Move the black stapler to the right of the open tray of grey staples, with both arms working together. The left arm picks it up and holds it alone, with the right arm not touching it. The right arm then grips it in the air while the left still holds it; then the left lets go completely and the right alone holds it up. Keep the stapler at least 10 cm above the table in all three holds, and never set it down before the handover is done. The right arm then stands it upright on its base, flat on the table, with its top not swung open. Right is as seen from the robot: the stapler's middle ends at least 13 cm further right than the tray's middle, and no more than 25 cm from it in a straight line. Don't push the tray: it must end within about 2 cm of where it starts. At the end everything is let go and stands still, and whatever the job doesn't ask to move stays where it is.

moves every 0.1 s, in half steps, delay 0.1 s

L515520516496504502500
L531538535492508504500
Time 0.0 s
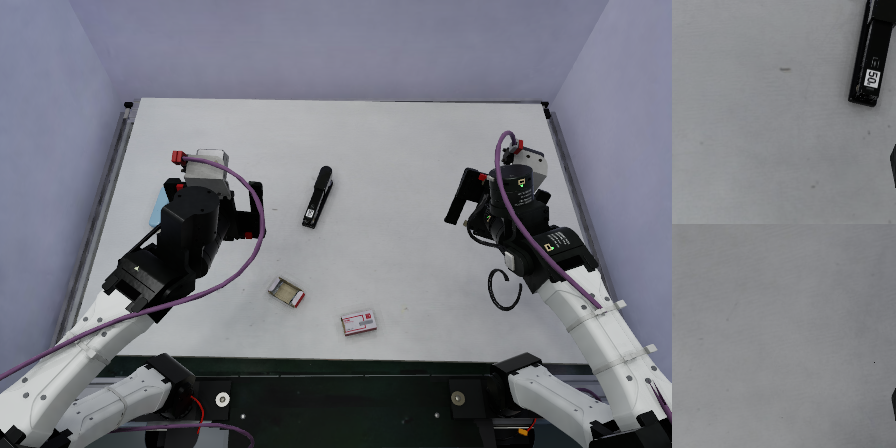C559 R564682364507558581596519478095 L454672362512533594599494490094

L555566560488512506500
L572586581484518508500
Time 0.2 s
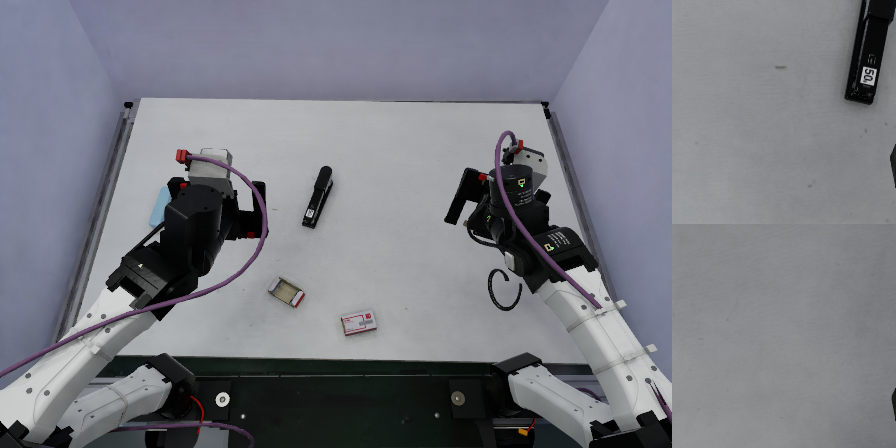C559 R564682364507558581596519478095 L457676365513537592599496487094

L581590592484520508500
L586580596488522503500
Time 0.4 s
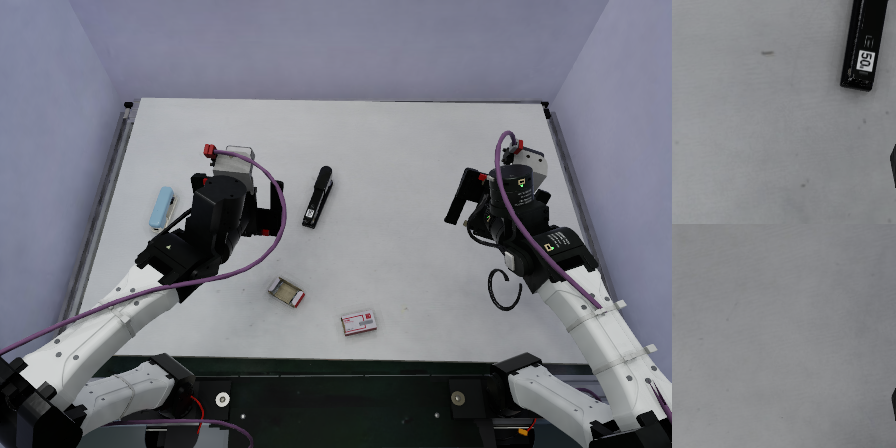C559 R564682364507558581596519478095 L462685370514545588599499485094

L586558596494522501500
L590536601500522497500
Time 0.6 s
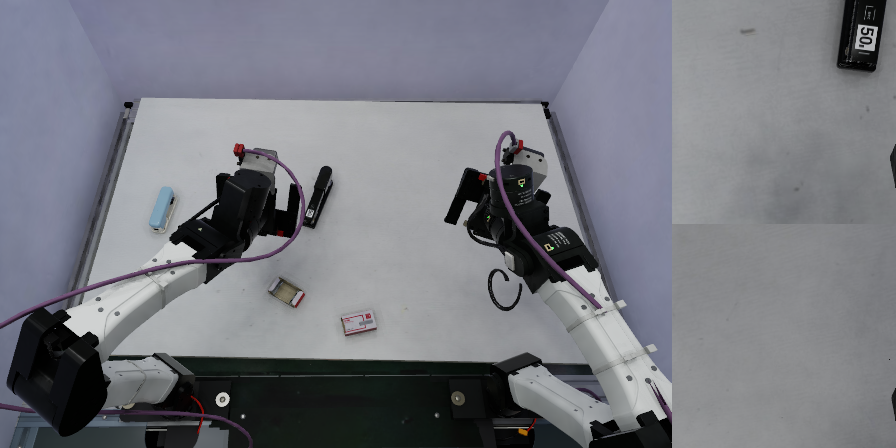C559 R564682364507558581596519478095 L467698375516555582598502480094

L585516600505520494500
L579510595505518494500
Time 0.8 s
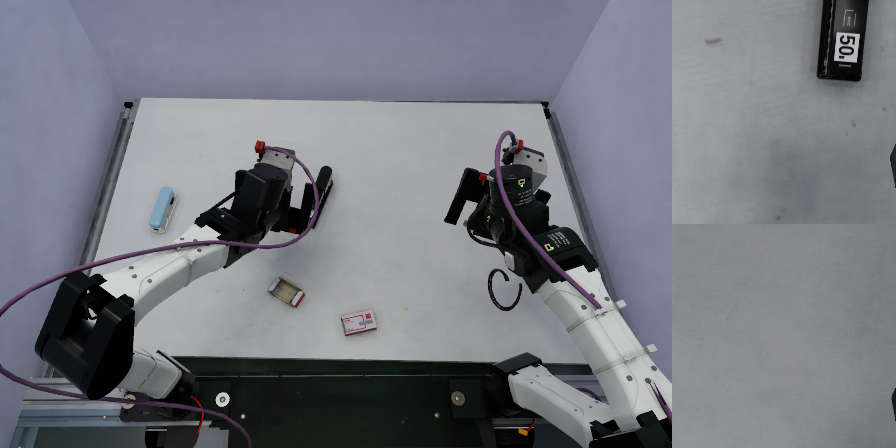C559 R564682364507558581596519478095 L473705381519559579597502475094

L565506580504516495500
L557502572504514495500
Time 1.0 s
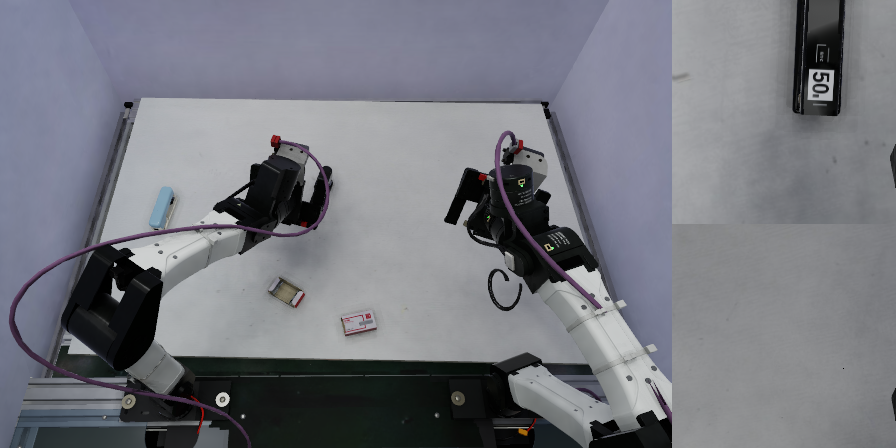C559 R564682364507558581596519478095 L479710388522562576596502471094

L544496558505510496500
L536492549506508495500
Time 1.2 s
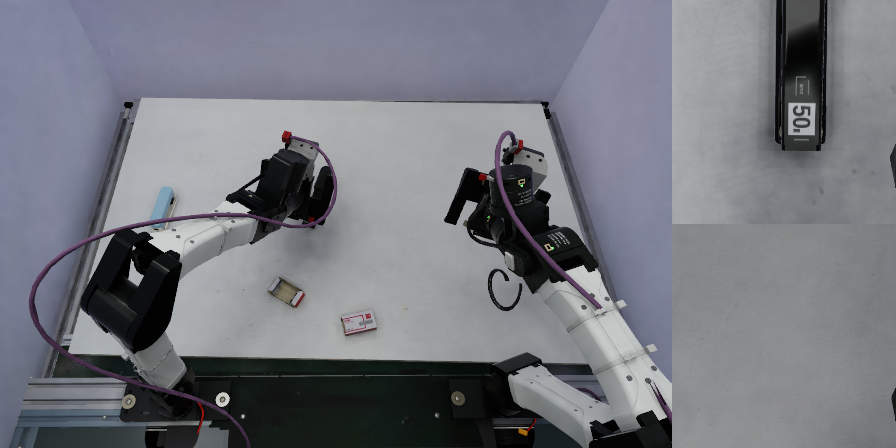C559 R564682364507558581596519478095 L482713391524563574595502468094

L526482536508506496500
L520472530509504494500
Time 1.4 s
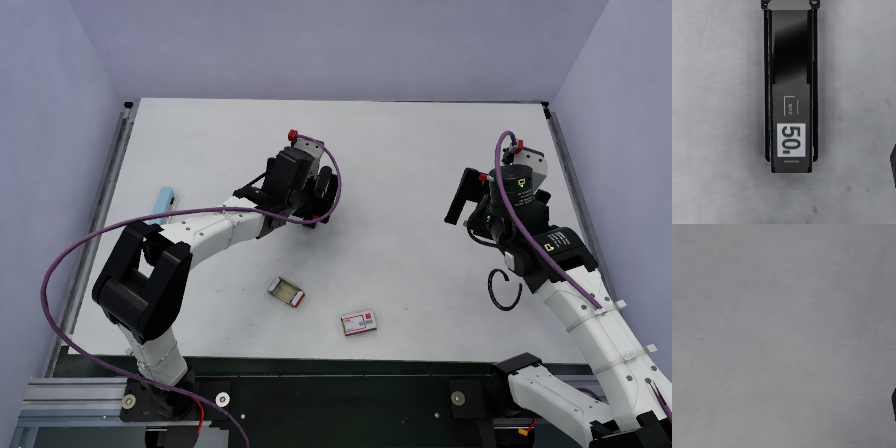C559 R564682364507558581596519478095 L483714392524564573594502467094

L514466525512502494500
L512464524512502494500
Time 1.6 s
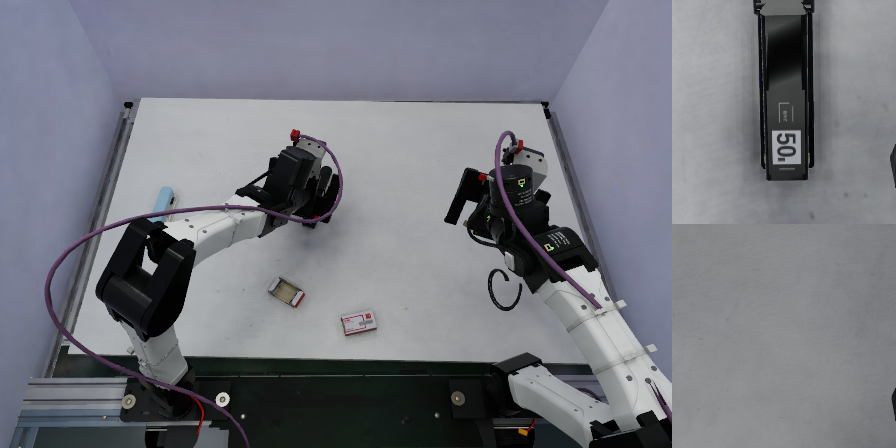C559 R564682364507558581596519478095 L484715393525564572594501466094

L511468523511502496500
L511468523511502496500
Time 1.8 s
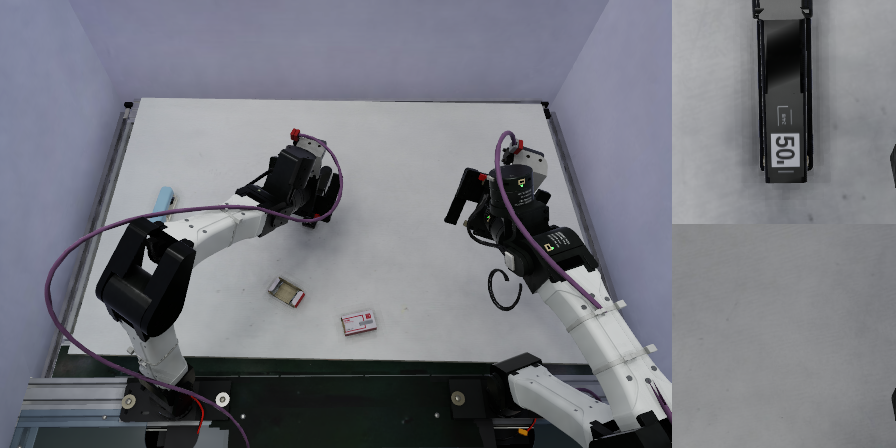C559 R564682364507558581596519478095 L484715393525564573594501466094

L511468523511502496500
L511468523511502496500
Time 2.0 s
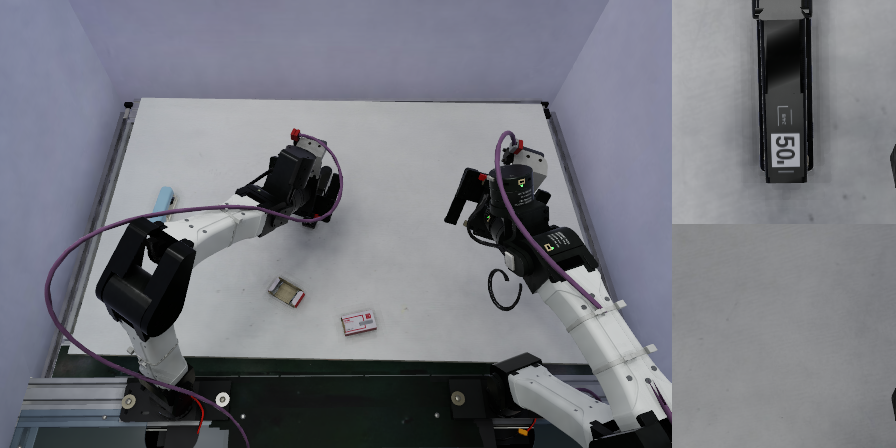C559 R564682364507558581596519478095 L484714393525564573594502466094

L511468523511502496500
L511468523509500494500
L511468523510500493500
L511468523510500493500
L509470522509500494500
L509470522509500494500
L509470522509500494500
L509470522509500494500
L509470522509500494500
L507472520509500494500
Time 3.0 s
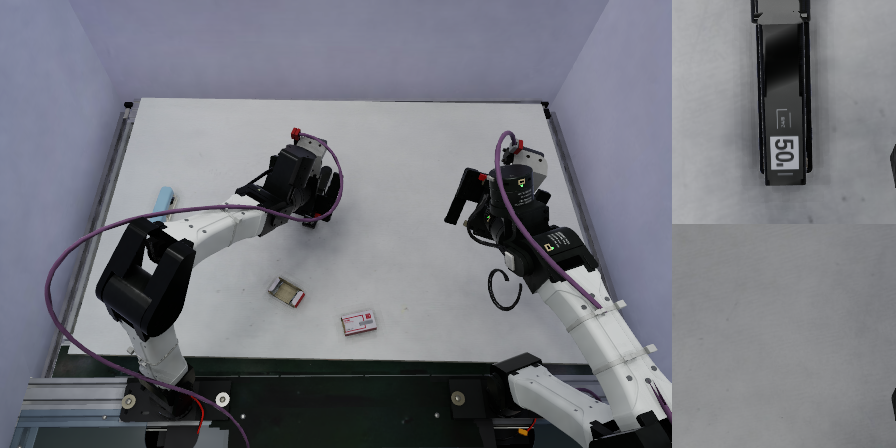C559 R564682364507558581596519478095 L485714394526563573594501466094

L505480516508500496500
L501492508
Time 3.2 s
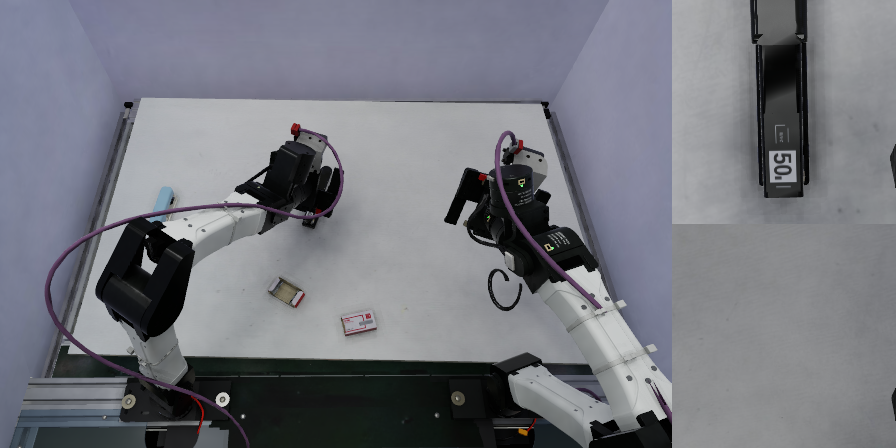C559 R564682364507558581596519478095 L485711395527561575594501466094

L502498504
L502498501
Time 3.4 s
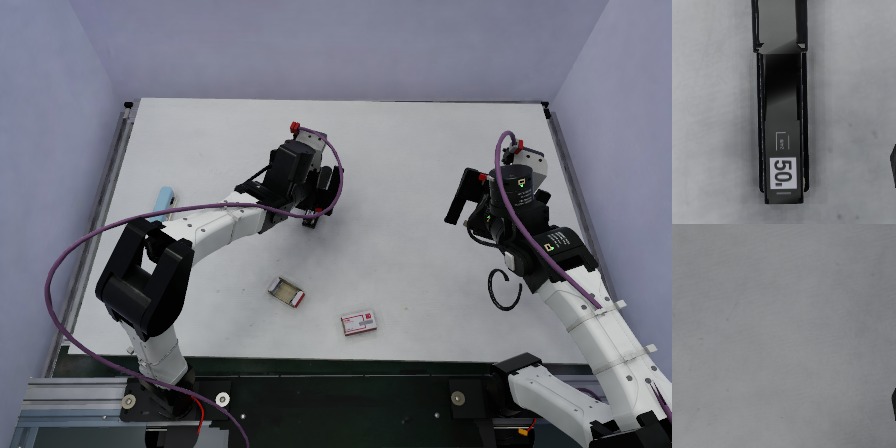C559 R564682364507558581596519478095 L485711396527560575594500466094

hold
hold
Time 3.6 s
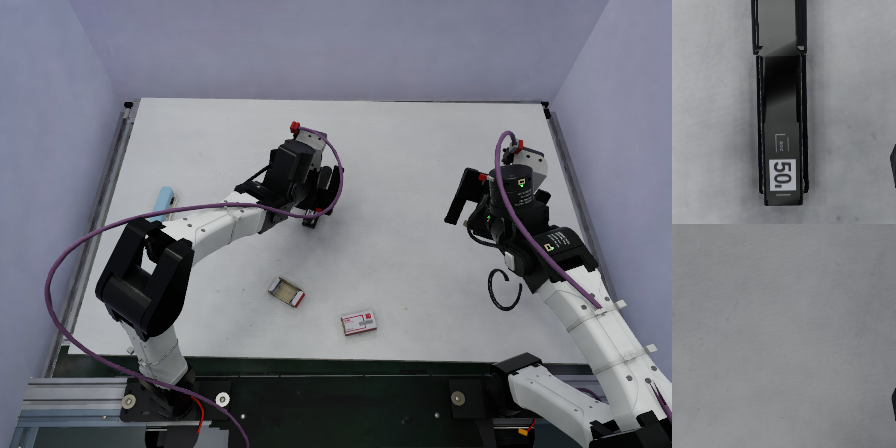C559 R564682364507558581596519478095 L485711396527560575594500466094

L502516501
L502534501503500500500
L502558501506498499500
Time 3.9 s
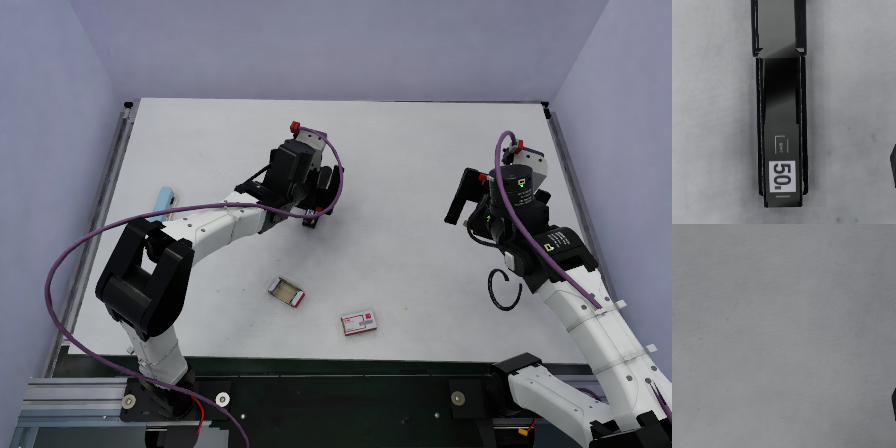C559 R564682364507558581596519478095 L486710396527559576594500466094

L499584494504498501500
L496592492504496501487
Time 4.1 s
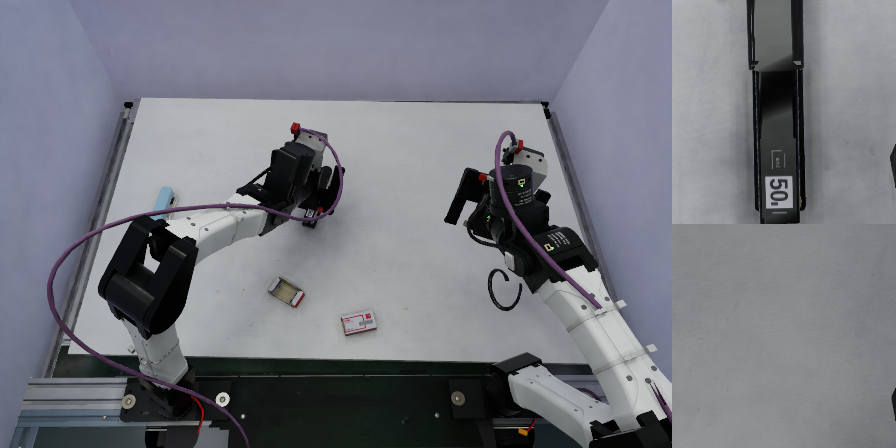C559 R564682364507558581596519478095 L486713397528557577594500466094

L496582495507496500487
L498560499508494499476
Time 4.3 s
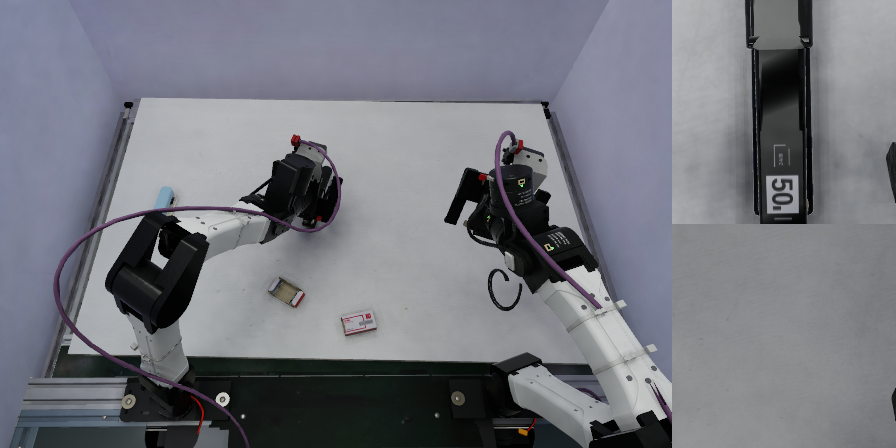C559 R564682364507558581596519478095 L485721396527558576594500466087

L503546500510496497485
L504534498508496499489
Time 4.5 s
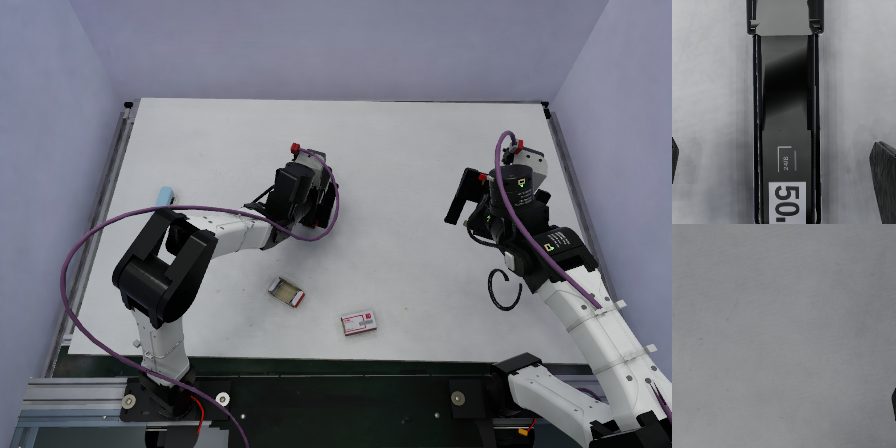C559 R564682364507558581596519478095 L485726397527557578594501467073

L502534494506496499500
L500526490504496501460
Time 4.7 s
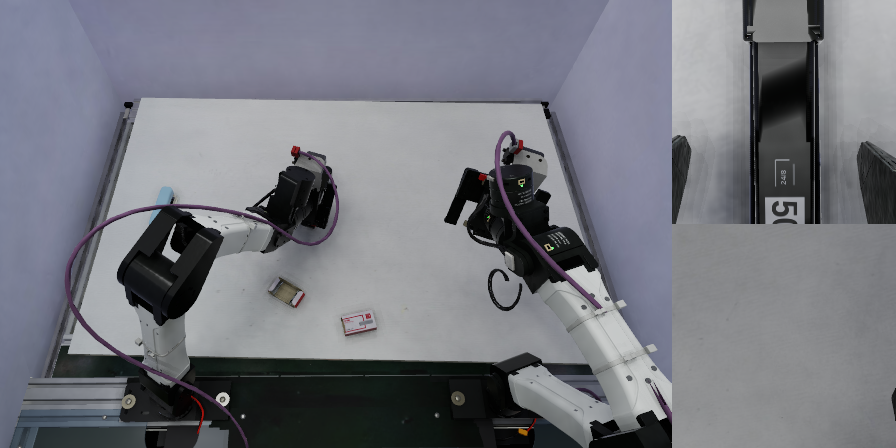C559 R564682364507558581596519478095 L486727398527555579594500467067

L498522489502496501460
L495518486499498502460
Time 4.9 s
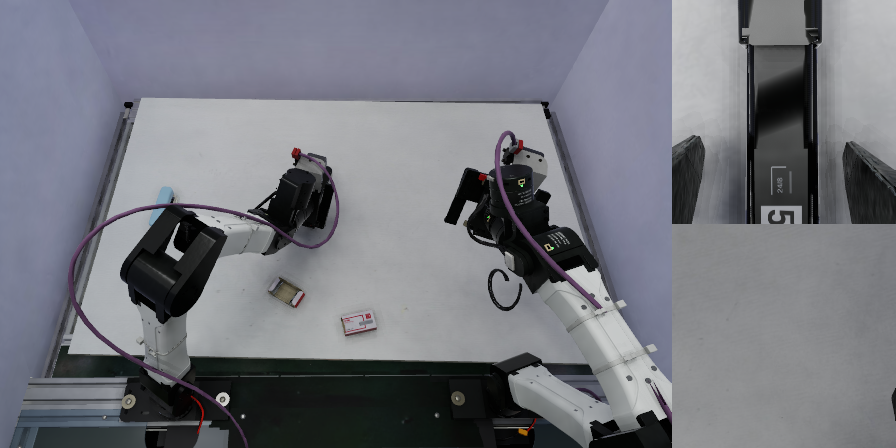C559 R564682364507558581596519478095 L486728398527554580595500467042

L495518486499498502472
L493520485498498503477
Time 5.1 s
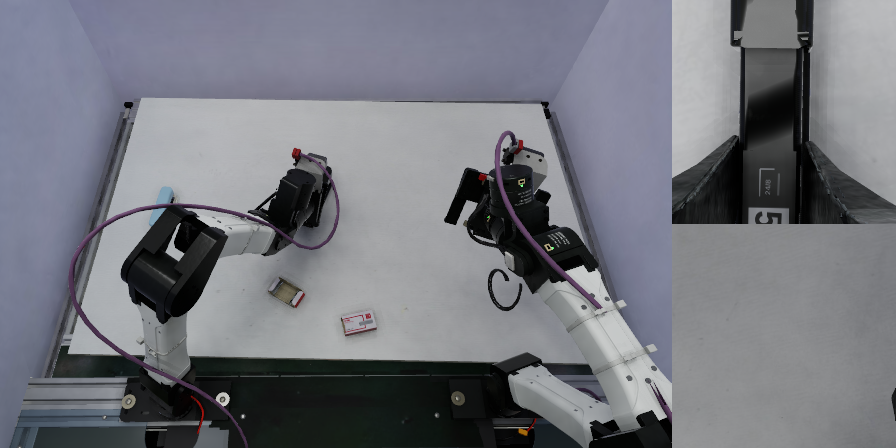C559 R564682364507558581596519478095 L486728398528553580595500467024

L493520485498498503478
L493520485498498503478
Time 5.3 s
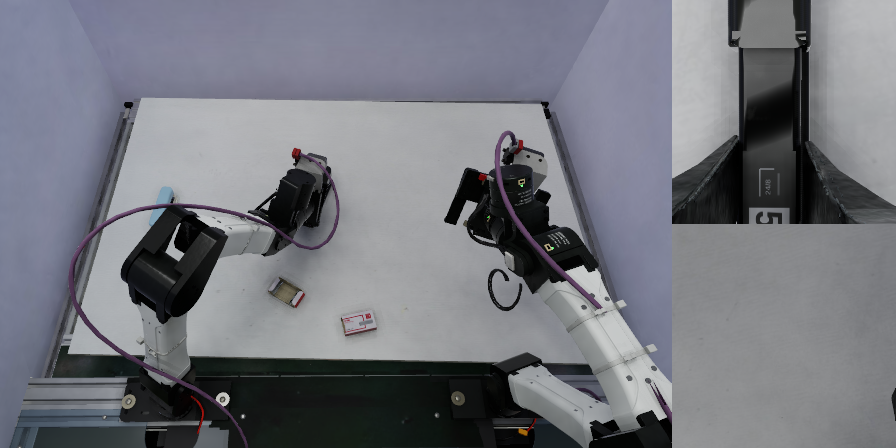C559 R564682364507558581596519478095 L486728398528553580595500467024

L493520485498498503478
R488496496501486498500 L490484480
R476494495504470498500 L486446472
R460490490508450496500 L484396461496502502490
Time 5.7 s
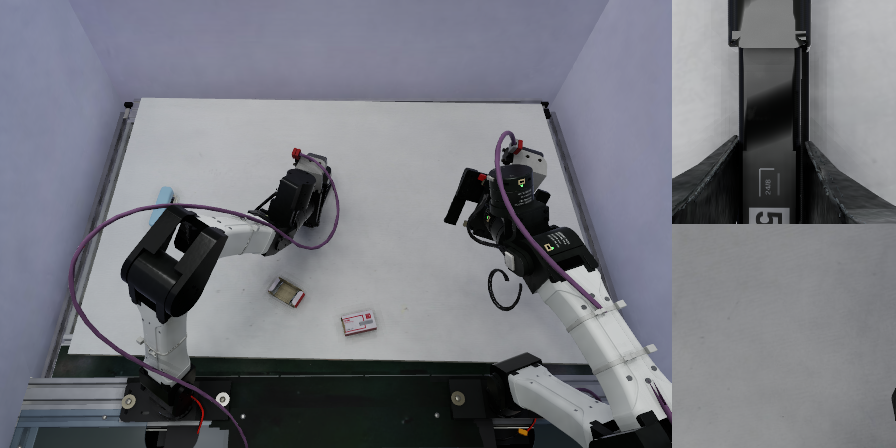C559 R564682364505558581596519480095 L486728398527553580595500467024

R451482489511434496500 L483346453499506502490
R441474489516422495500 L503334442504528498490
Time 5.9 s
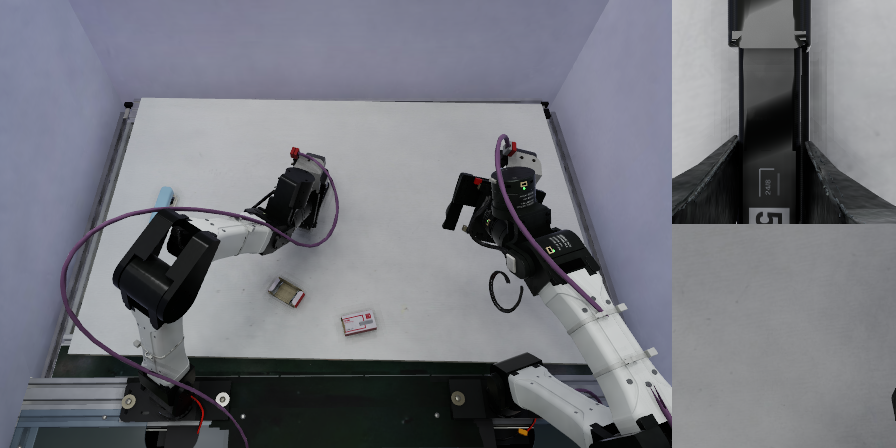C559 R561683362495559581598518494095 L484721394526557578594501467024

R434470491518414496500 L521348434505552496490
R431472489519410494500 L533402422503572500490
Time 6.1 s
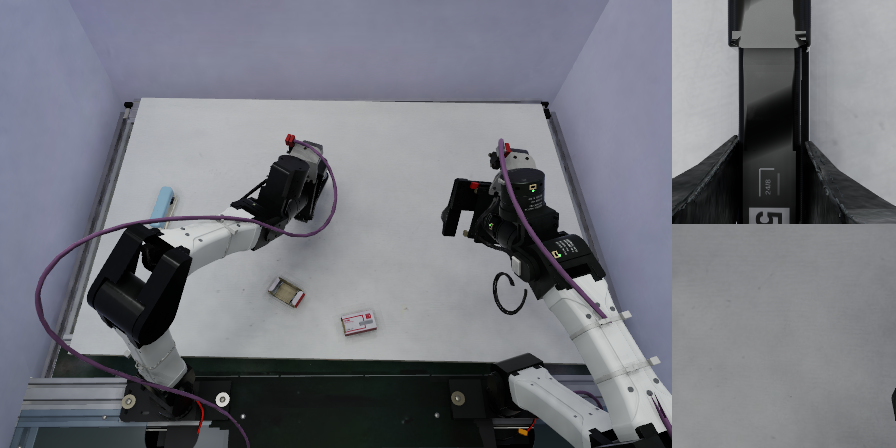C559 R558682361481557580598517511095 L485706391534552578592500460024

R429470488519408494500 L538450414496582505490
R428470487521406495500 L540470415496588505490
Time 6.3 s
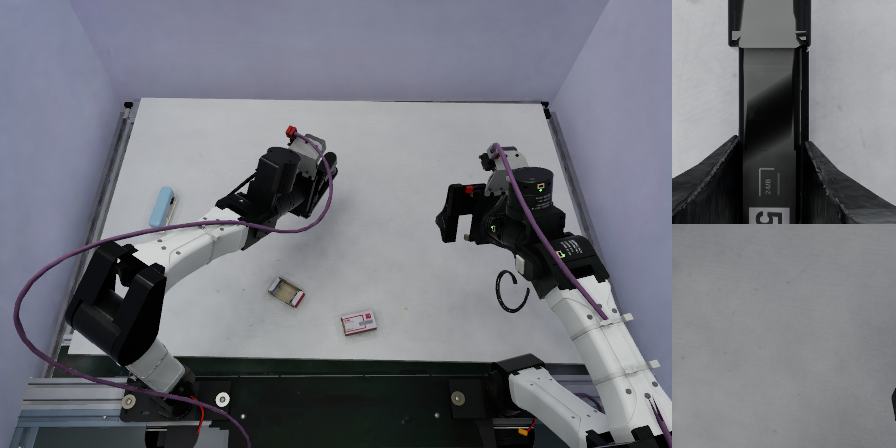C559 R555682361470556577595516525095 L487702387544552573586500448024

R425466487521406495500 L544470413498592503490
R426458485522404497500 L547454413501594498490
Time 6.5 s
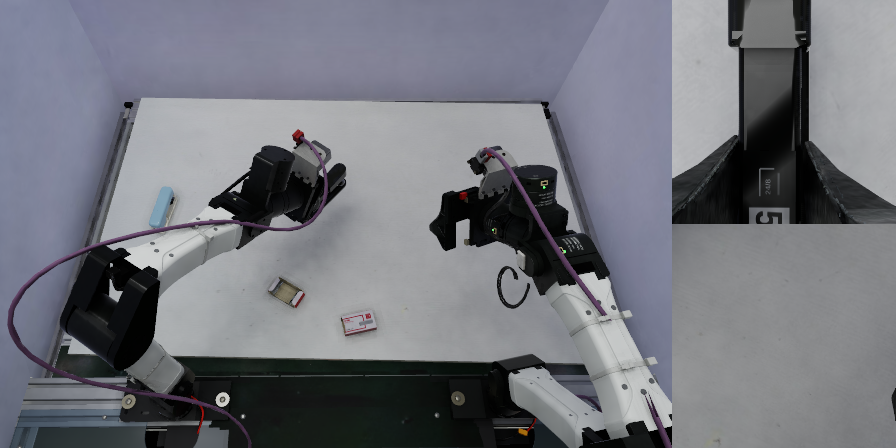C559 R551682360456556570589515544095 L489703382555556562574500433024

R429450482524404498500 L548438414505596494490
R432454477523406499500 L550430412507596490490
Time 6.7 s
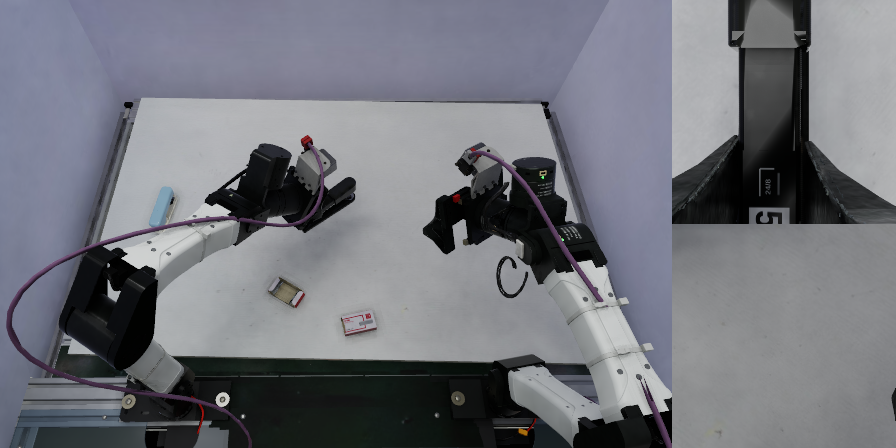C559 R546681359443555561578513561095 L491703378566558548559499420024

R435462474520408500500 L546436410506596492490
R440468470517416500500 L542450409502590494490
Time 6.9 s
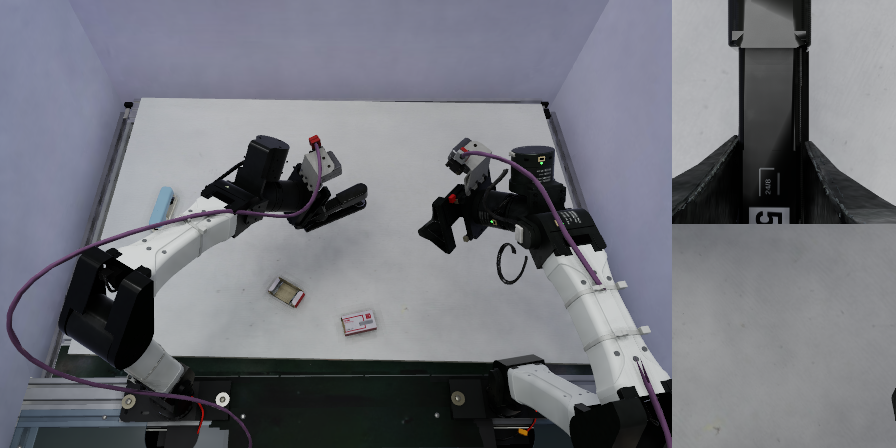C559 R542679359432553550564510576095 L495698374575556534542500409024

R444470468517422500500 L536466410498584496490
R452472467514432501500 L527484416492572497490
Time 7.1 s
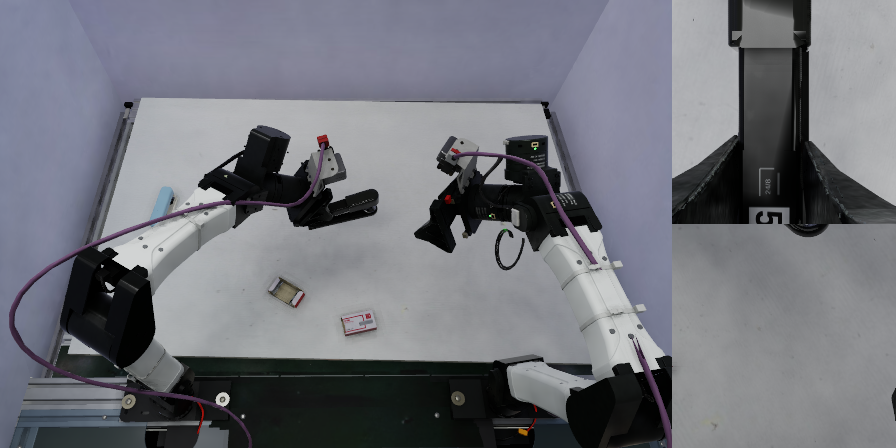C559 R539678359424553538549507587095 L498692370582554521523503403024

R455472467513440502500 L522492417491564498490
R461474469509450504500 L519490424490552497490
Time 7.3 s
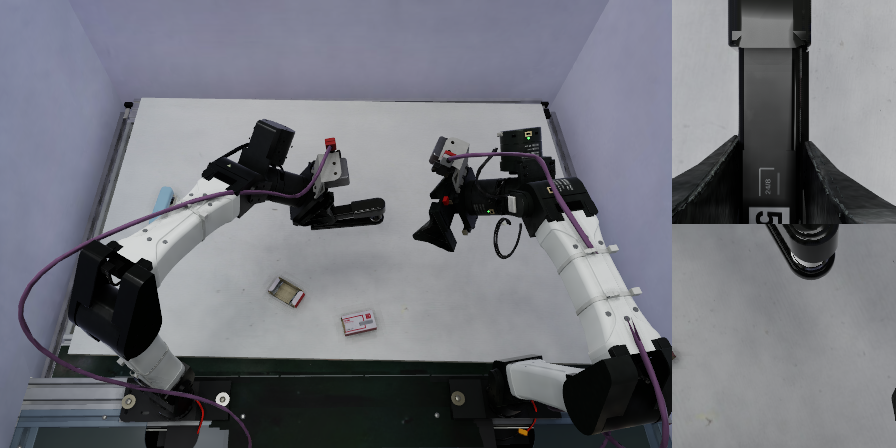C559 R536677358420553529536504593095 L500692367583555508508503400024

R467478471506458505500 L515486432491544496490
R476480475504470505500 L513486442491532496490
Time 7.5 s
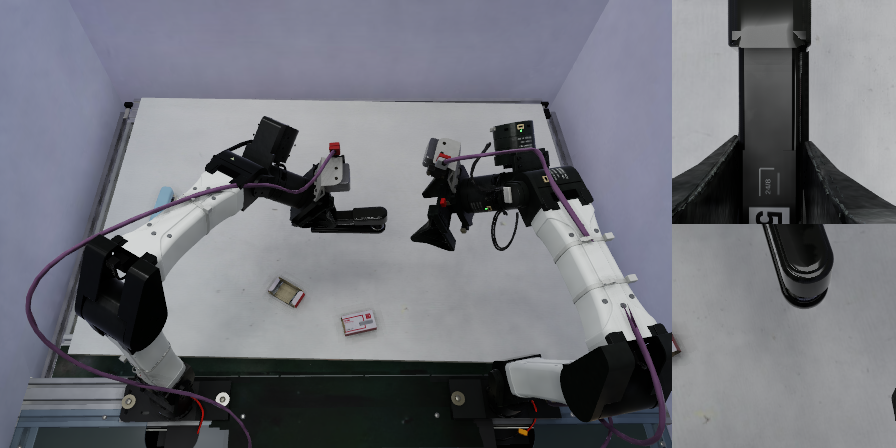C559 R534676357418553522527502596095 L500692364583555500498503400024

R481482479502478507500 L511490451489524494490
R484482481502486507500 L508492459489516494490
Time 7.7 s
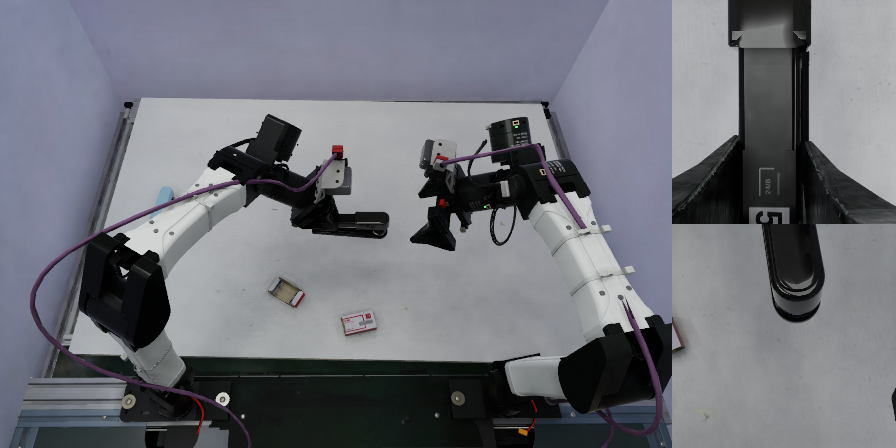C559 R533676357417554517521501598095 L501691363583556495492503400024

R485480484501488508500 L509492464489512494490
R485480487501490508500 L509490467489512494490
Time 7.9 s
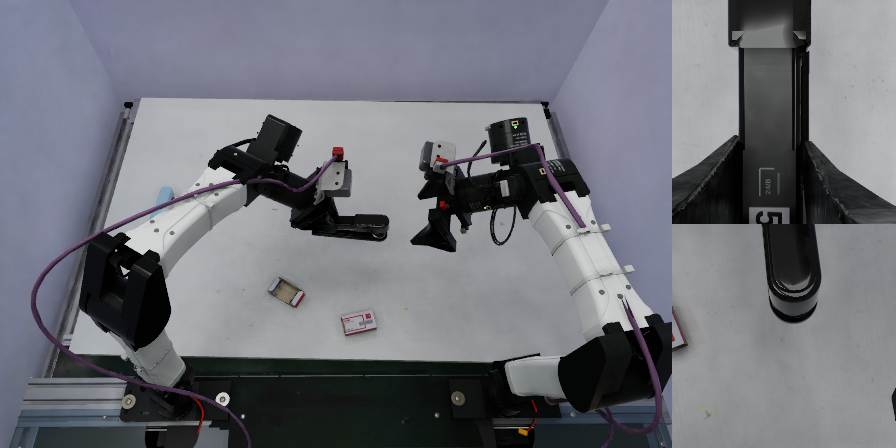C559 R533676356417554516520501598095 L501691362583556494491503400024

R485480487501490508500 L509490467489510494490
R485480487500490507500 L509490467489510494490
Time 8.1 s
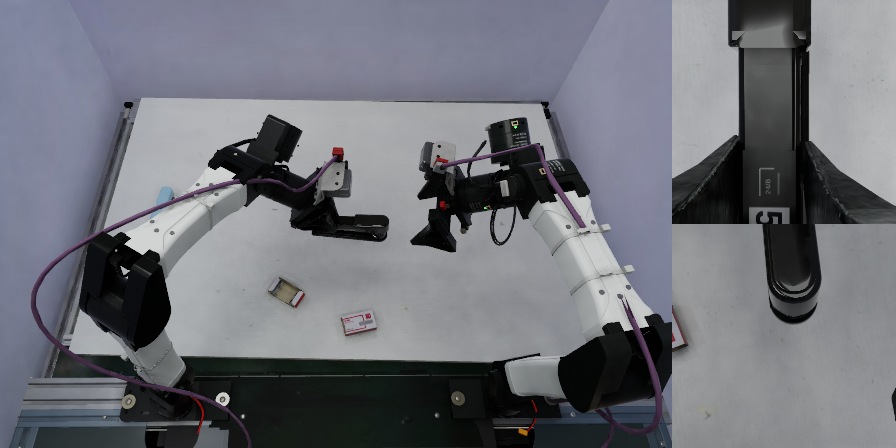C559 R533676356417553516520501598095 L501691362583556494490503401024

R485480487500492507500 L509490467489510494490
R485480487500492507500 L508490469489510494490
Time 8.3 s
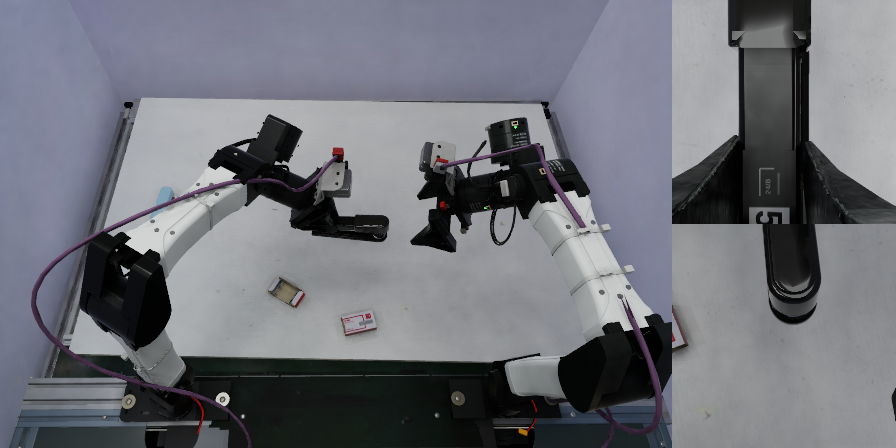C559 R533676356417553516520501598095 L501691362583556494490503401024

R486480489501492508500 L509490467489510494490
R486480489501492508500 L509490467490510493490
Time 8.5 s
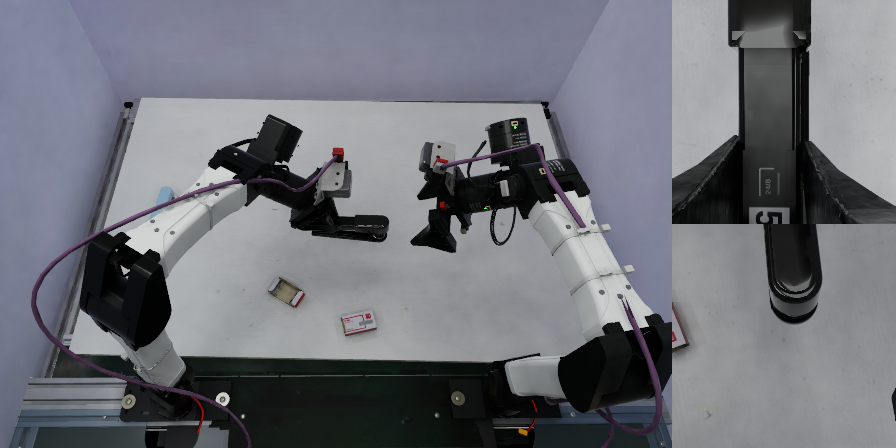C559 R533676356417553516519501598095 L501691362583556493490503401024

R486480489501492508500 L510488470490510493490
R486480489501492508500 L510490470490510493490
R486480489501492508500 L510490470490510493490
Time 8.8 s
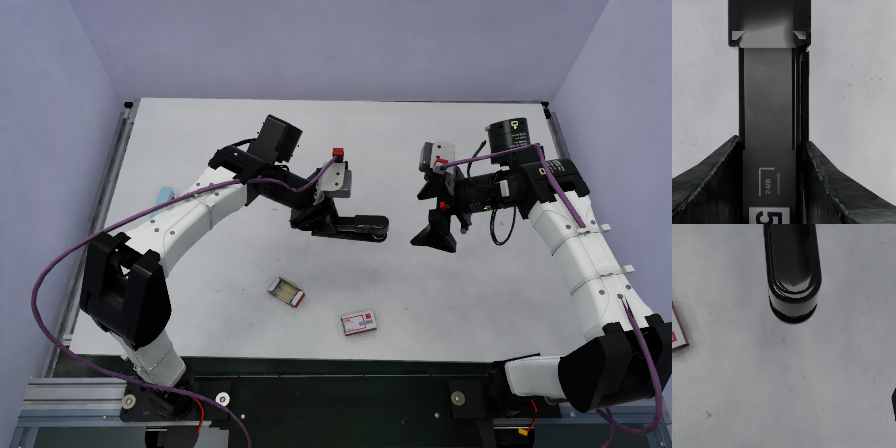C559 R533676356417553516519501598095 L501691362583556493490503401024

R487482491501492506500 L510490470490510493490
R492484491502494504500 L510490470490510493490
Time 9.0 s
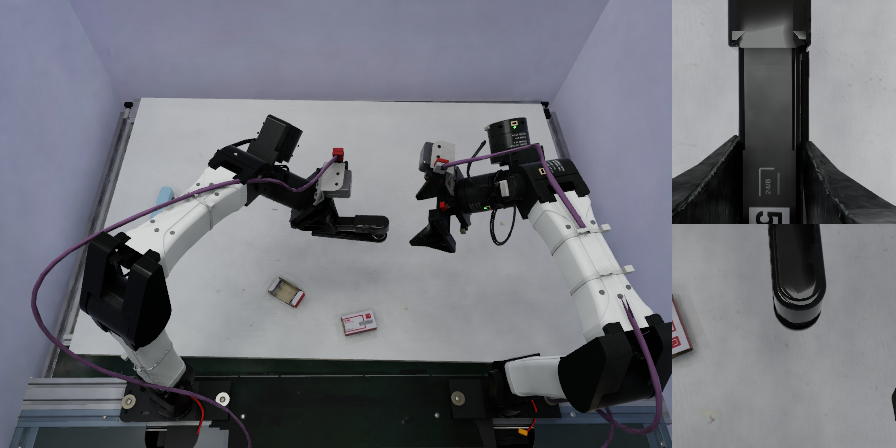C559 R532675355416552514518502598095 L501691362583556493490503401024

R496492495 L510490470489510494490
R498498496 L509490472491508496490
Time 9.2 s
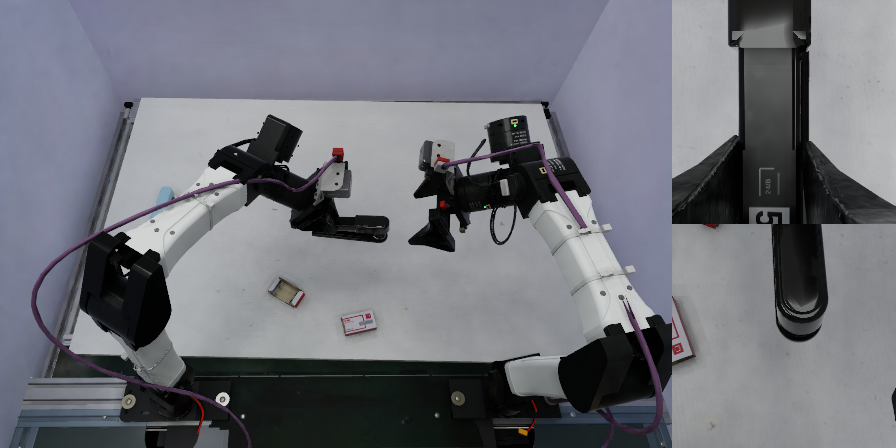C559 R531674355415551514516501599095 L501691361583555492489502401024

L505492476492506497490
L505494484495504496490
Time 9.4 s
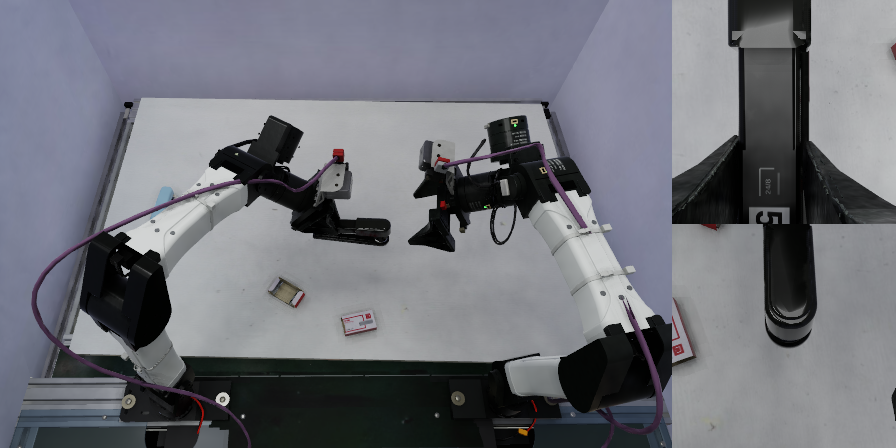C559 R531673355415551514516501599095 L502691360583554490488501401024

L502494487
L502494487
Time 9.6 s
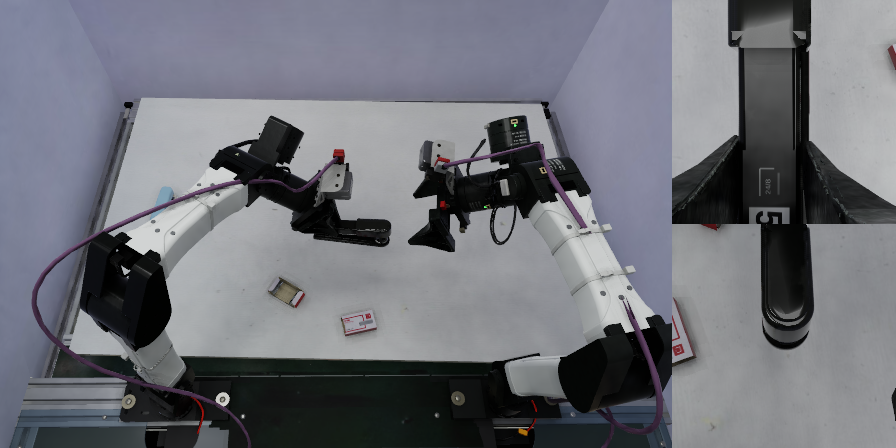C559 R531674355415551513516501599095 L502691359583554490487500401024

L502494487
L501494488
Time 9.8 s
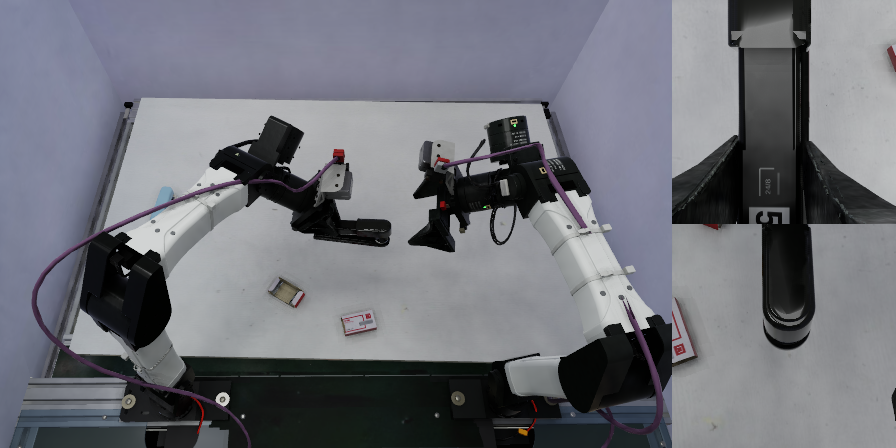C559 R531674354415551513516501599095 L502691359584554490487500401024

L501494488
L501494488
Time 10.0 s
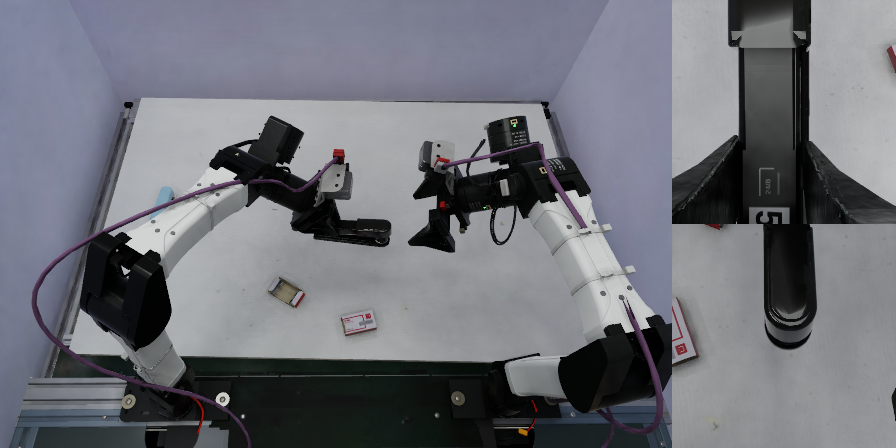C559 R531673354415551513516501599095 L502691359584554489487500401024

L501494488
L501494488
L501494488
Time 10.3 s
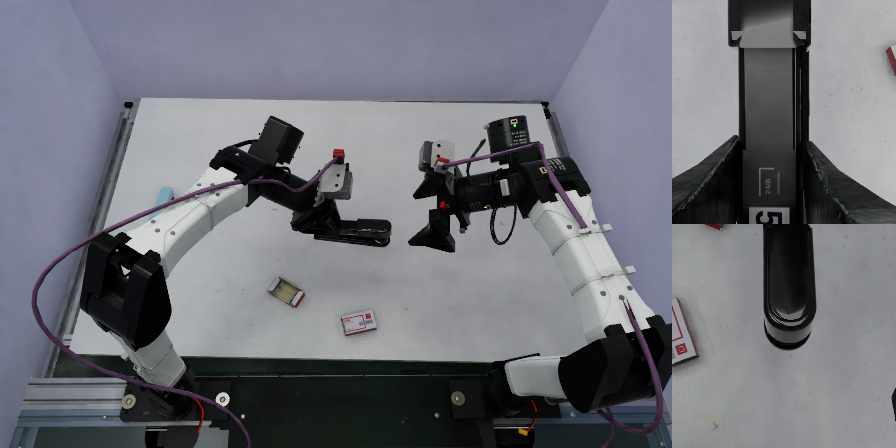C559 R531673354415551513516501599095 L502691359584554489487500401024

L500496490
L500498493
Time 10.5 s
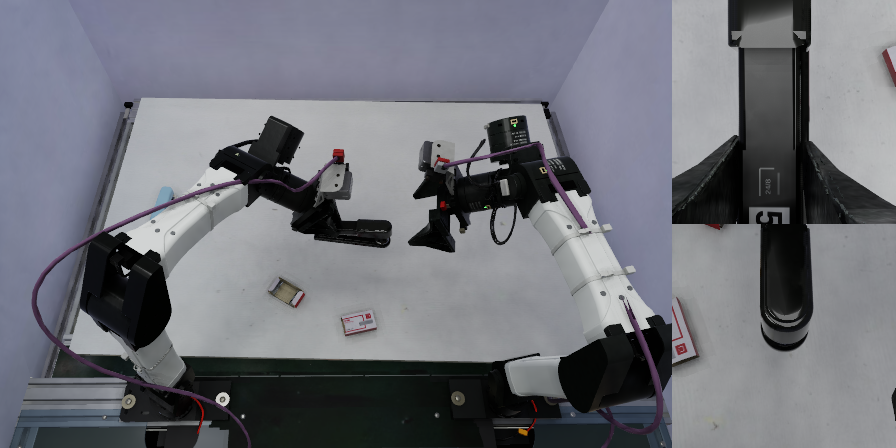C559 R531673354415551513516501599095 L502690359584553488487499401024

R489516502 L499498494
R478532503 L501498496
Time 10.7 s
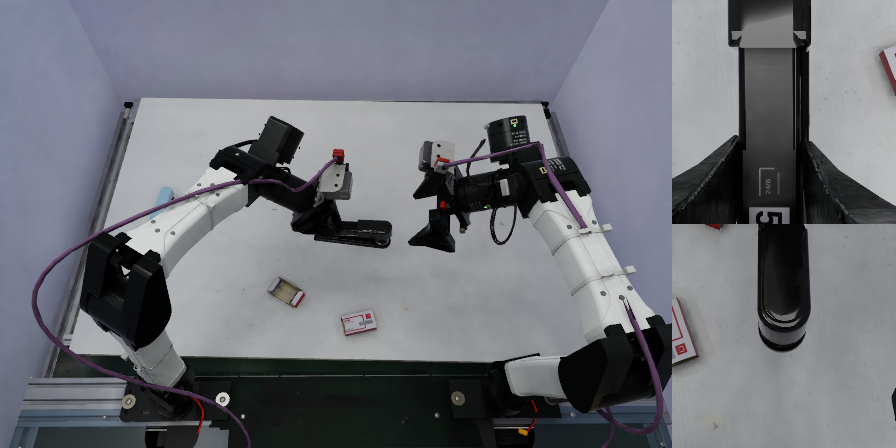C559 R531673354415551513515501599095 L502690358584553488486499401024

R462554507 L501498496
R456572512 L500498497
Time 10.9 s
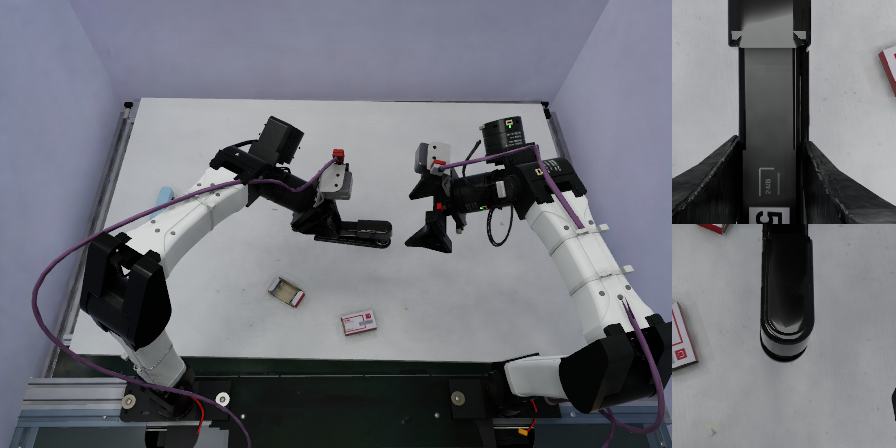C559 R528675354414550511513501599095 L502690358584553488486499401024

R459570519501508498486 L500498497
R461562526504510498486 L498498496
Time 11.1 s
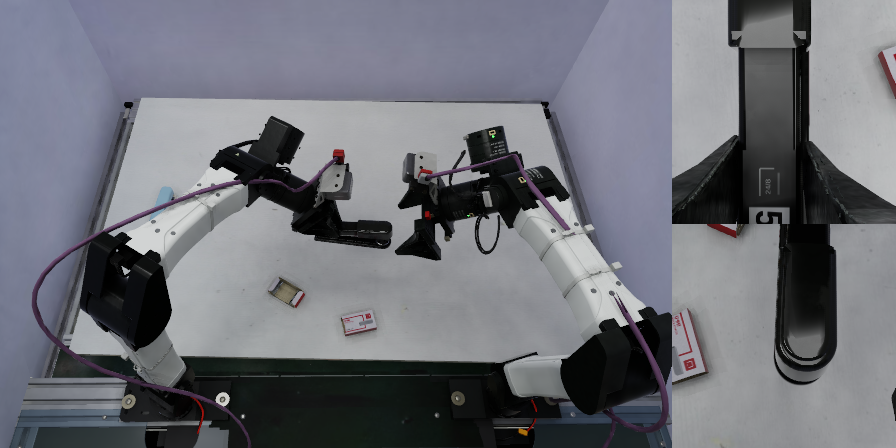C559 R524681352414550507511503599093 L502690358584553488486499401024

R469552532506512499476
R473550530504512498485
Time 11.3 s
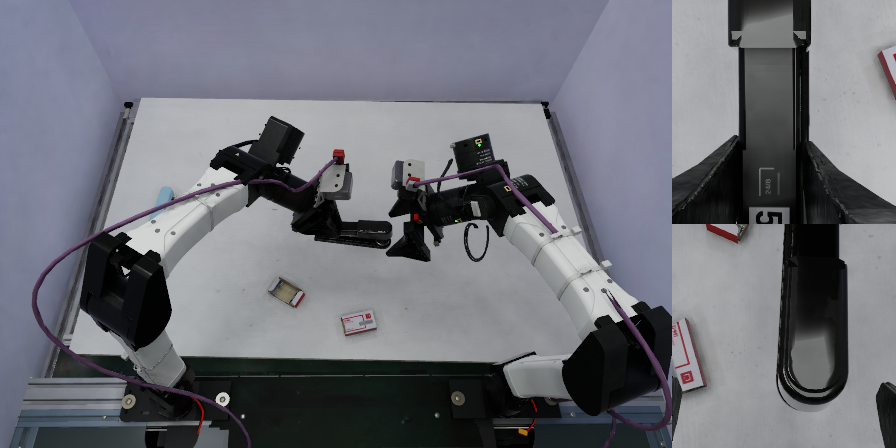C559 R521684353414550507510503599079 L502690358584553488486499401024

R480546530502514497490
R485544527502512497500
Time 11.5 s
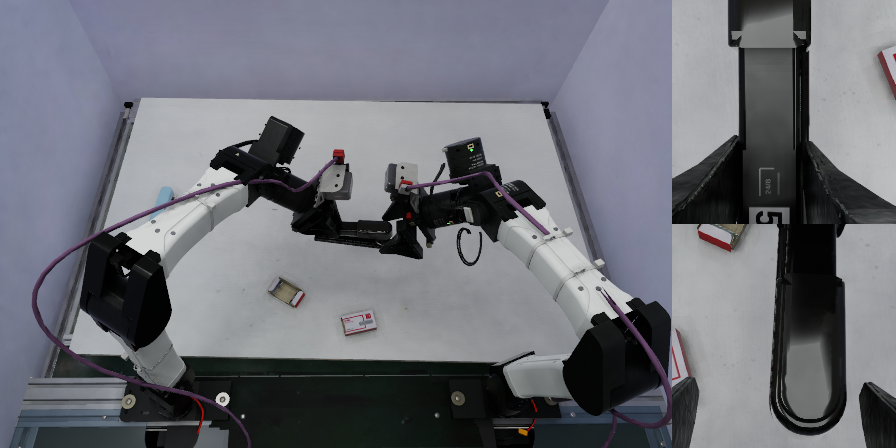C559 R518687354413549508510502599067 L502690358584553488486499401024

R495534524501512496460
R500526520501512496460
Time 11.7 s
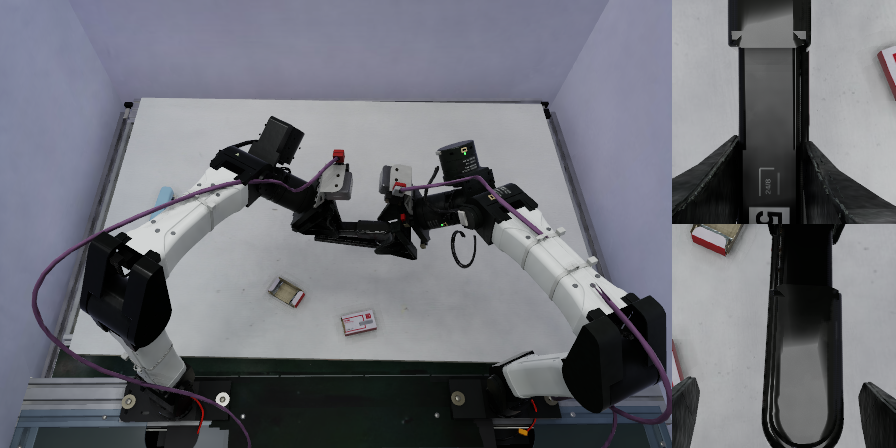C559 R517689354413549509511502599061 L502690358584553488486499401024

R505522516501512496460
R504520508498508496471 L499498504
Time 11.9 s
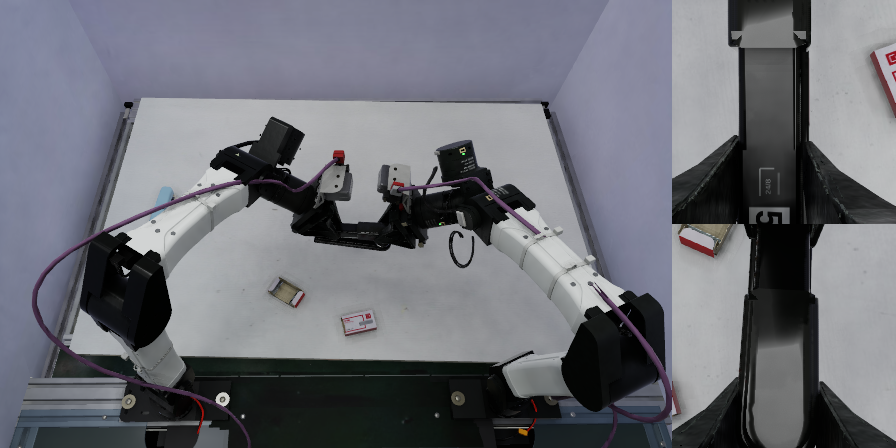C559 R517689356414549510512501599029 L502690357584553486486498401024

R504520508498508496472 L499498504
R506520509500508497472 L499498504
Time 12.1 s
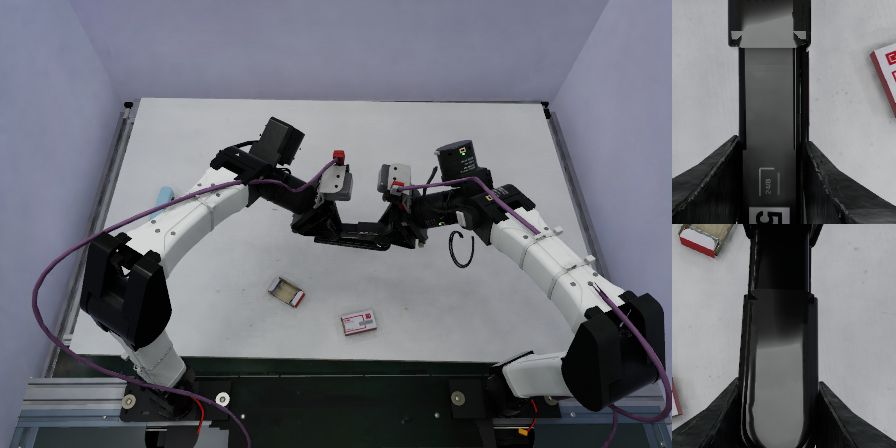C559 R517689356414549510512501599029 L502690357584553486486498401024

R506520509500508497490 L499498504
R506520509498508496490 L499498504
R505520506501508496490 L499498504
R507520508501508496490 L499498504
R507520508501508496490 L499498504
R505520506501508496490 L499498504
R507520508501508496490 L500498503
R507520508499508494490 L500498503
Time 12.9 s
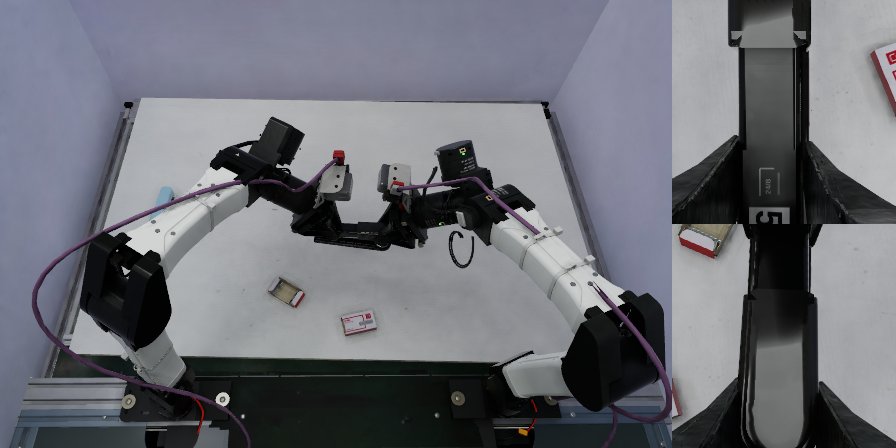C559 R516689356414549510513501599029 L502690357584553487486498401024

R507520508499508494490 L500498503502500501540
R507520508499508494490 L500498503502500501540
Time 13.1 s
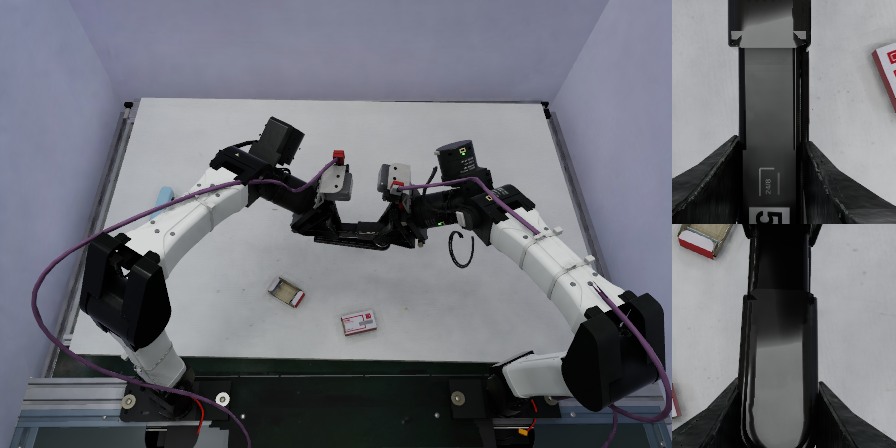C559 R516689356413549511513501599029 L502690358584553487486498401025

R507520508499508494490 L500498503502500501540
R505520506498506496490 L500502503500500500512
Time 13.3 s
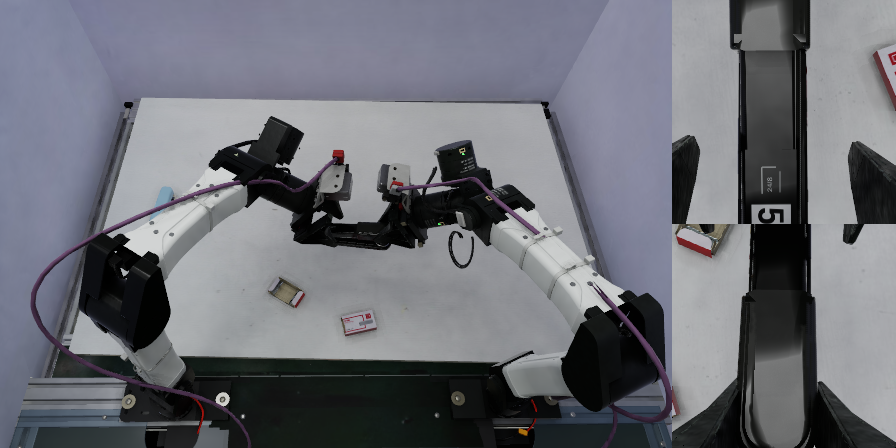C559 R517689356414550511513501599029 L502690358584553487486499401062

R506518505498506496490 L500506503499500502508
R504514505 L500506503
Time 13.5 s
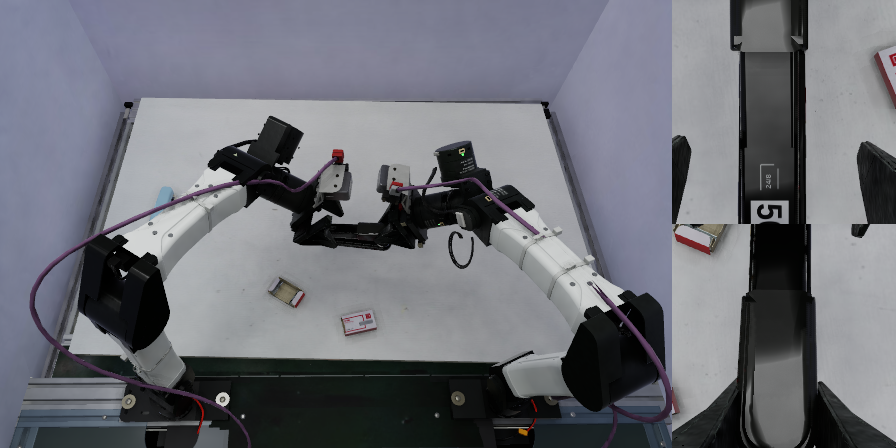C559 R517690356414550511513501599029 L502689358584553488486500401069

R504510505 L499508502
R502510504 L500508500
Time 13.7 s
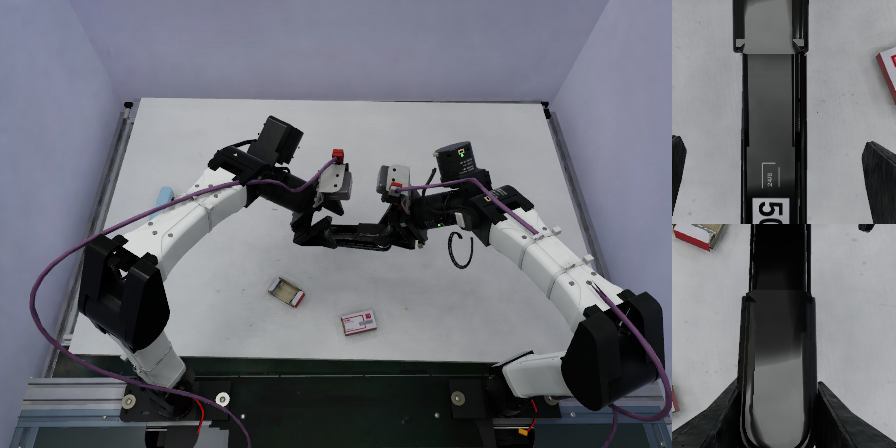C559 R517691356415551511514501599029 L502689358584552488486500401071

R502508504 L500508500
R499504504 L469496505498500503524
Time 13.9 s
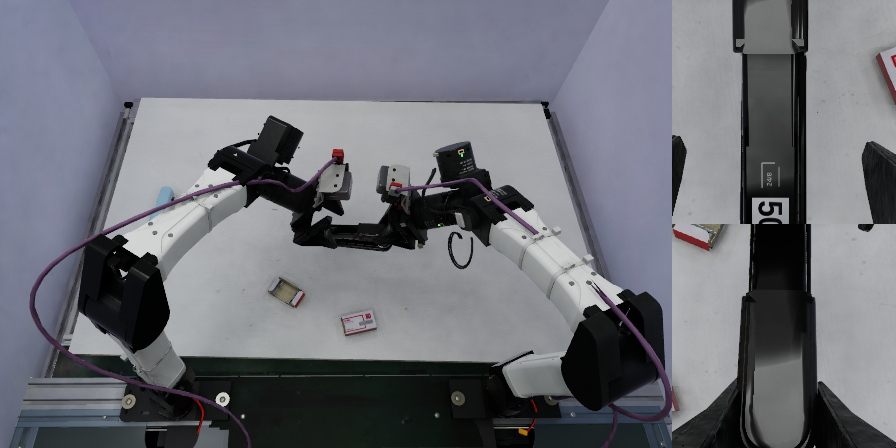C559 R517691356415551511514501599029 L502689358584552488486500401071

R498498506 L438486509498500503524
R498498506 L417478508498500503517
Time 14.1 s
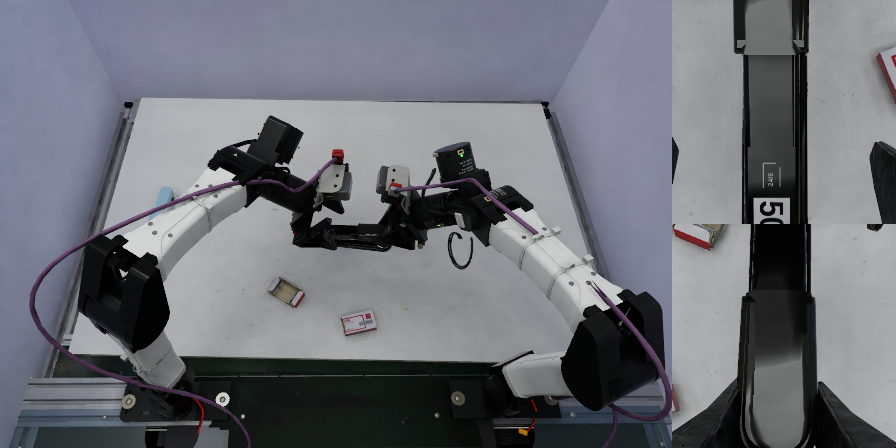C559 R517691356415551511514501599029 L501689358584552488485500401086

R500496507 L406472510
R503512512502520501490 L422478497495504504500
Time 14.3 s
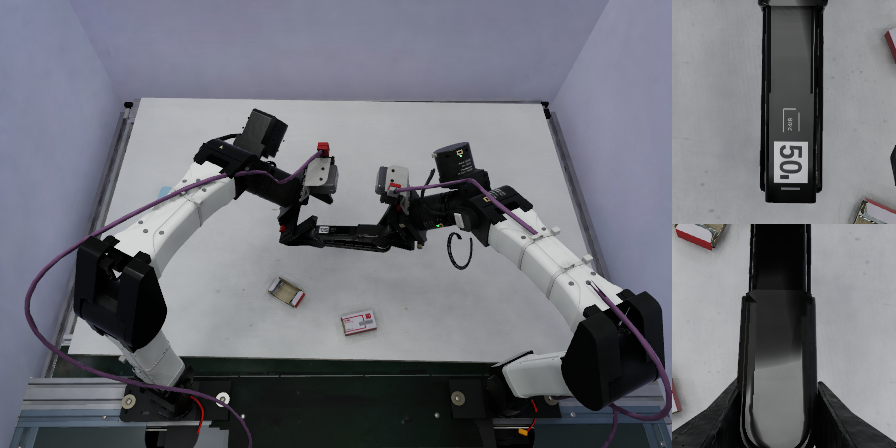C559 R517691356415551511514502599029 L495686361585552491488502401094

R507526518502534501490 L439486488492506504500
R514546525503556500490 L463498483489508504500
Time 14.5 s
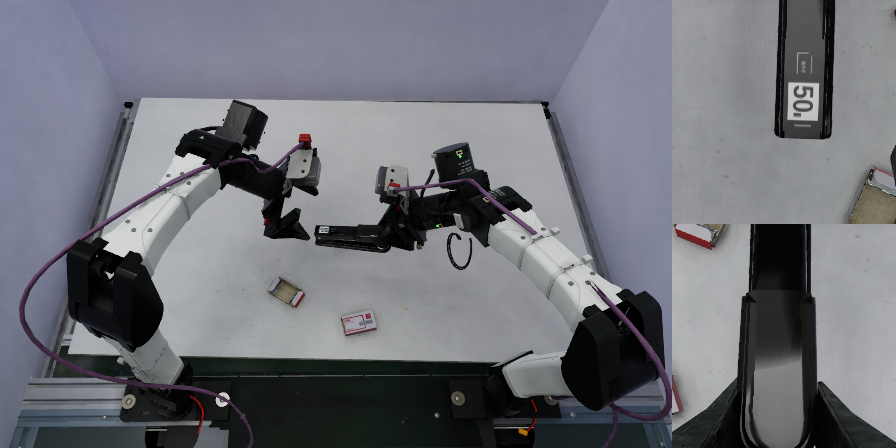C559 R517693356415552512516503599029 L489683362585552492488504401094

R517546535509572502490 L479508482488506503500
R516538549515584503490 L489512484488504503500
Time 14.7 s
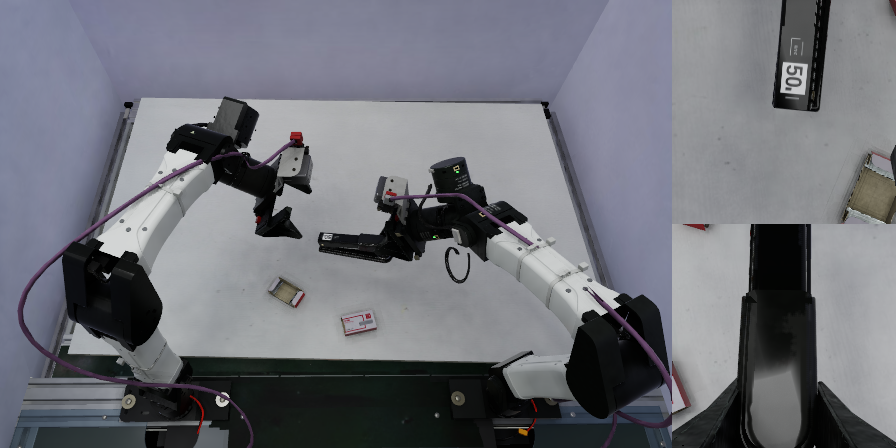C559 R518700354419555518526506596029 L486682362585552491487505401094

R517532562518592506490 L493516490488502503500
R516540569518586509490 L492516491488502503500
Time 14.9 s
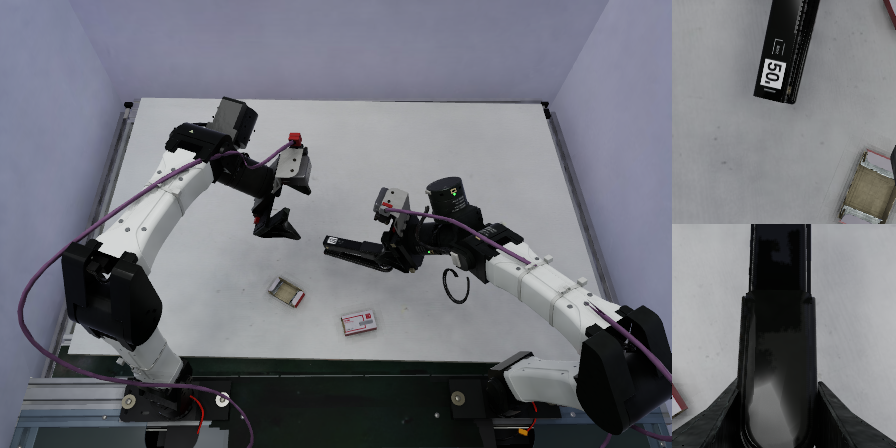C559 R519706353425558531541505591029 L486682361585552490486504401094

R516548569522580511490 L493516492488502503500
R514548565521564513490 L493516492488500503500
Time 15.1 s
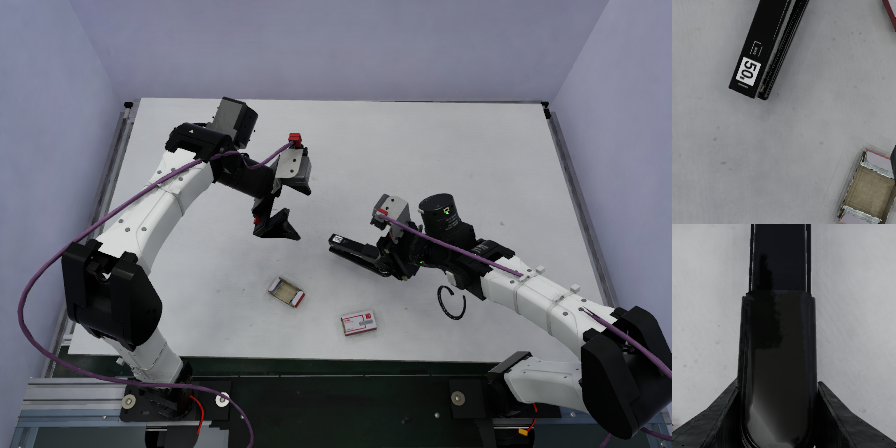C559 R521715355434560546559503581029 L486682361585552490485504401094

R507546558521548513490 L494516495488500503500
R502528554522536514490 L494516495488500503500
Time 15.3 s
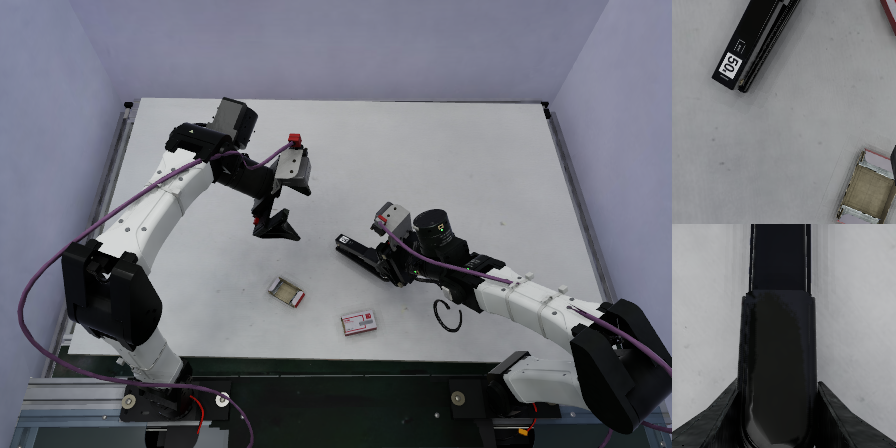C559 R522721356439561551566503575029 L486682361585552490485504401094

R499510549524526515490 L494516495488500503500
R502498538519520511490 L494516495488500503500
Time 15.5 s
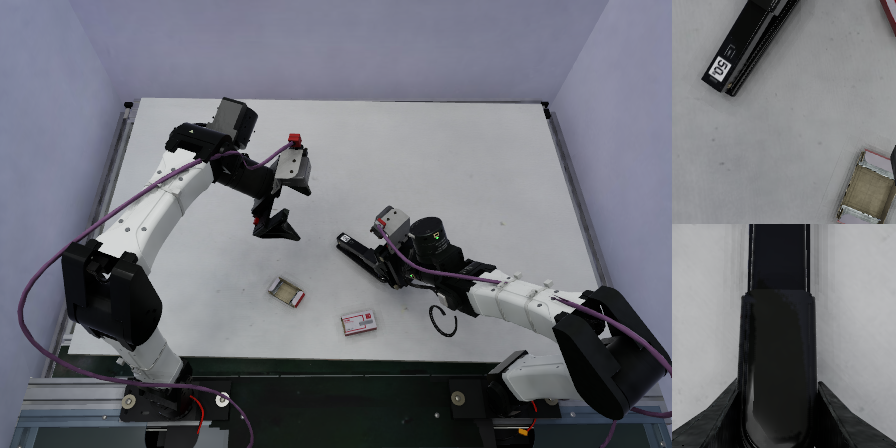C559 R522724358441558556569502572029 L486682361585552490485504401094

R505492531514518508490 L494516495488500503500
R507488525512516507490 L494516495488500503500
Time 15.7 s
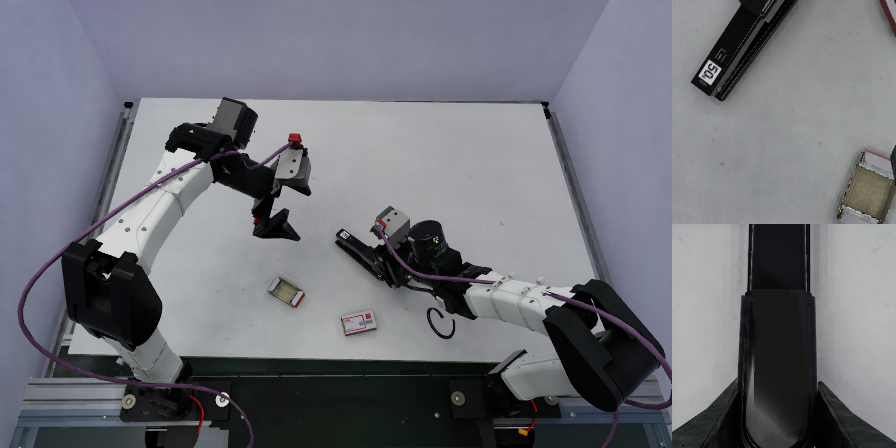C559 R521725359441556558571502570029 L486682361585552490485504401094

R506488522511514506490 L494516498489500504500
R506488519511512506490 L496514499490500503500
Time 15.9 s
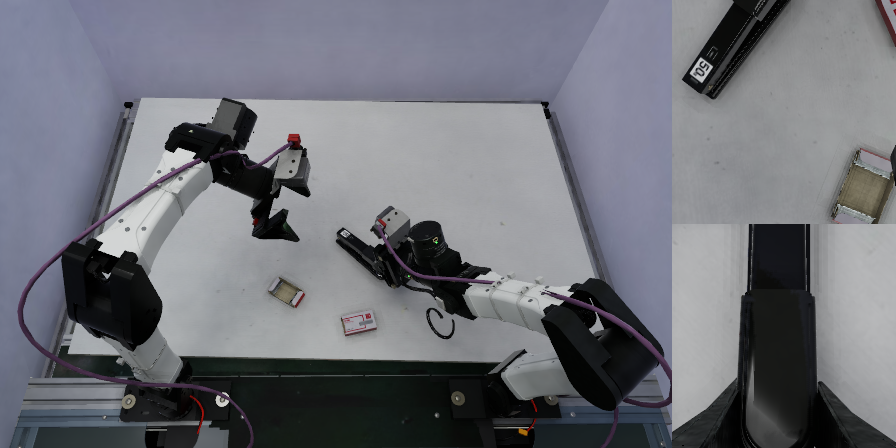C559 R521725359441556559572502570029 L485682360585552489485502401094

R505486521511512506490 L499510502
R506486519509510504490 L499504502
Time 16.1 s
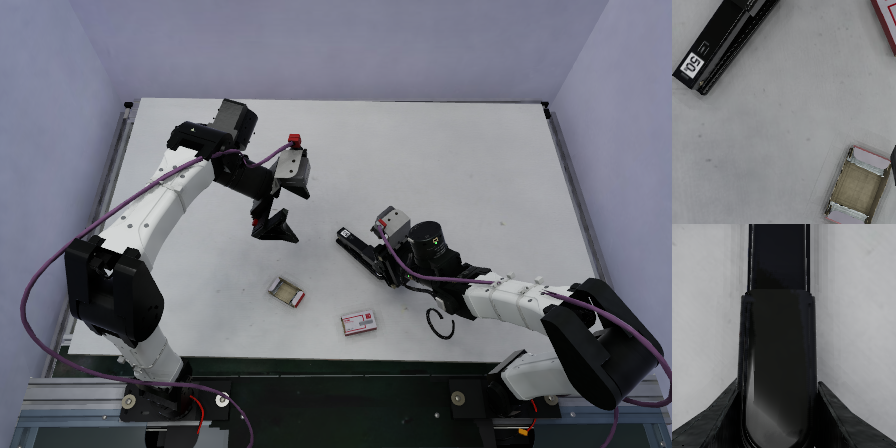C559 R521726359442555559572501569029 L485683360584553488485500401094

R506486519509510504490
R506486519509510504490
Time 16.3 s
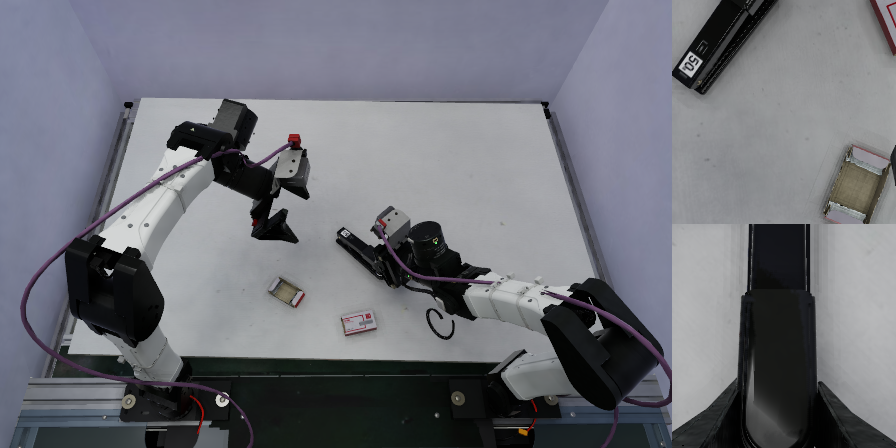C559 R521726359442555559572501569029 L485683360584553487485500401094

R506486519509510504490 L500504503
R506486519509510504490 L500504503
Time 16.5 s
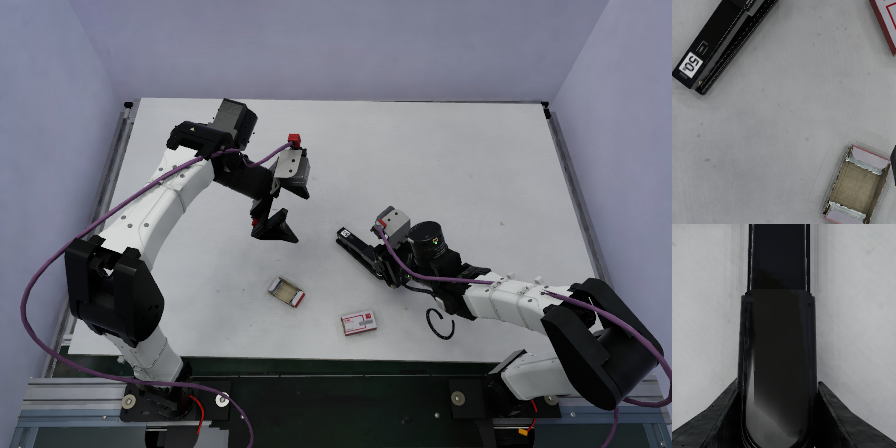C559 R521726359442555559572501569029 L485683360584552487485500401094

R506486519509510504490 L500504503
R504488518509510504490 L500504503
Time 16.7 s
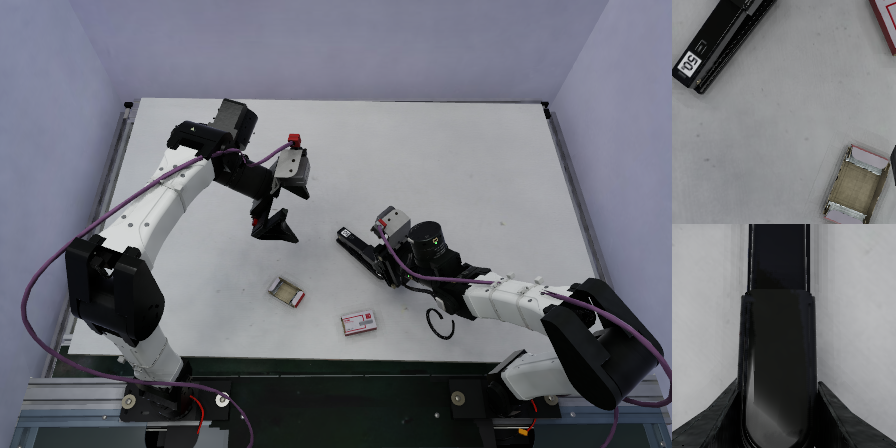C559 R521725360442555560573501569029 L485683360584552487485500401094

R504488515509508504490
R501490513506506505490
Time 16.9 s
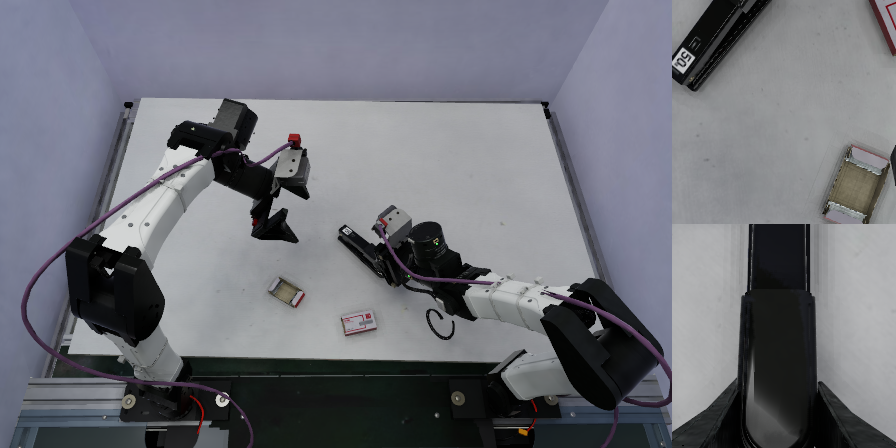C559 R522725361443554562574500567029 L485683360584553487485500401094

R498490509505504504490
R498492506
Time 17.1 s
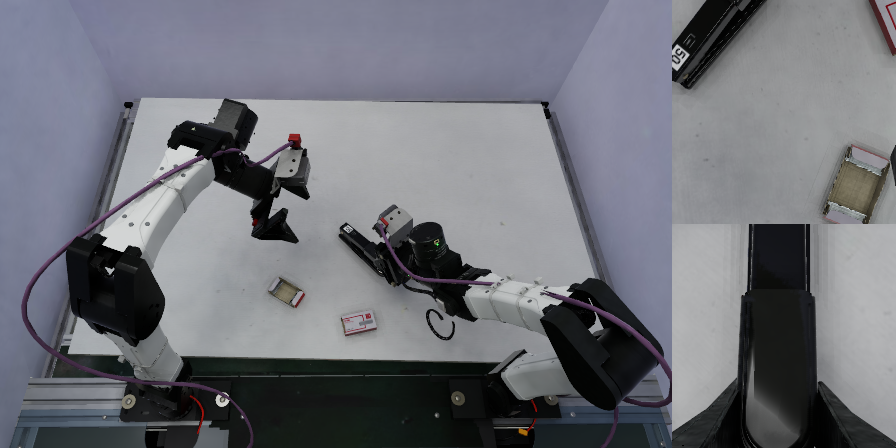C559 R522725361444553563575500566029 L485683360584553487485499401094

R498492506
R498494506
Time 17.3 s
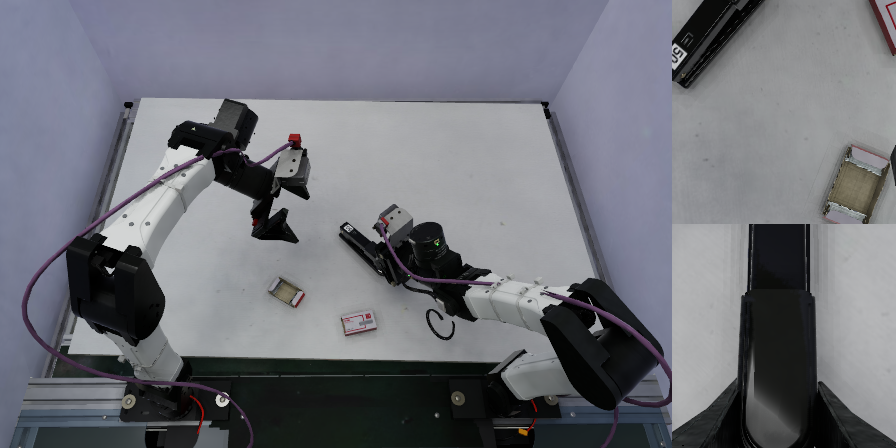C559 R522725361444553563575500566029 L485683360584553487485499401094

R498494503
R498494503
R498494503
R498494503
R498494503
R498494503
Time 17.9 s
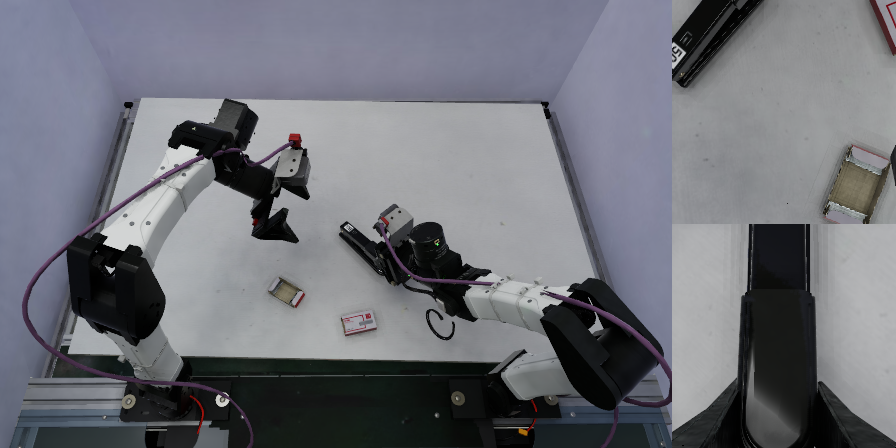C559 R522725362444553564575500566029 L485683360584553487485499401094

R498494503
R499496502
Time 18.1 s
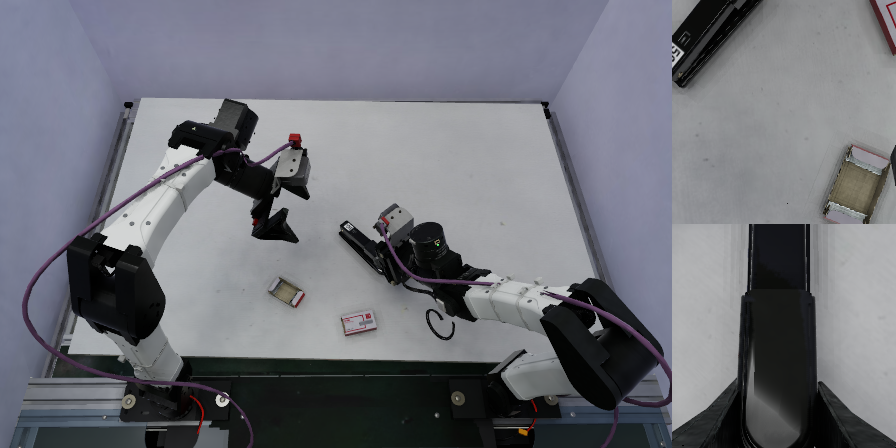C559 R522724362444552564575500566029 L485683360584553487485499401094

hold
R499504502
R499510502
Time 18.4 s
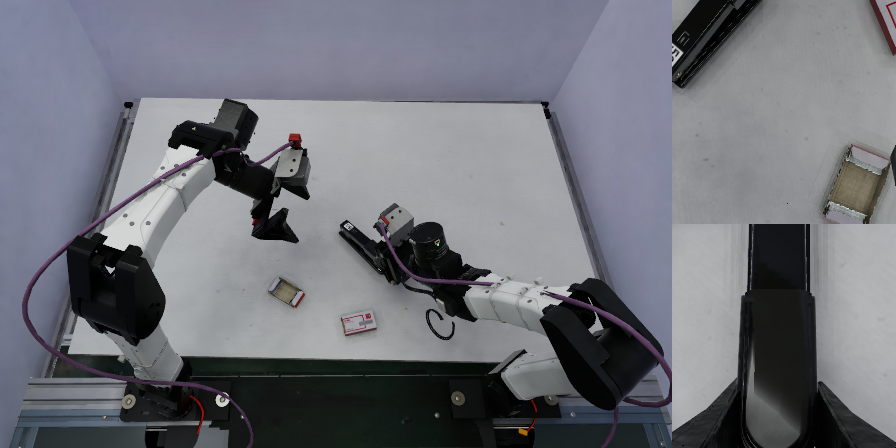C559 R522724362444552564575500566029 L485683360584553487485499401094

R500514500
R500518500
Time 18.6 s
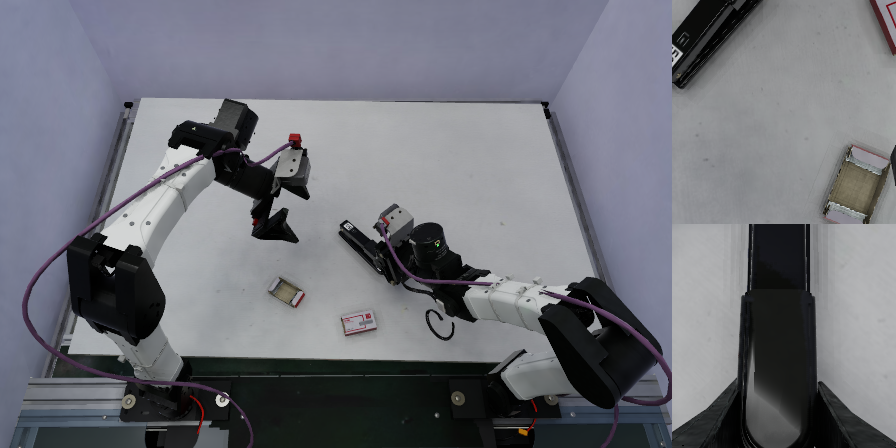C559 R522725362444552564575500566029 L485683360584553487485499401094

R499516502
R498512503
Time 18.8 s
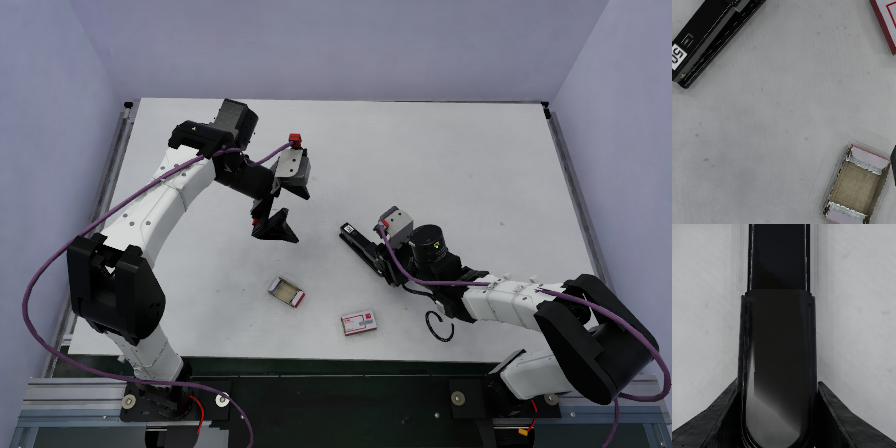C559 R522727362444552564575500566029 L485683360584553487485499401094

R499516502
R501520498
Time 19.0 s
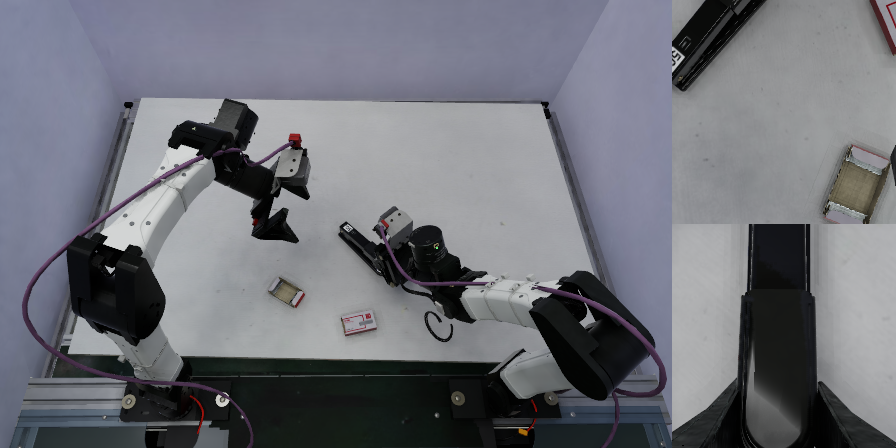C559 R522727362444551565575500566029 L485683360584553487485499401094

R502522497
R504526495
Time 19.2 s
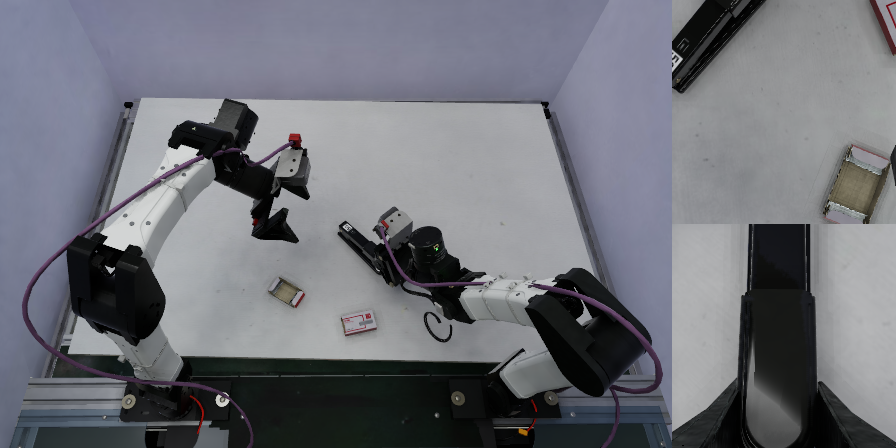C559 R521727363443550565575500566029 L485683360584553487485499401094

R505530494
R506534492495498496490
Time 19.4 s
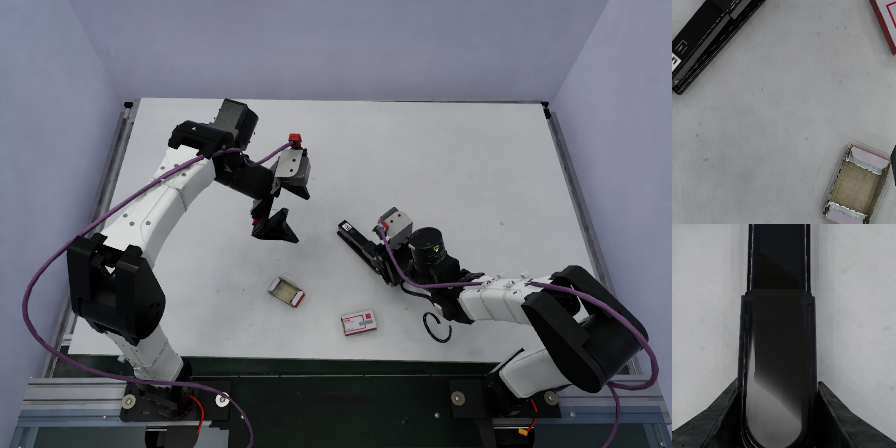C559 R521728363443549566575500566029 L485683360584553487485499401094

R500500500500500500490
R500500500
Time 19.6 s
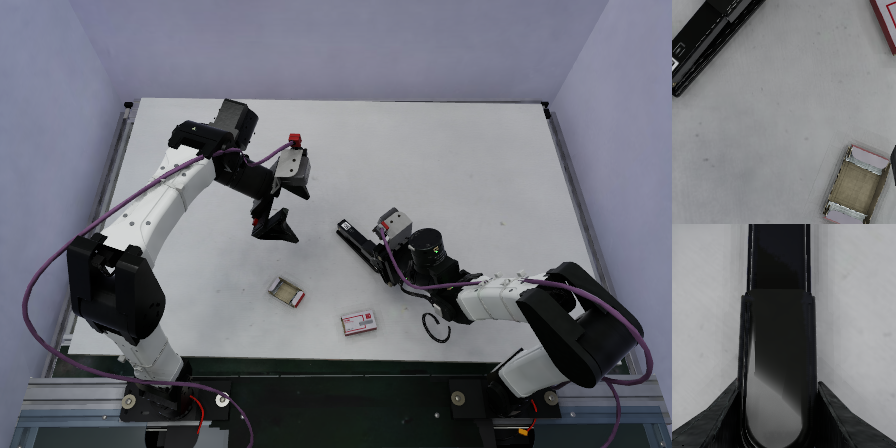C559 R521728364442547567575500566029 L485683360584553487485499401094

hold
hold
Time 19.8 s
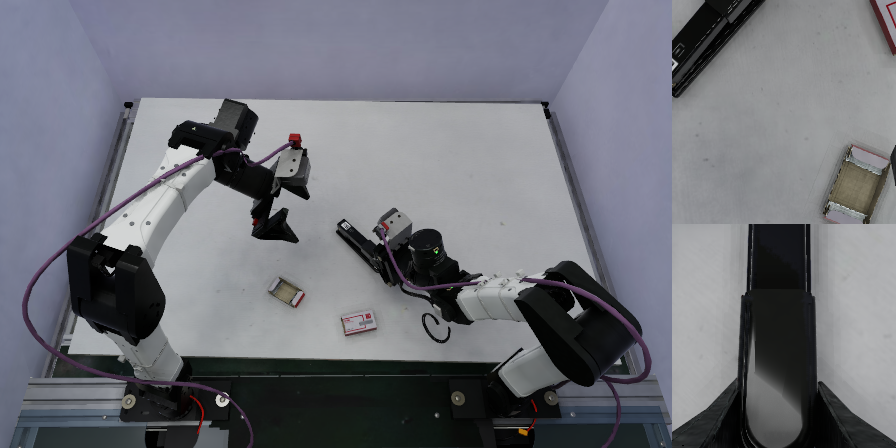C559 R521728364442547567575500566029 L485683360584553487485499401094

R501500498498500499539
R501500498498500499539
R501500498498500499536
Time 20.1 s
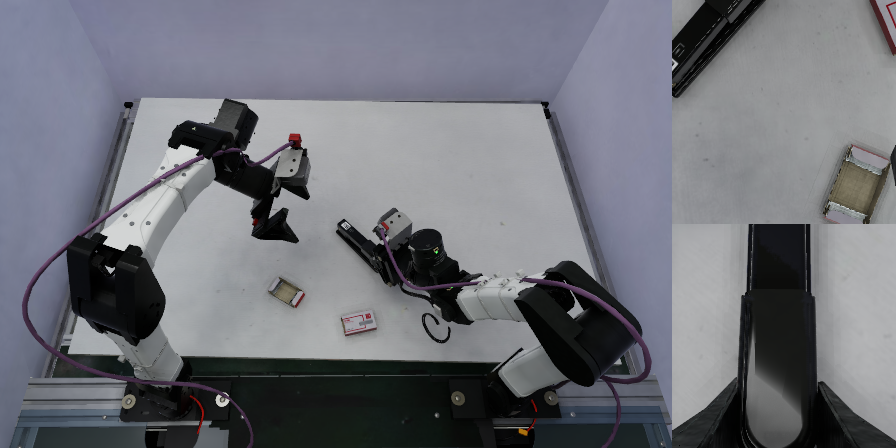C559 R521728364442547567575500566047 L485683360584553487485499401094

hold
hold
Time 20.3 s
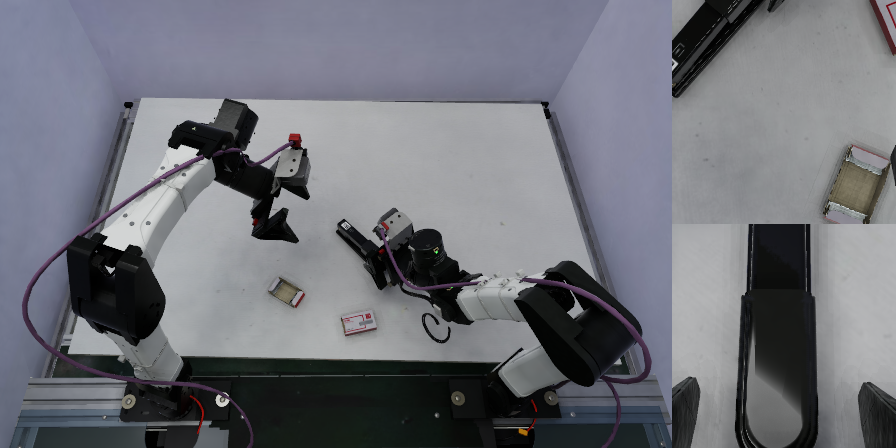C559 R521728364442547567575500566067 L485683360584553487485499401094

hold
hold
R505474494498500499528
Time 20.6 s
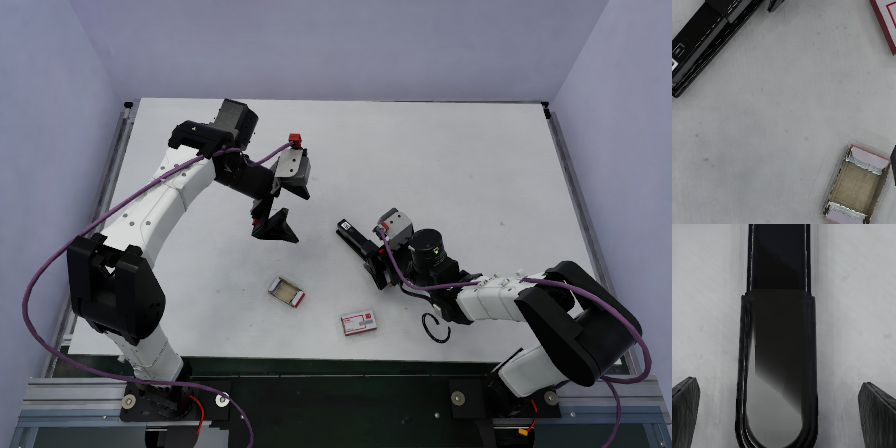C559 R521728364442547567575500566067 L485683360584553487485499401094

R510450490498500499528
R513418485500500500520
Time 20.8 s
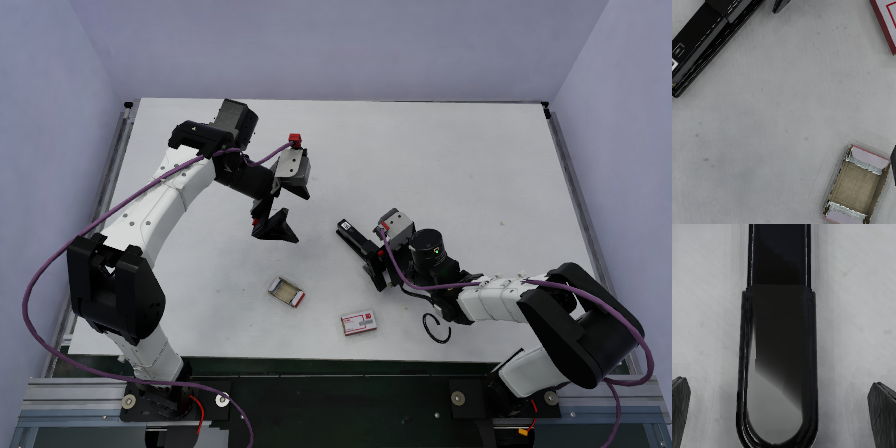C559 R521727363442547566575500566084 L485683360584553487485499401094

R515404483
R520420480494500495500
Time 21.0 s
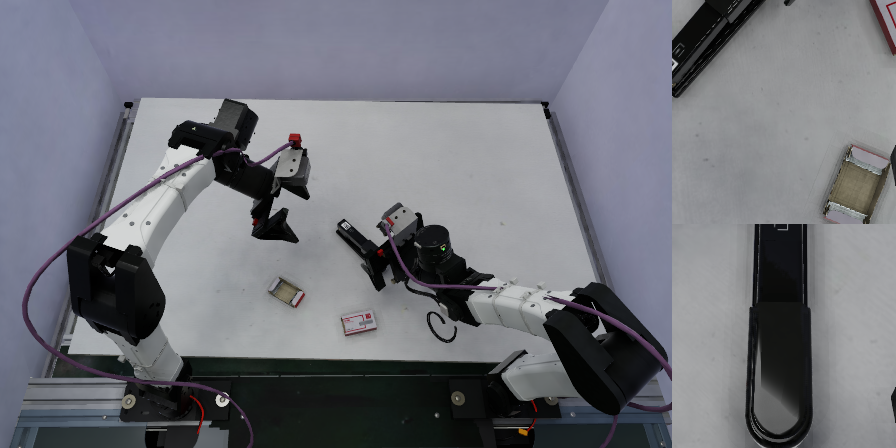C559 R521718363441544568575499566094 L485683360584553487485499401094

R522442477489500492500
R524470478486500489500
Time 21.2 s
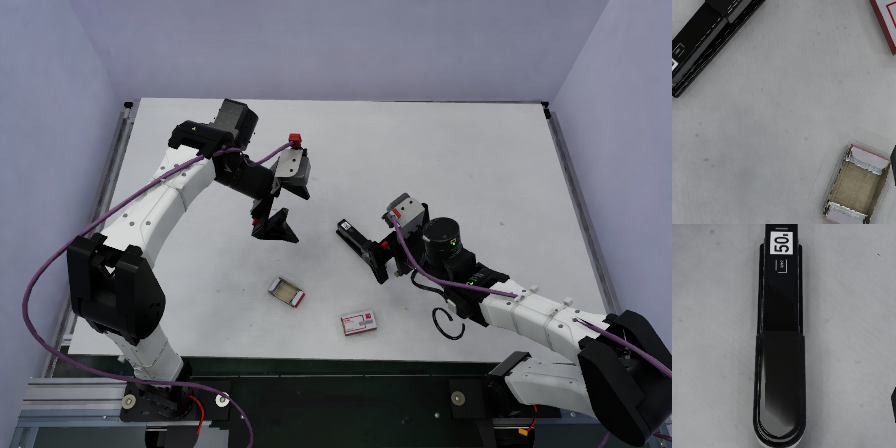C559 R522708362440540569575499566094 L485683360584553487485499401094

R521484478486500489500
R516500485487498491500
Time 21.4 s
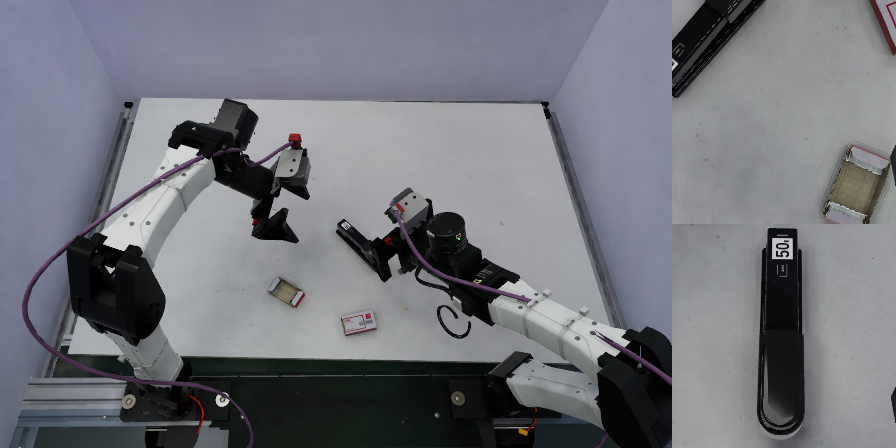C559 R523704360441542569575499566094 L485683360584553487485499401094

R510506490490498493500
R505508496494498495500
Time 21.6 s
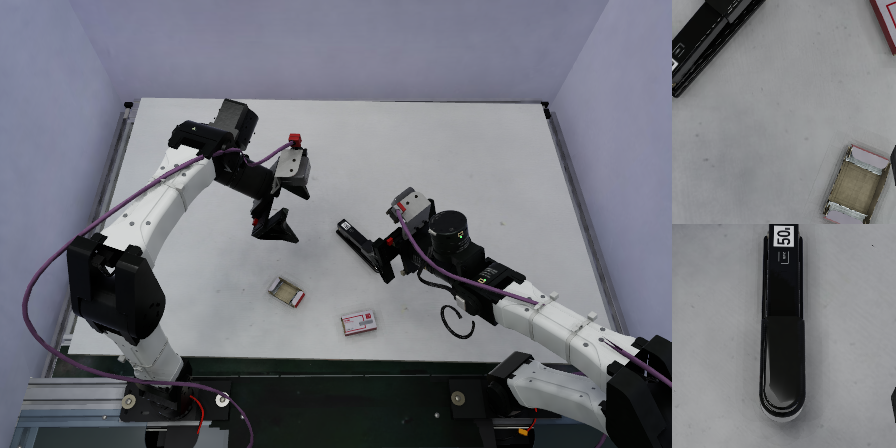C559 R524703359441545568575500566094 L485683360584553487485499401094

R504506498495498496500
hold
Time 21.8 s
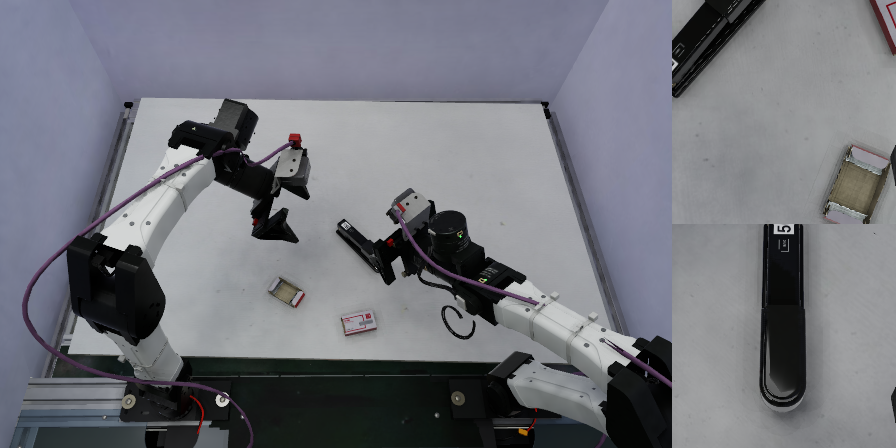C559 R524704359442547567575500566094 L485683360584553487485499401094

hold
R499498504
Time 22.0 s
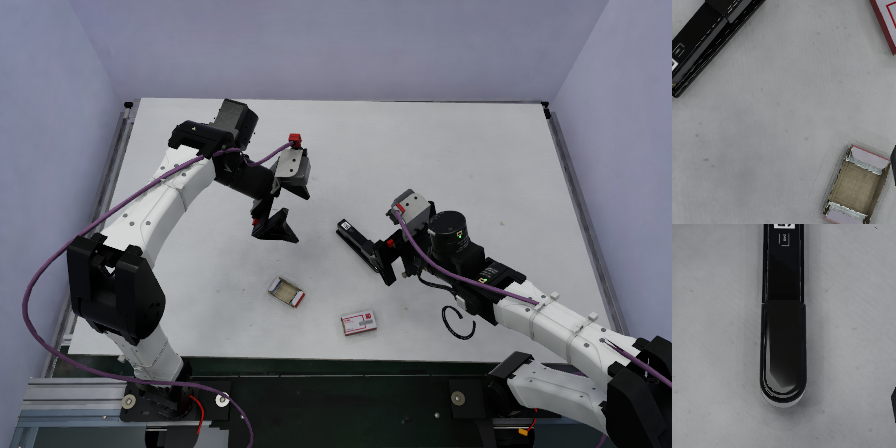C559 R524705358442547567575500566094 L485683360584553487485499401094

R499496504
R499496504
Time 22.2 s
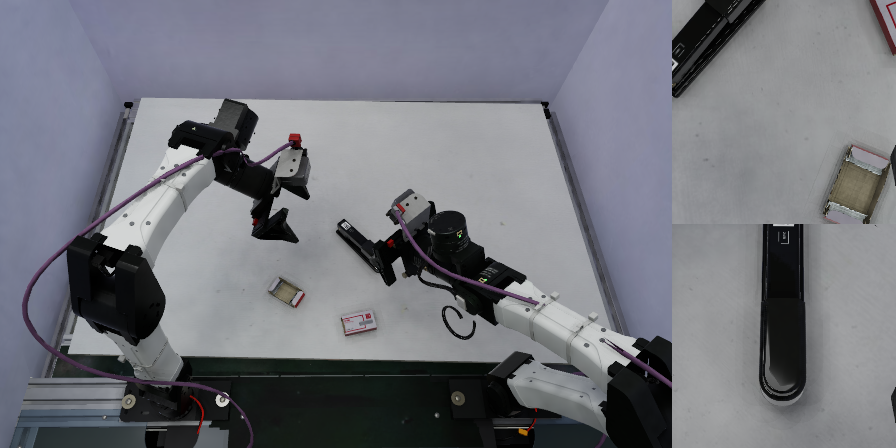C559 R525705358443548567576500565094 L485683360584553487485499401094

R499496504
R499496504
R499496504
R498496503
R498496503
R498498503
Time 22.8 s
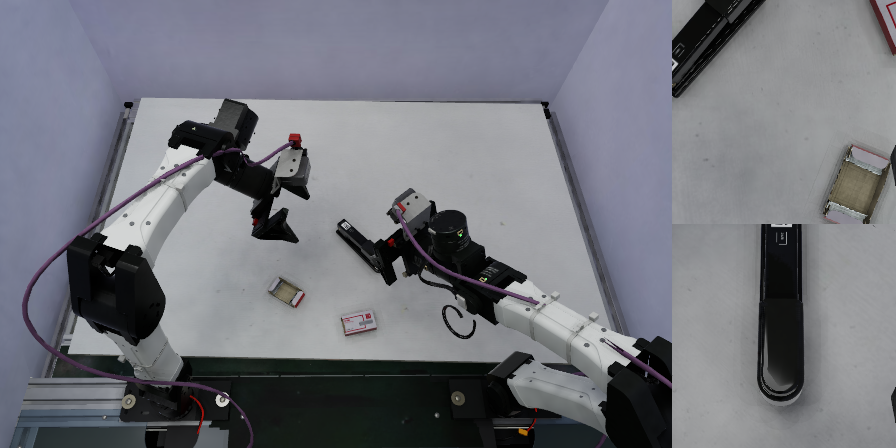C559 R525705358442547567576500565094 L485683360584553487485499401094

hold
hold
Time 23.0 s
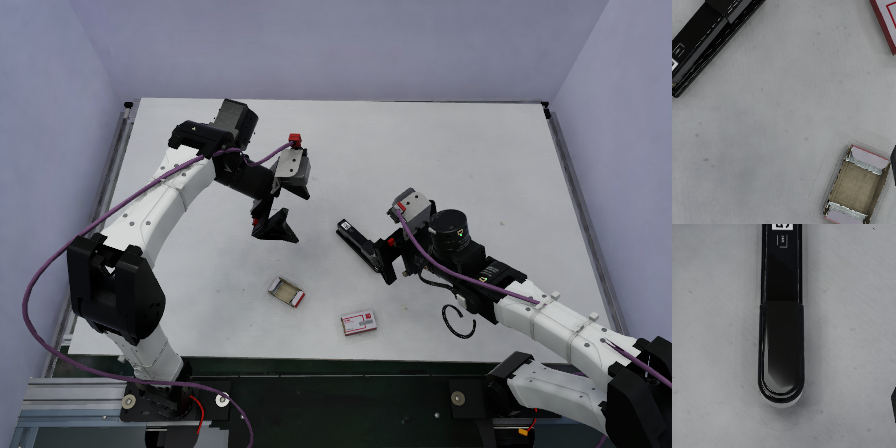C559 R525704359442547567576500565094 L485683360584553487485499401094

hold
hold
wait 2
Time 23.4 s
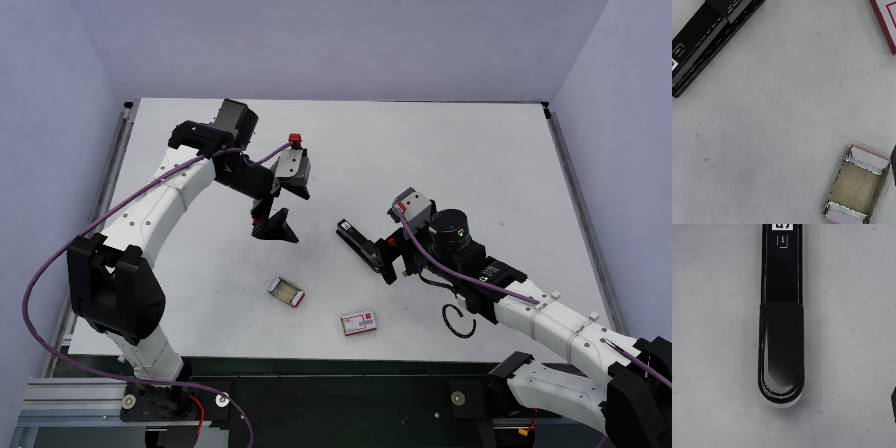C559 R525704359442547566576500566094 L485683360584553487485499401094

hold
hold
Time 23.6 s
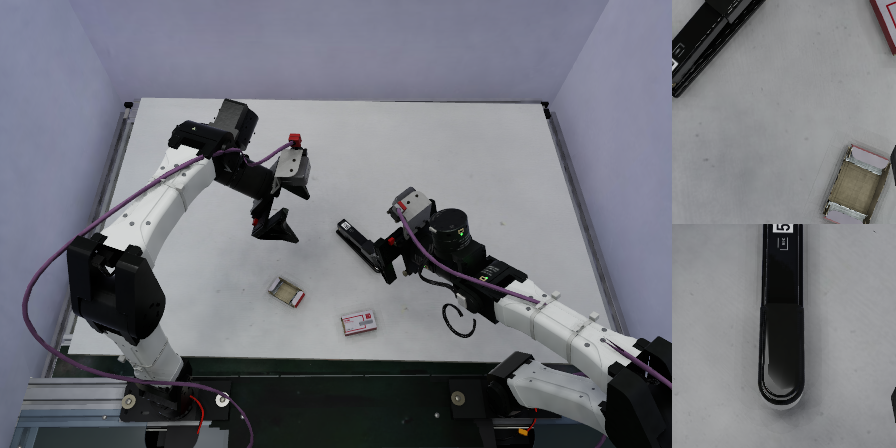C559 R525704359442547566575500566094 L485683360584553487485499401094

hold
hold
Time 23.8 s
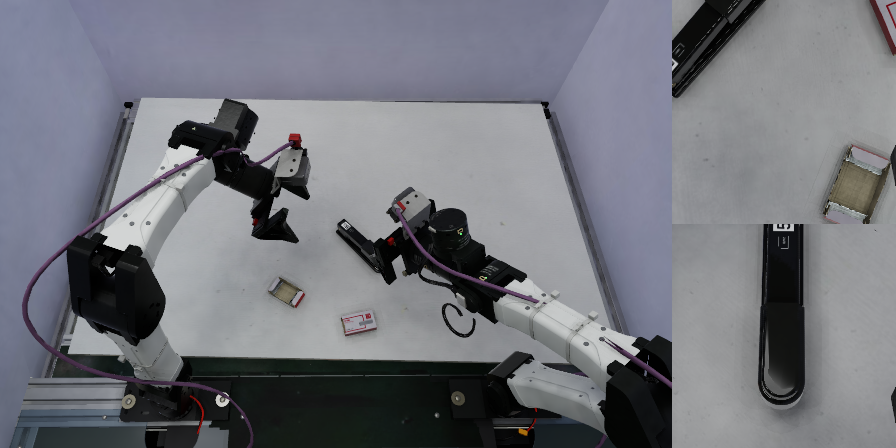C559 R525704359442547566575500566094 L485683360584553487485499401094

hold
hold
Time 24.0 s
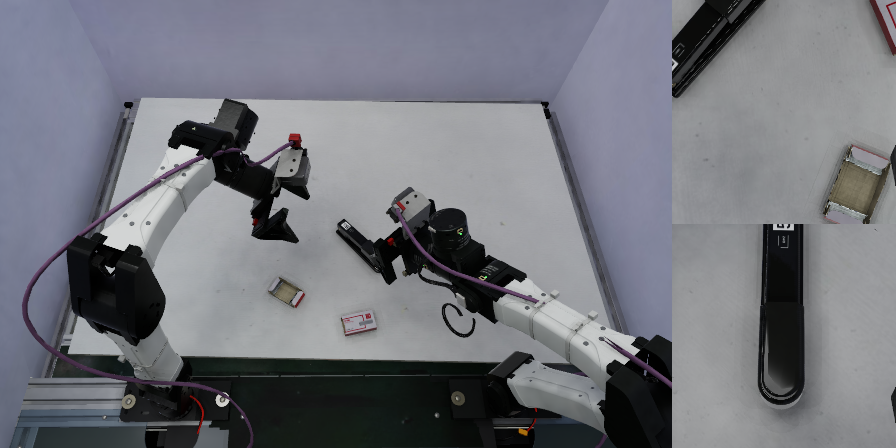C559 R525705359442548566575500566094 L485683360584553487485499401094

hold
hold
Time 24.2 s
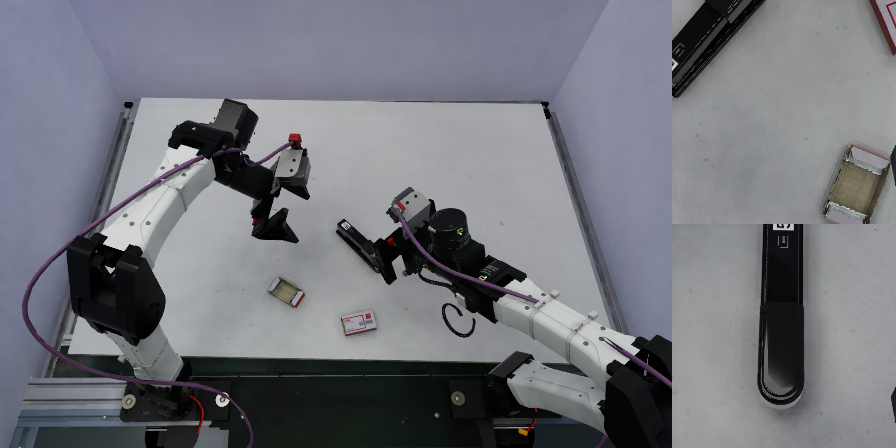C559 R525705359442548566575500566094 L485683360584553487485499401094

done
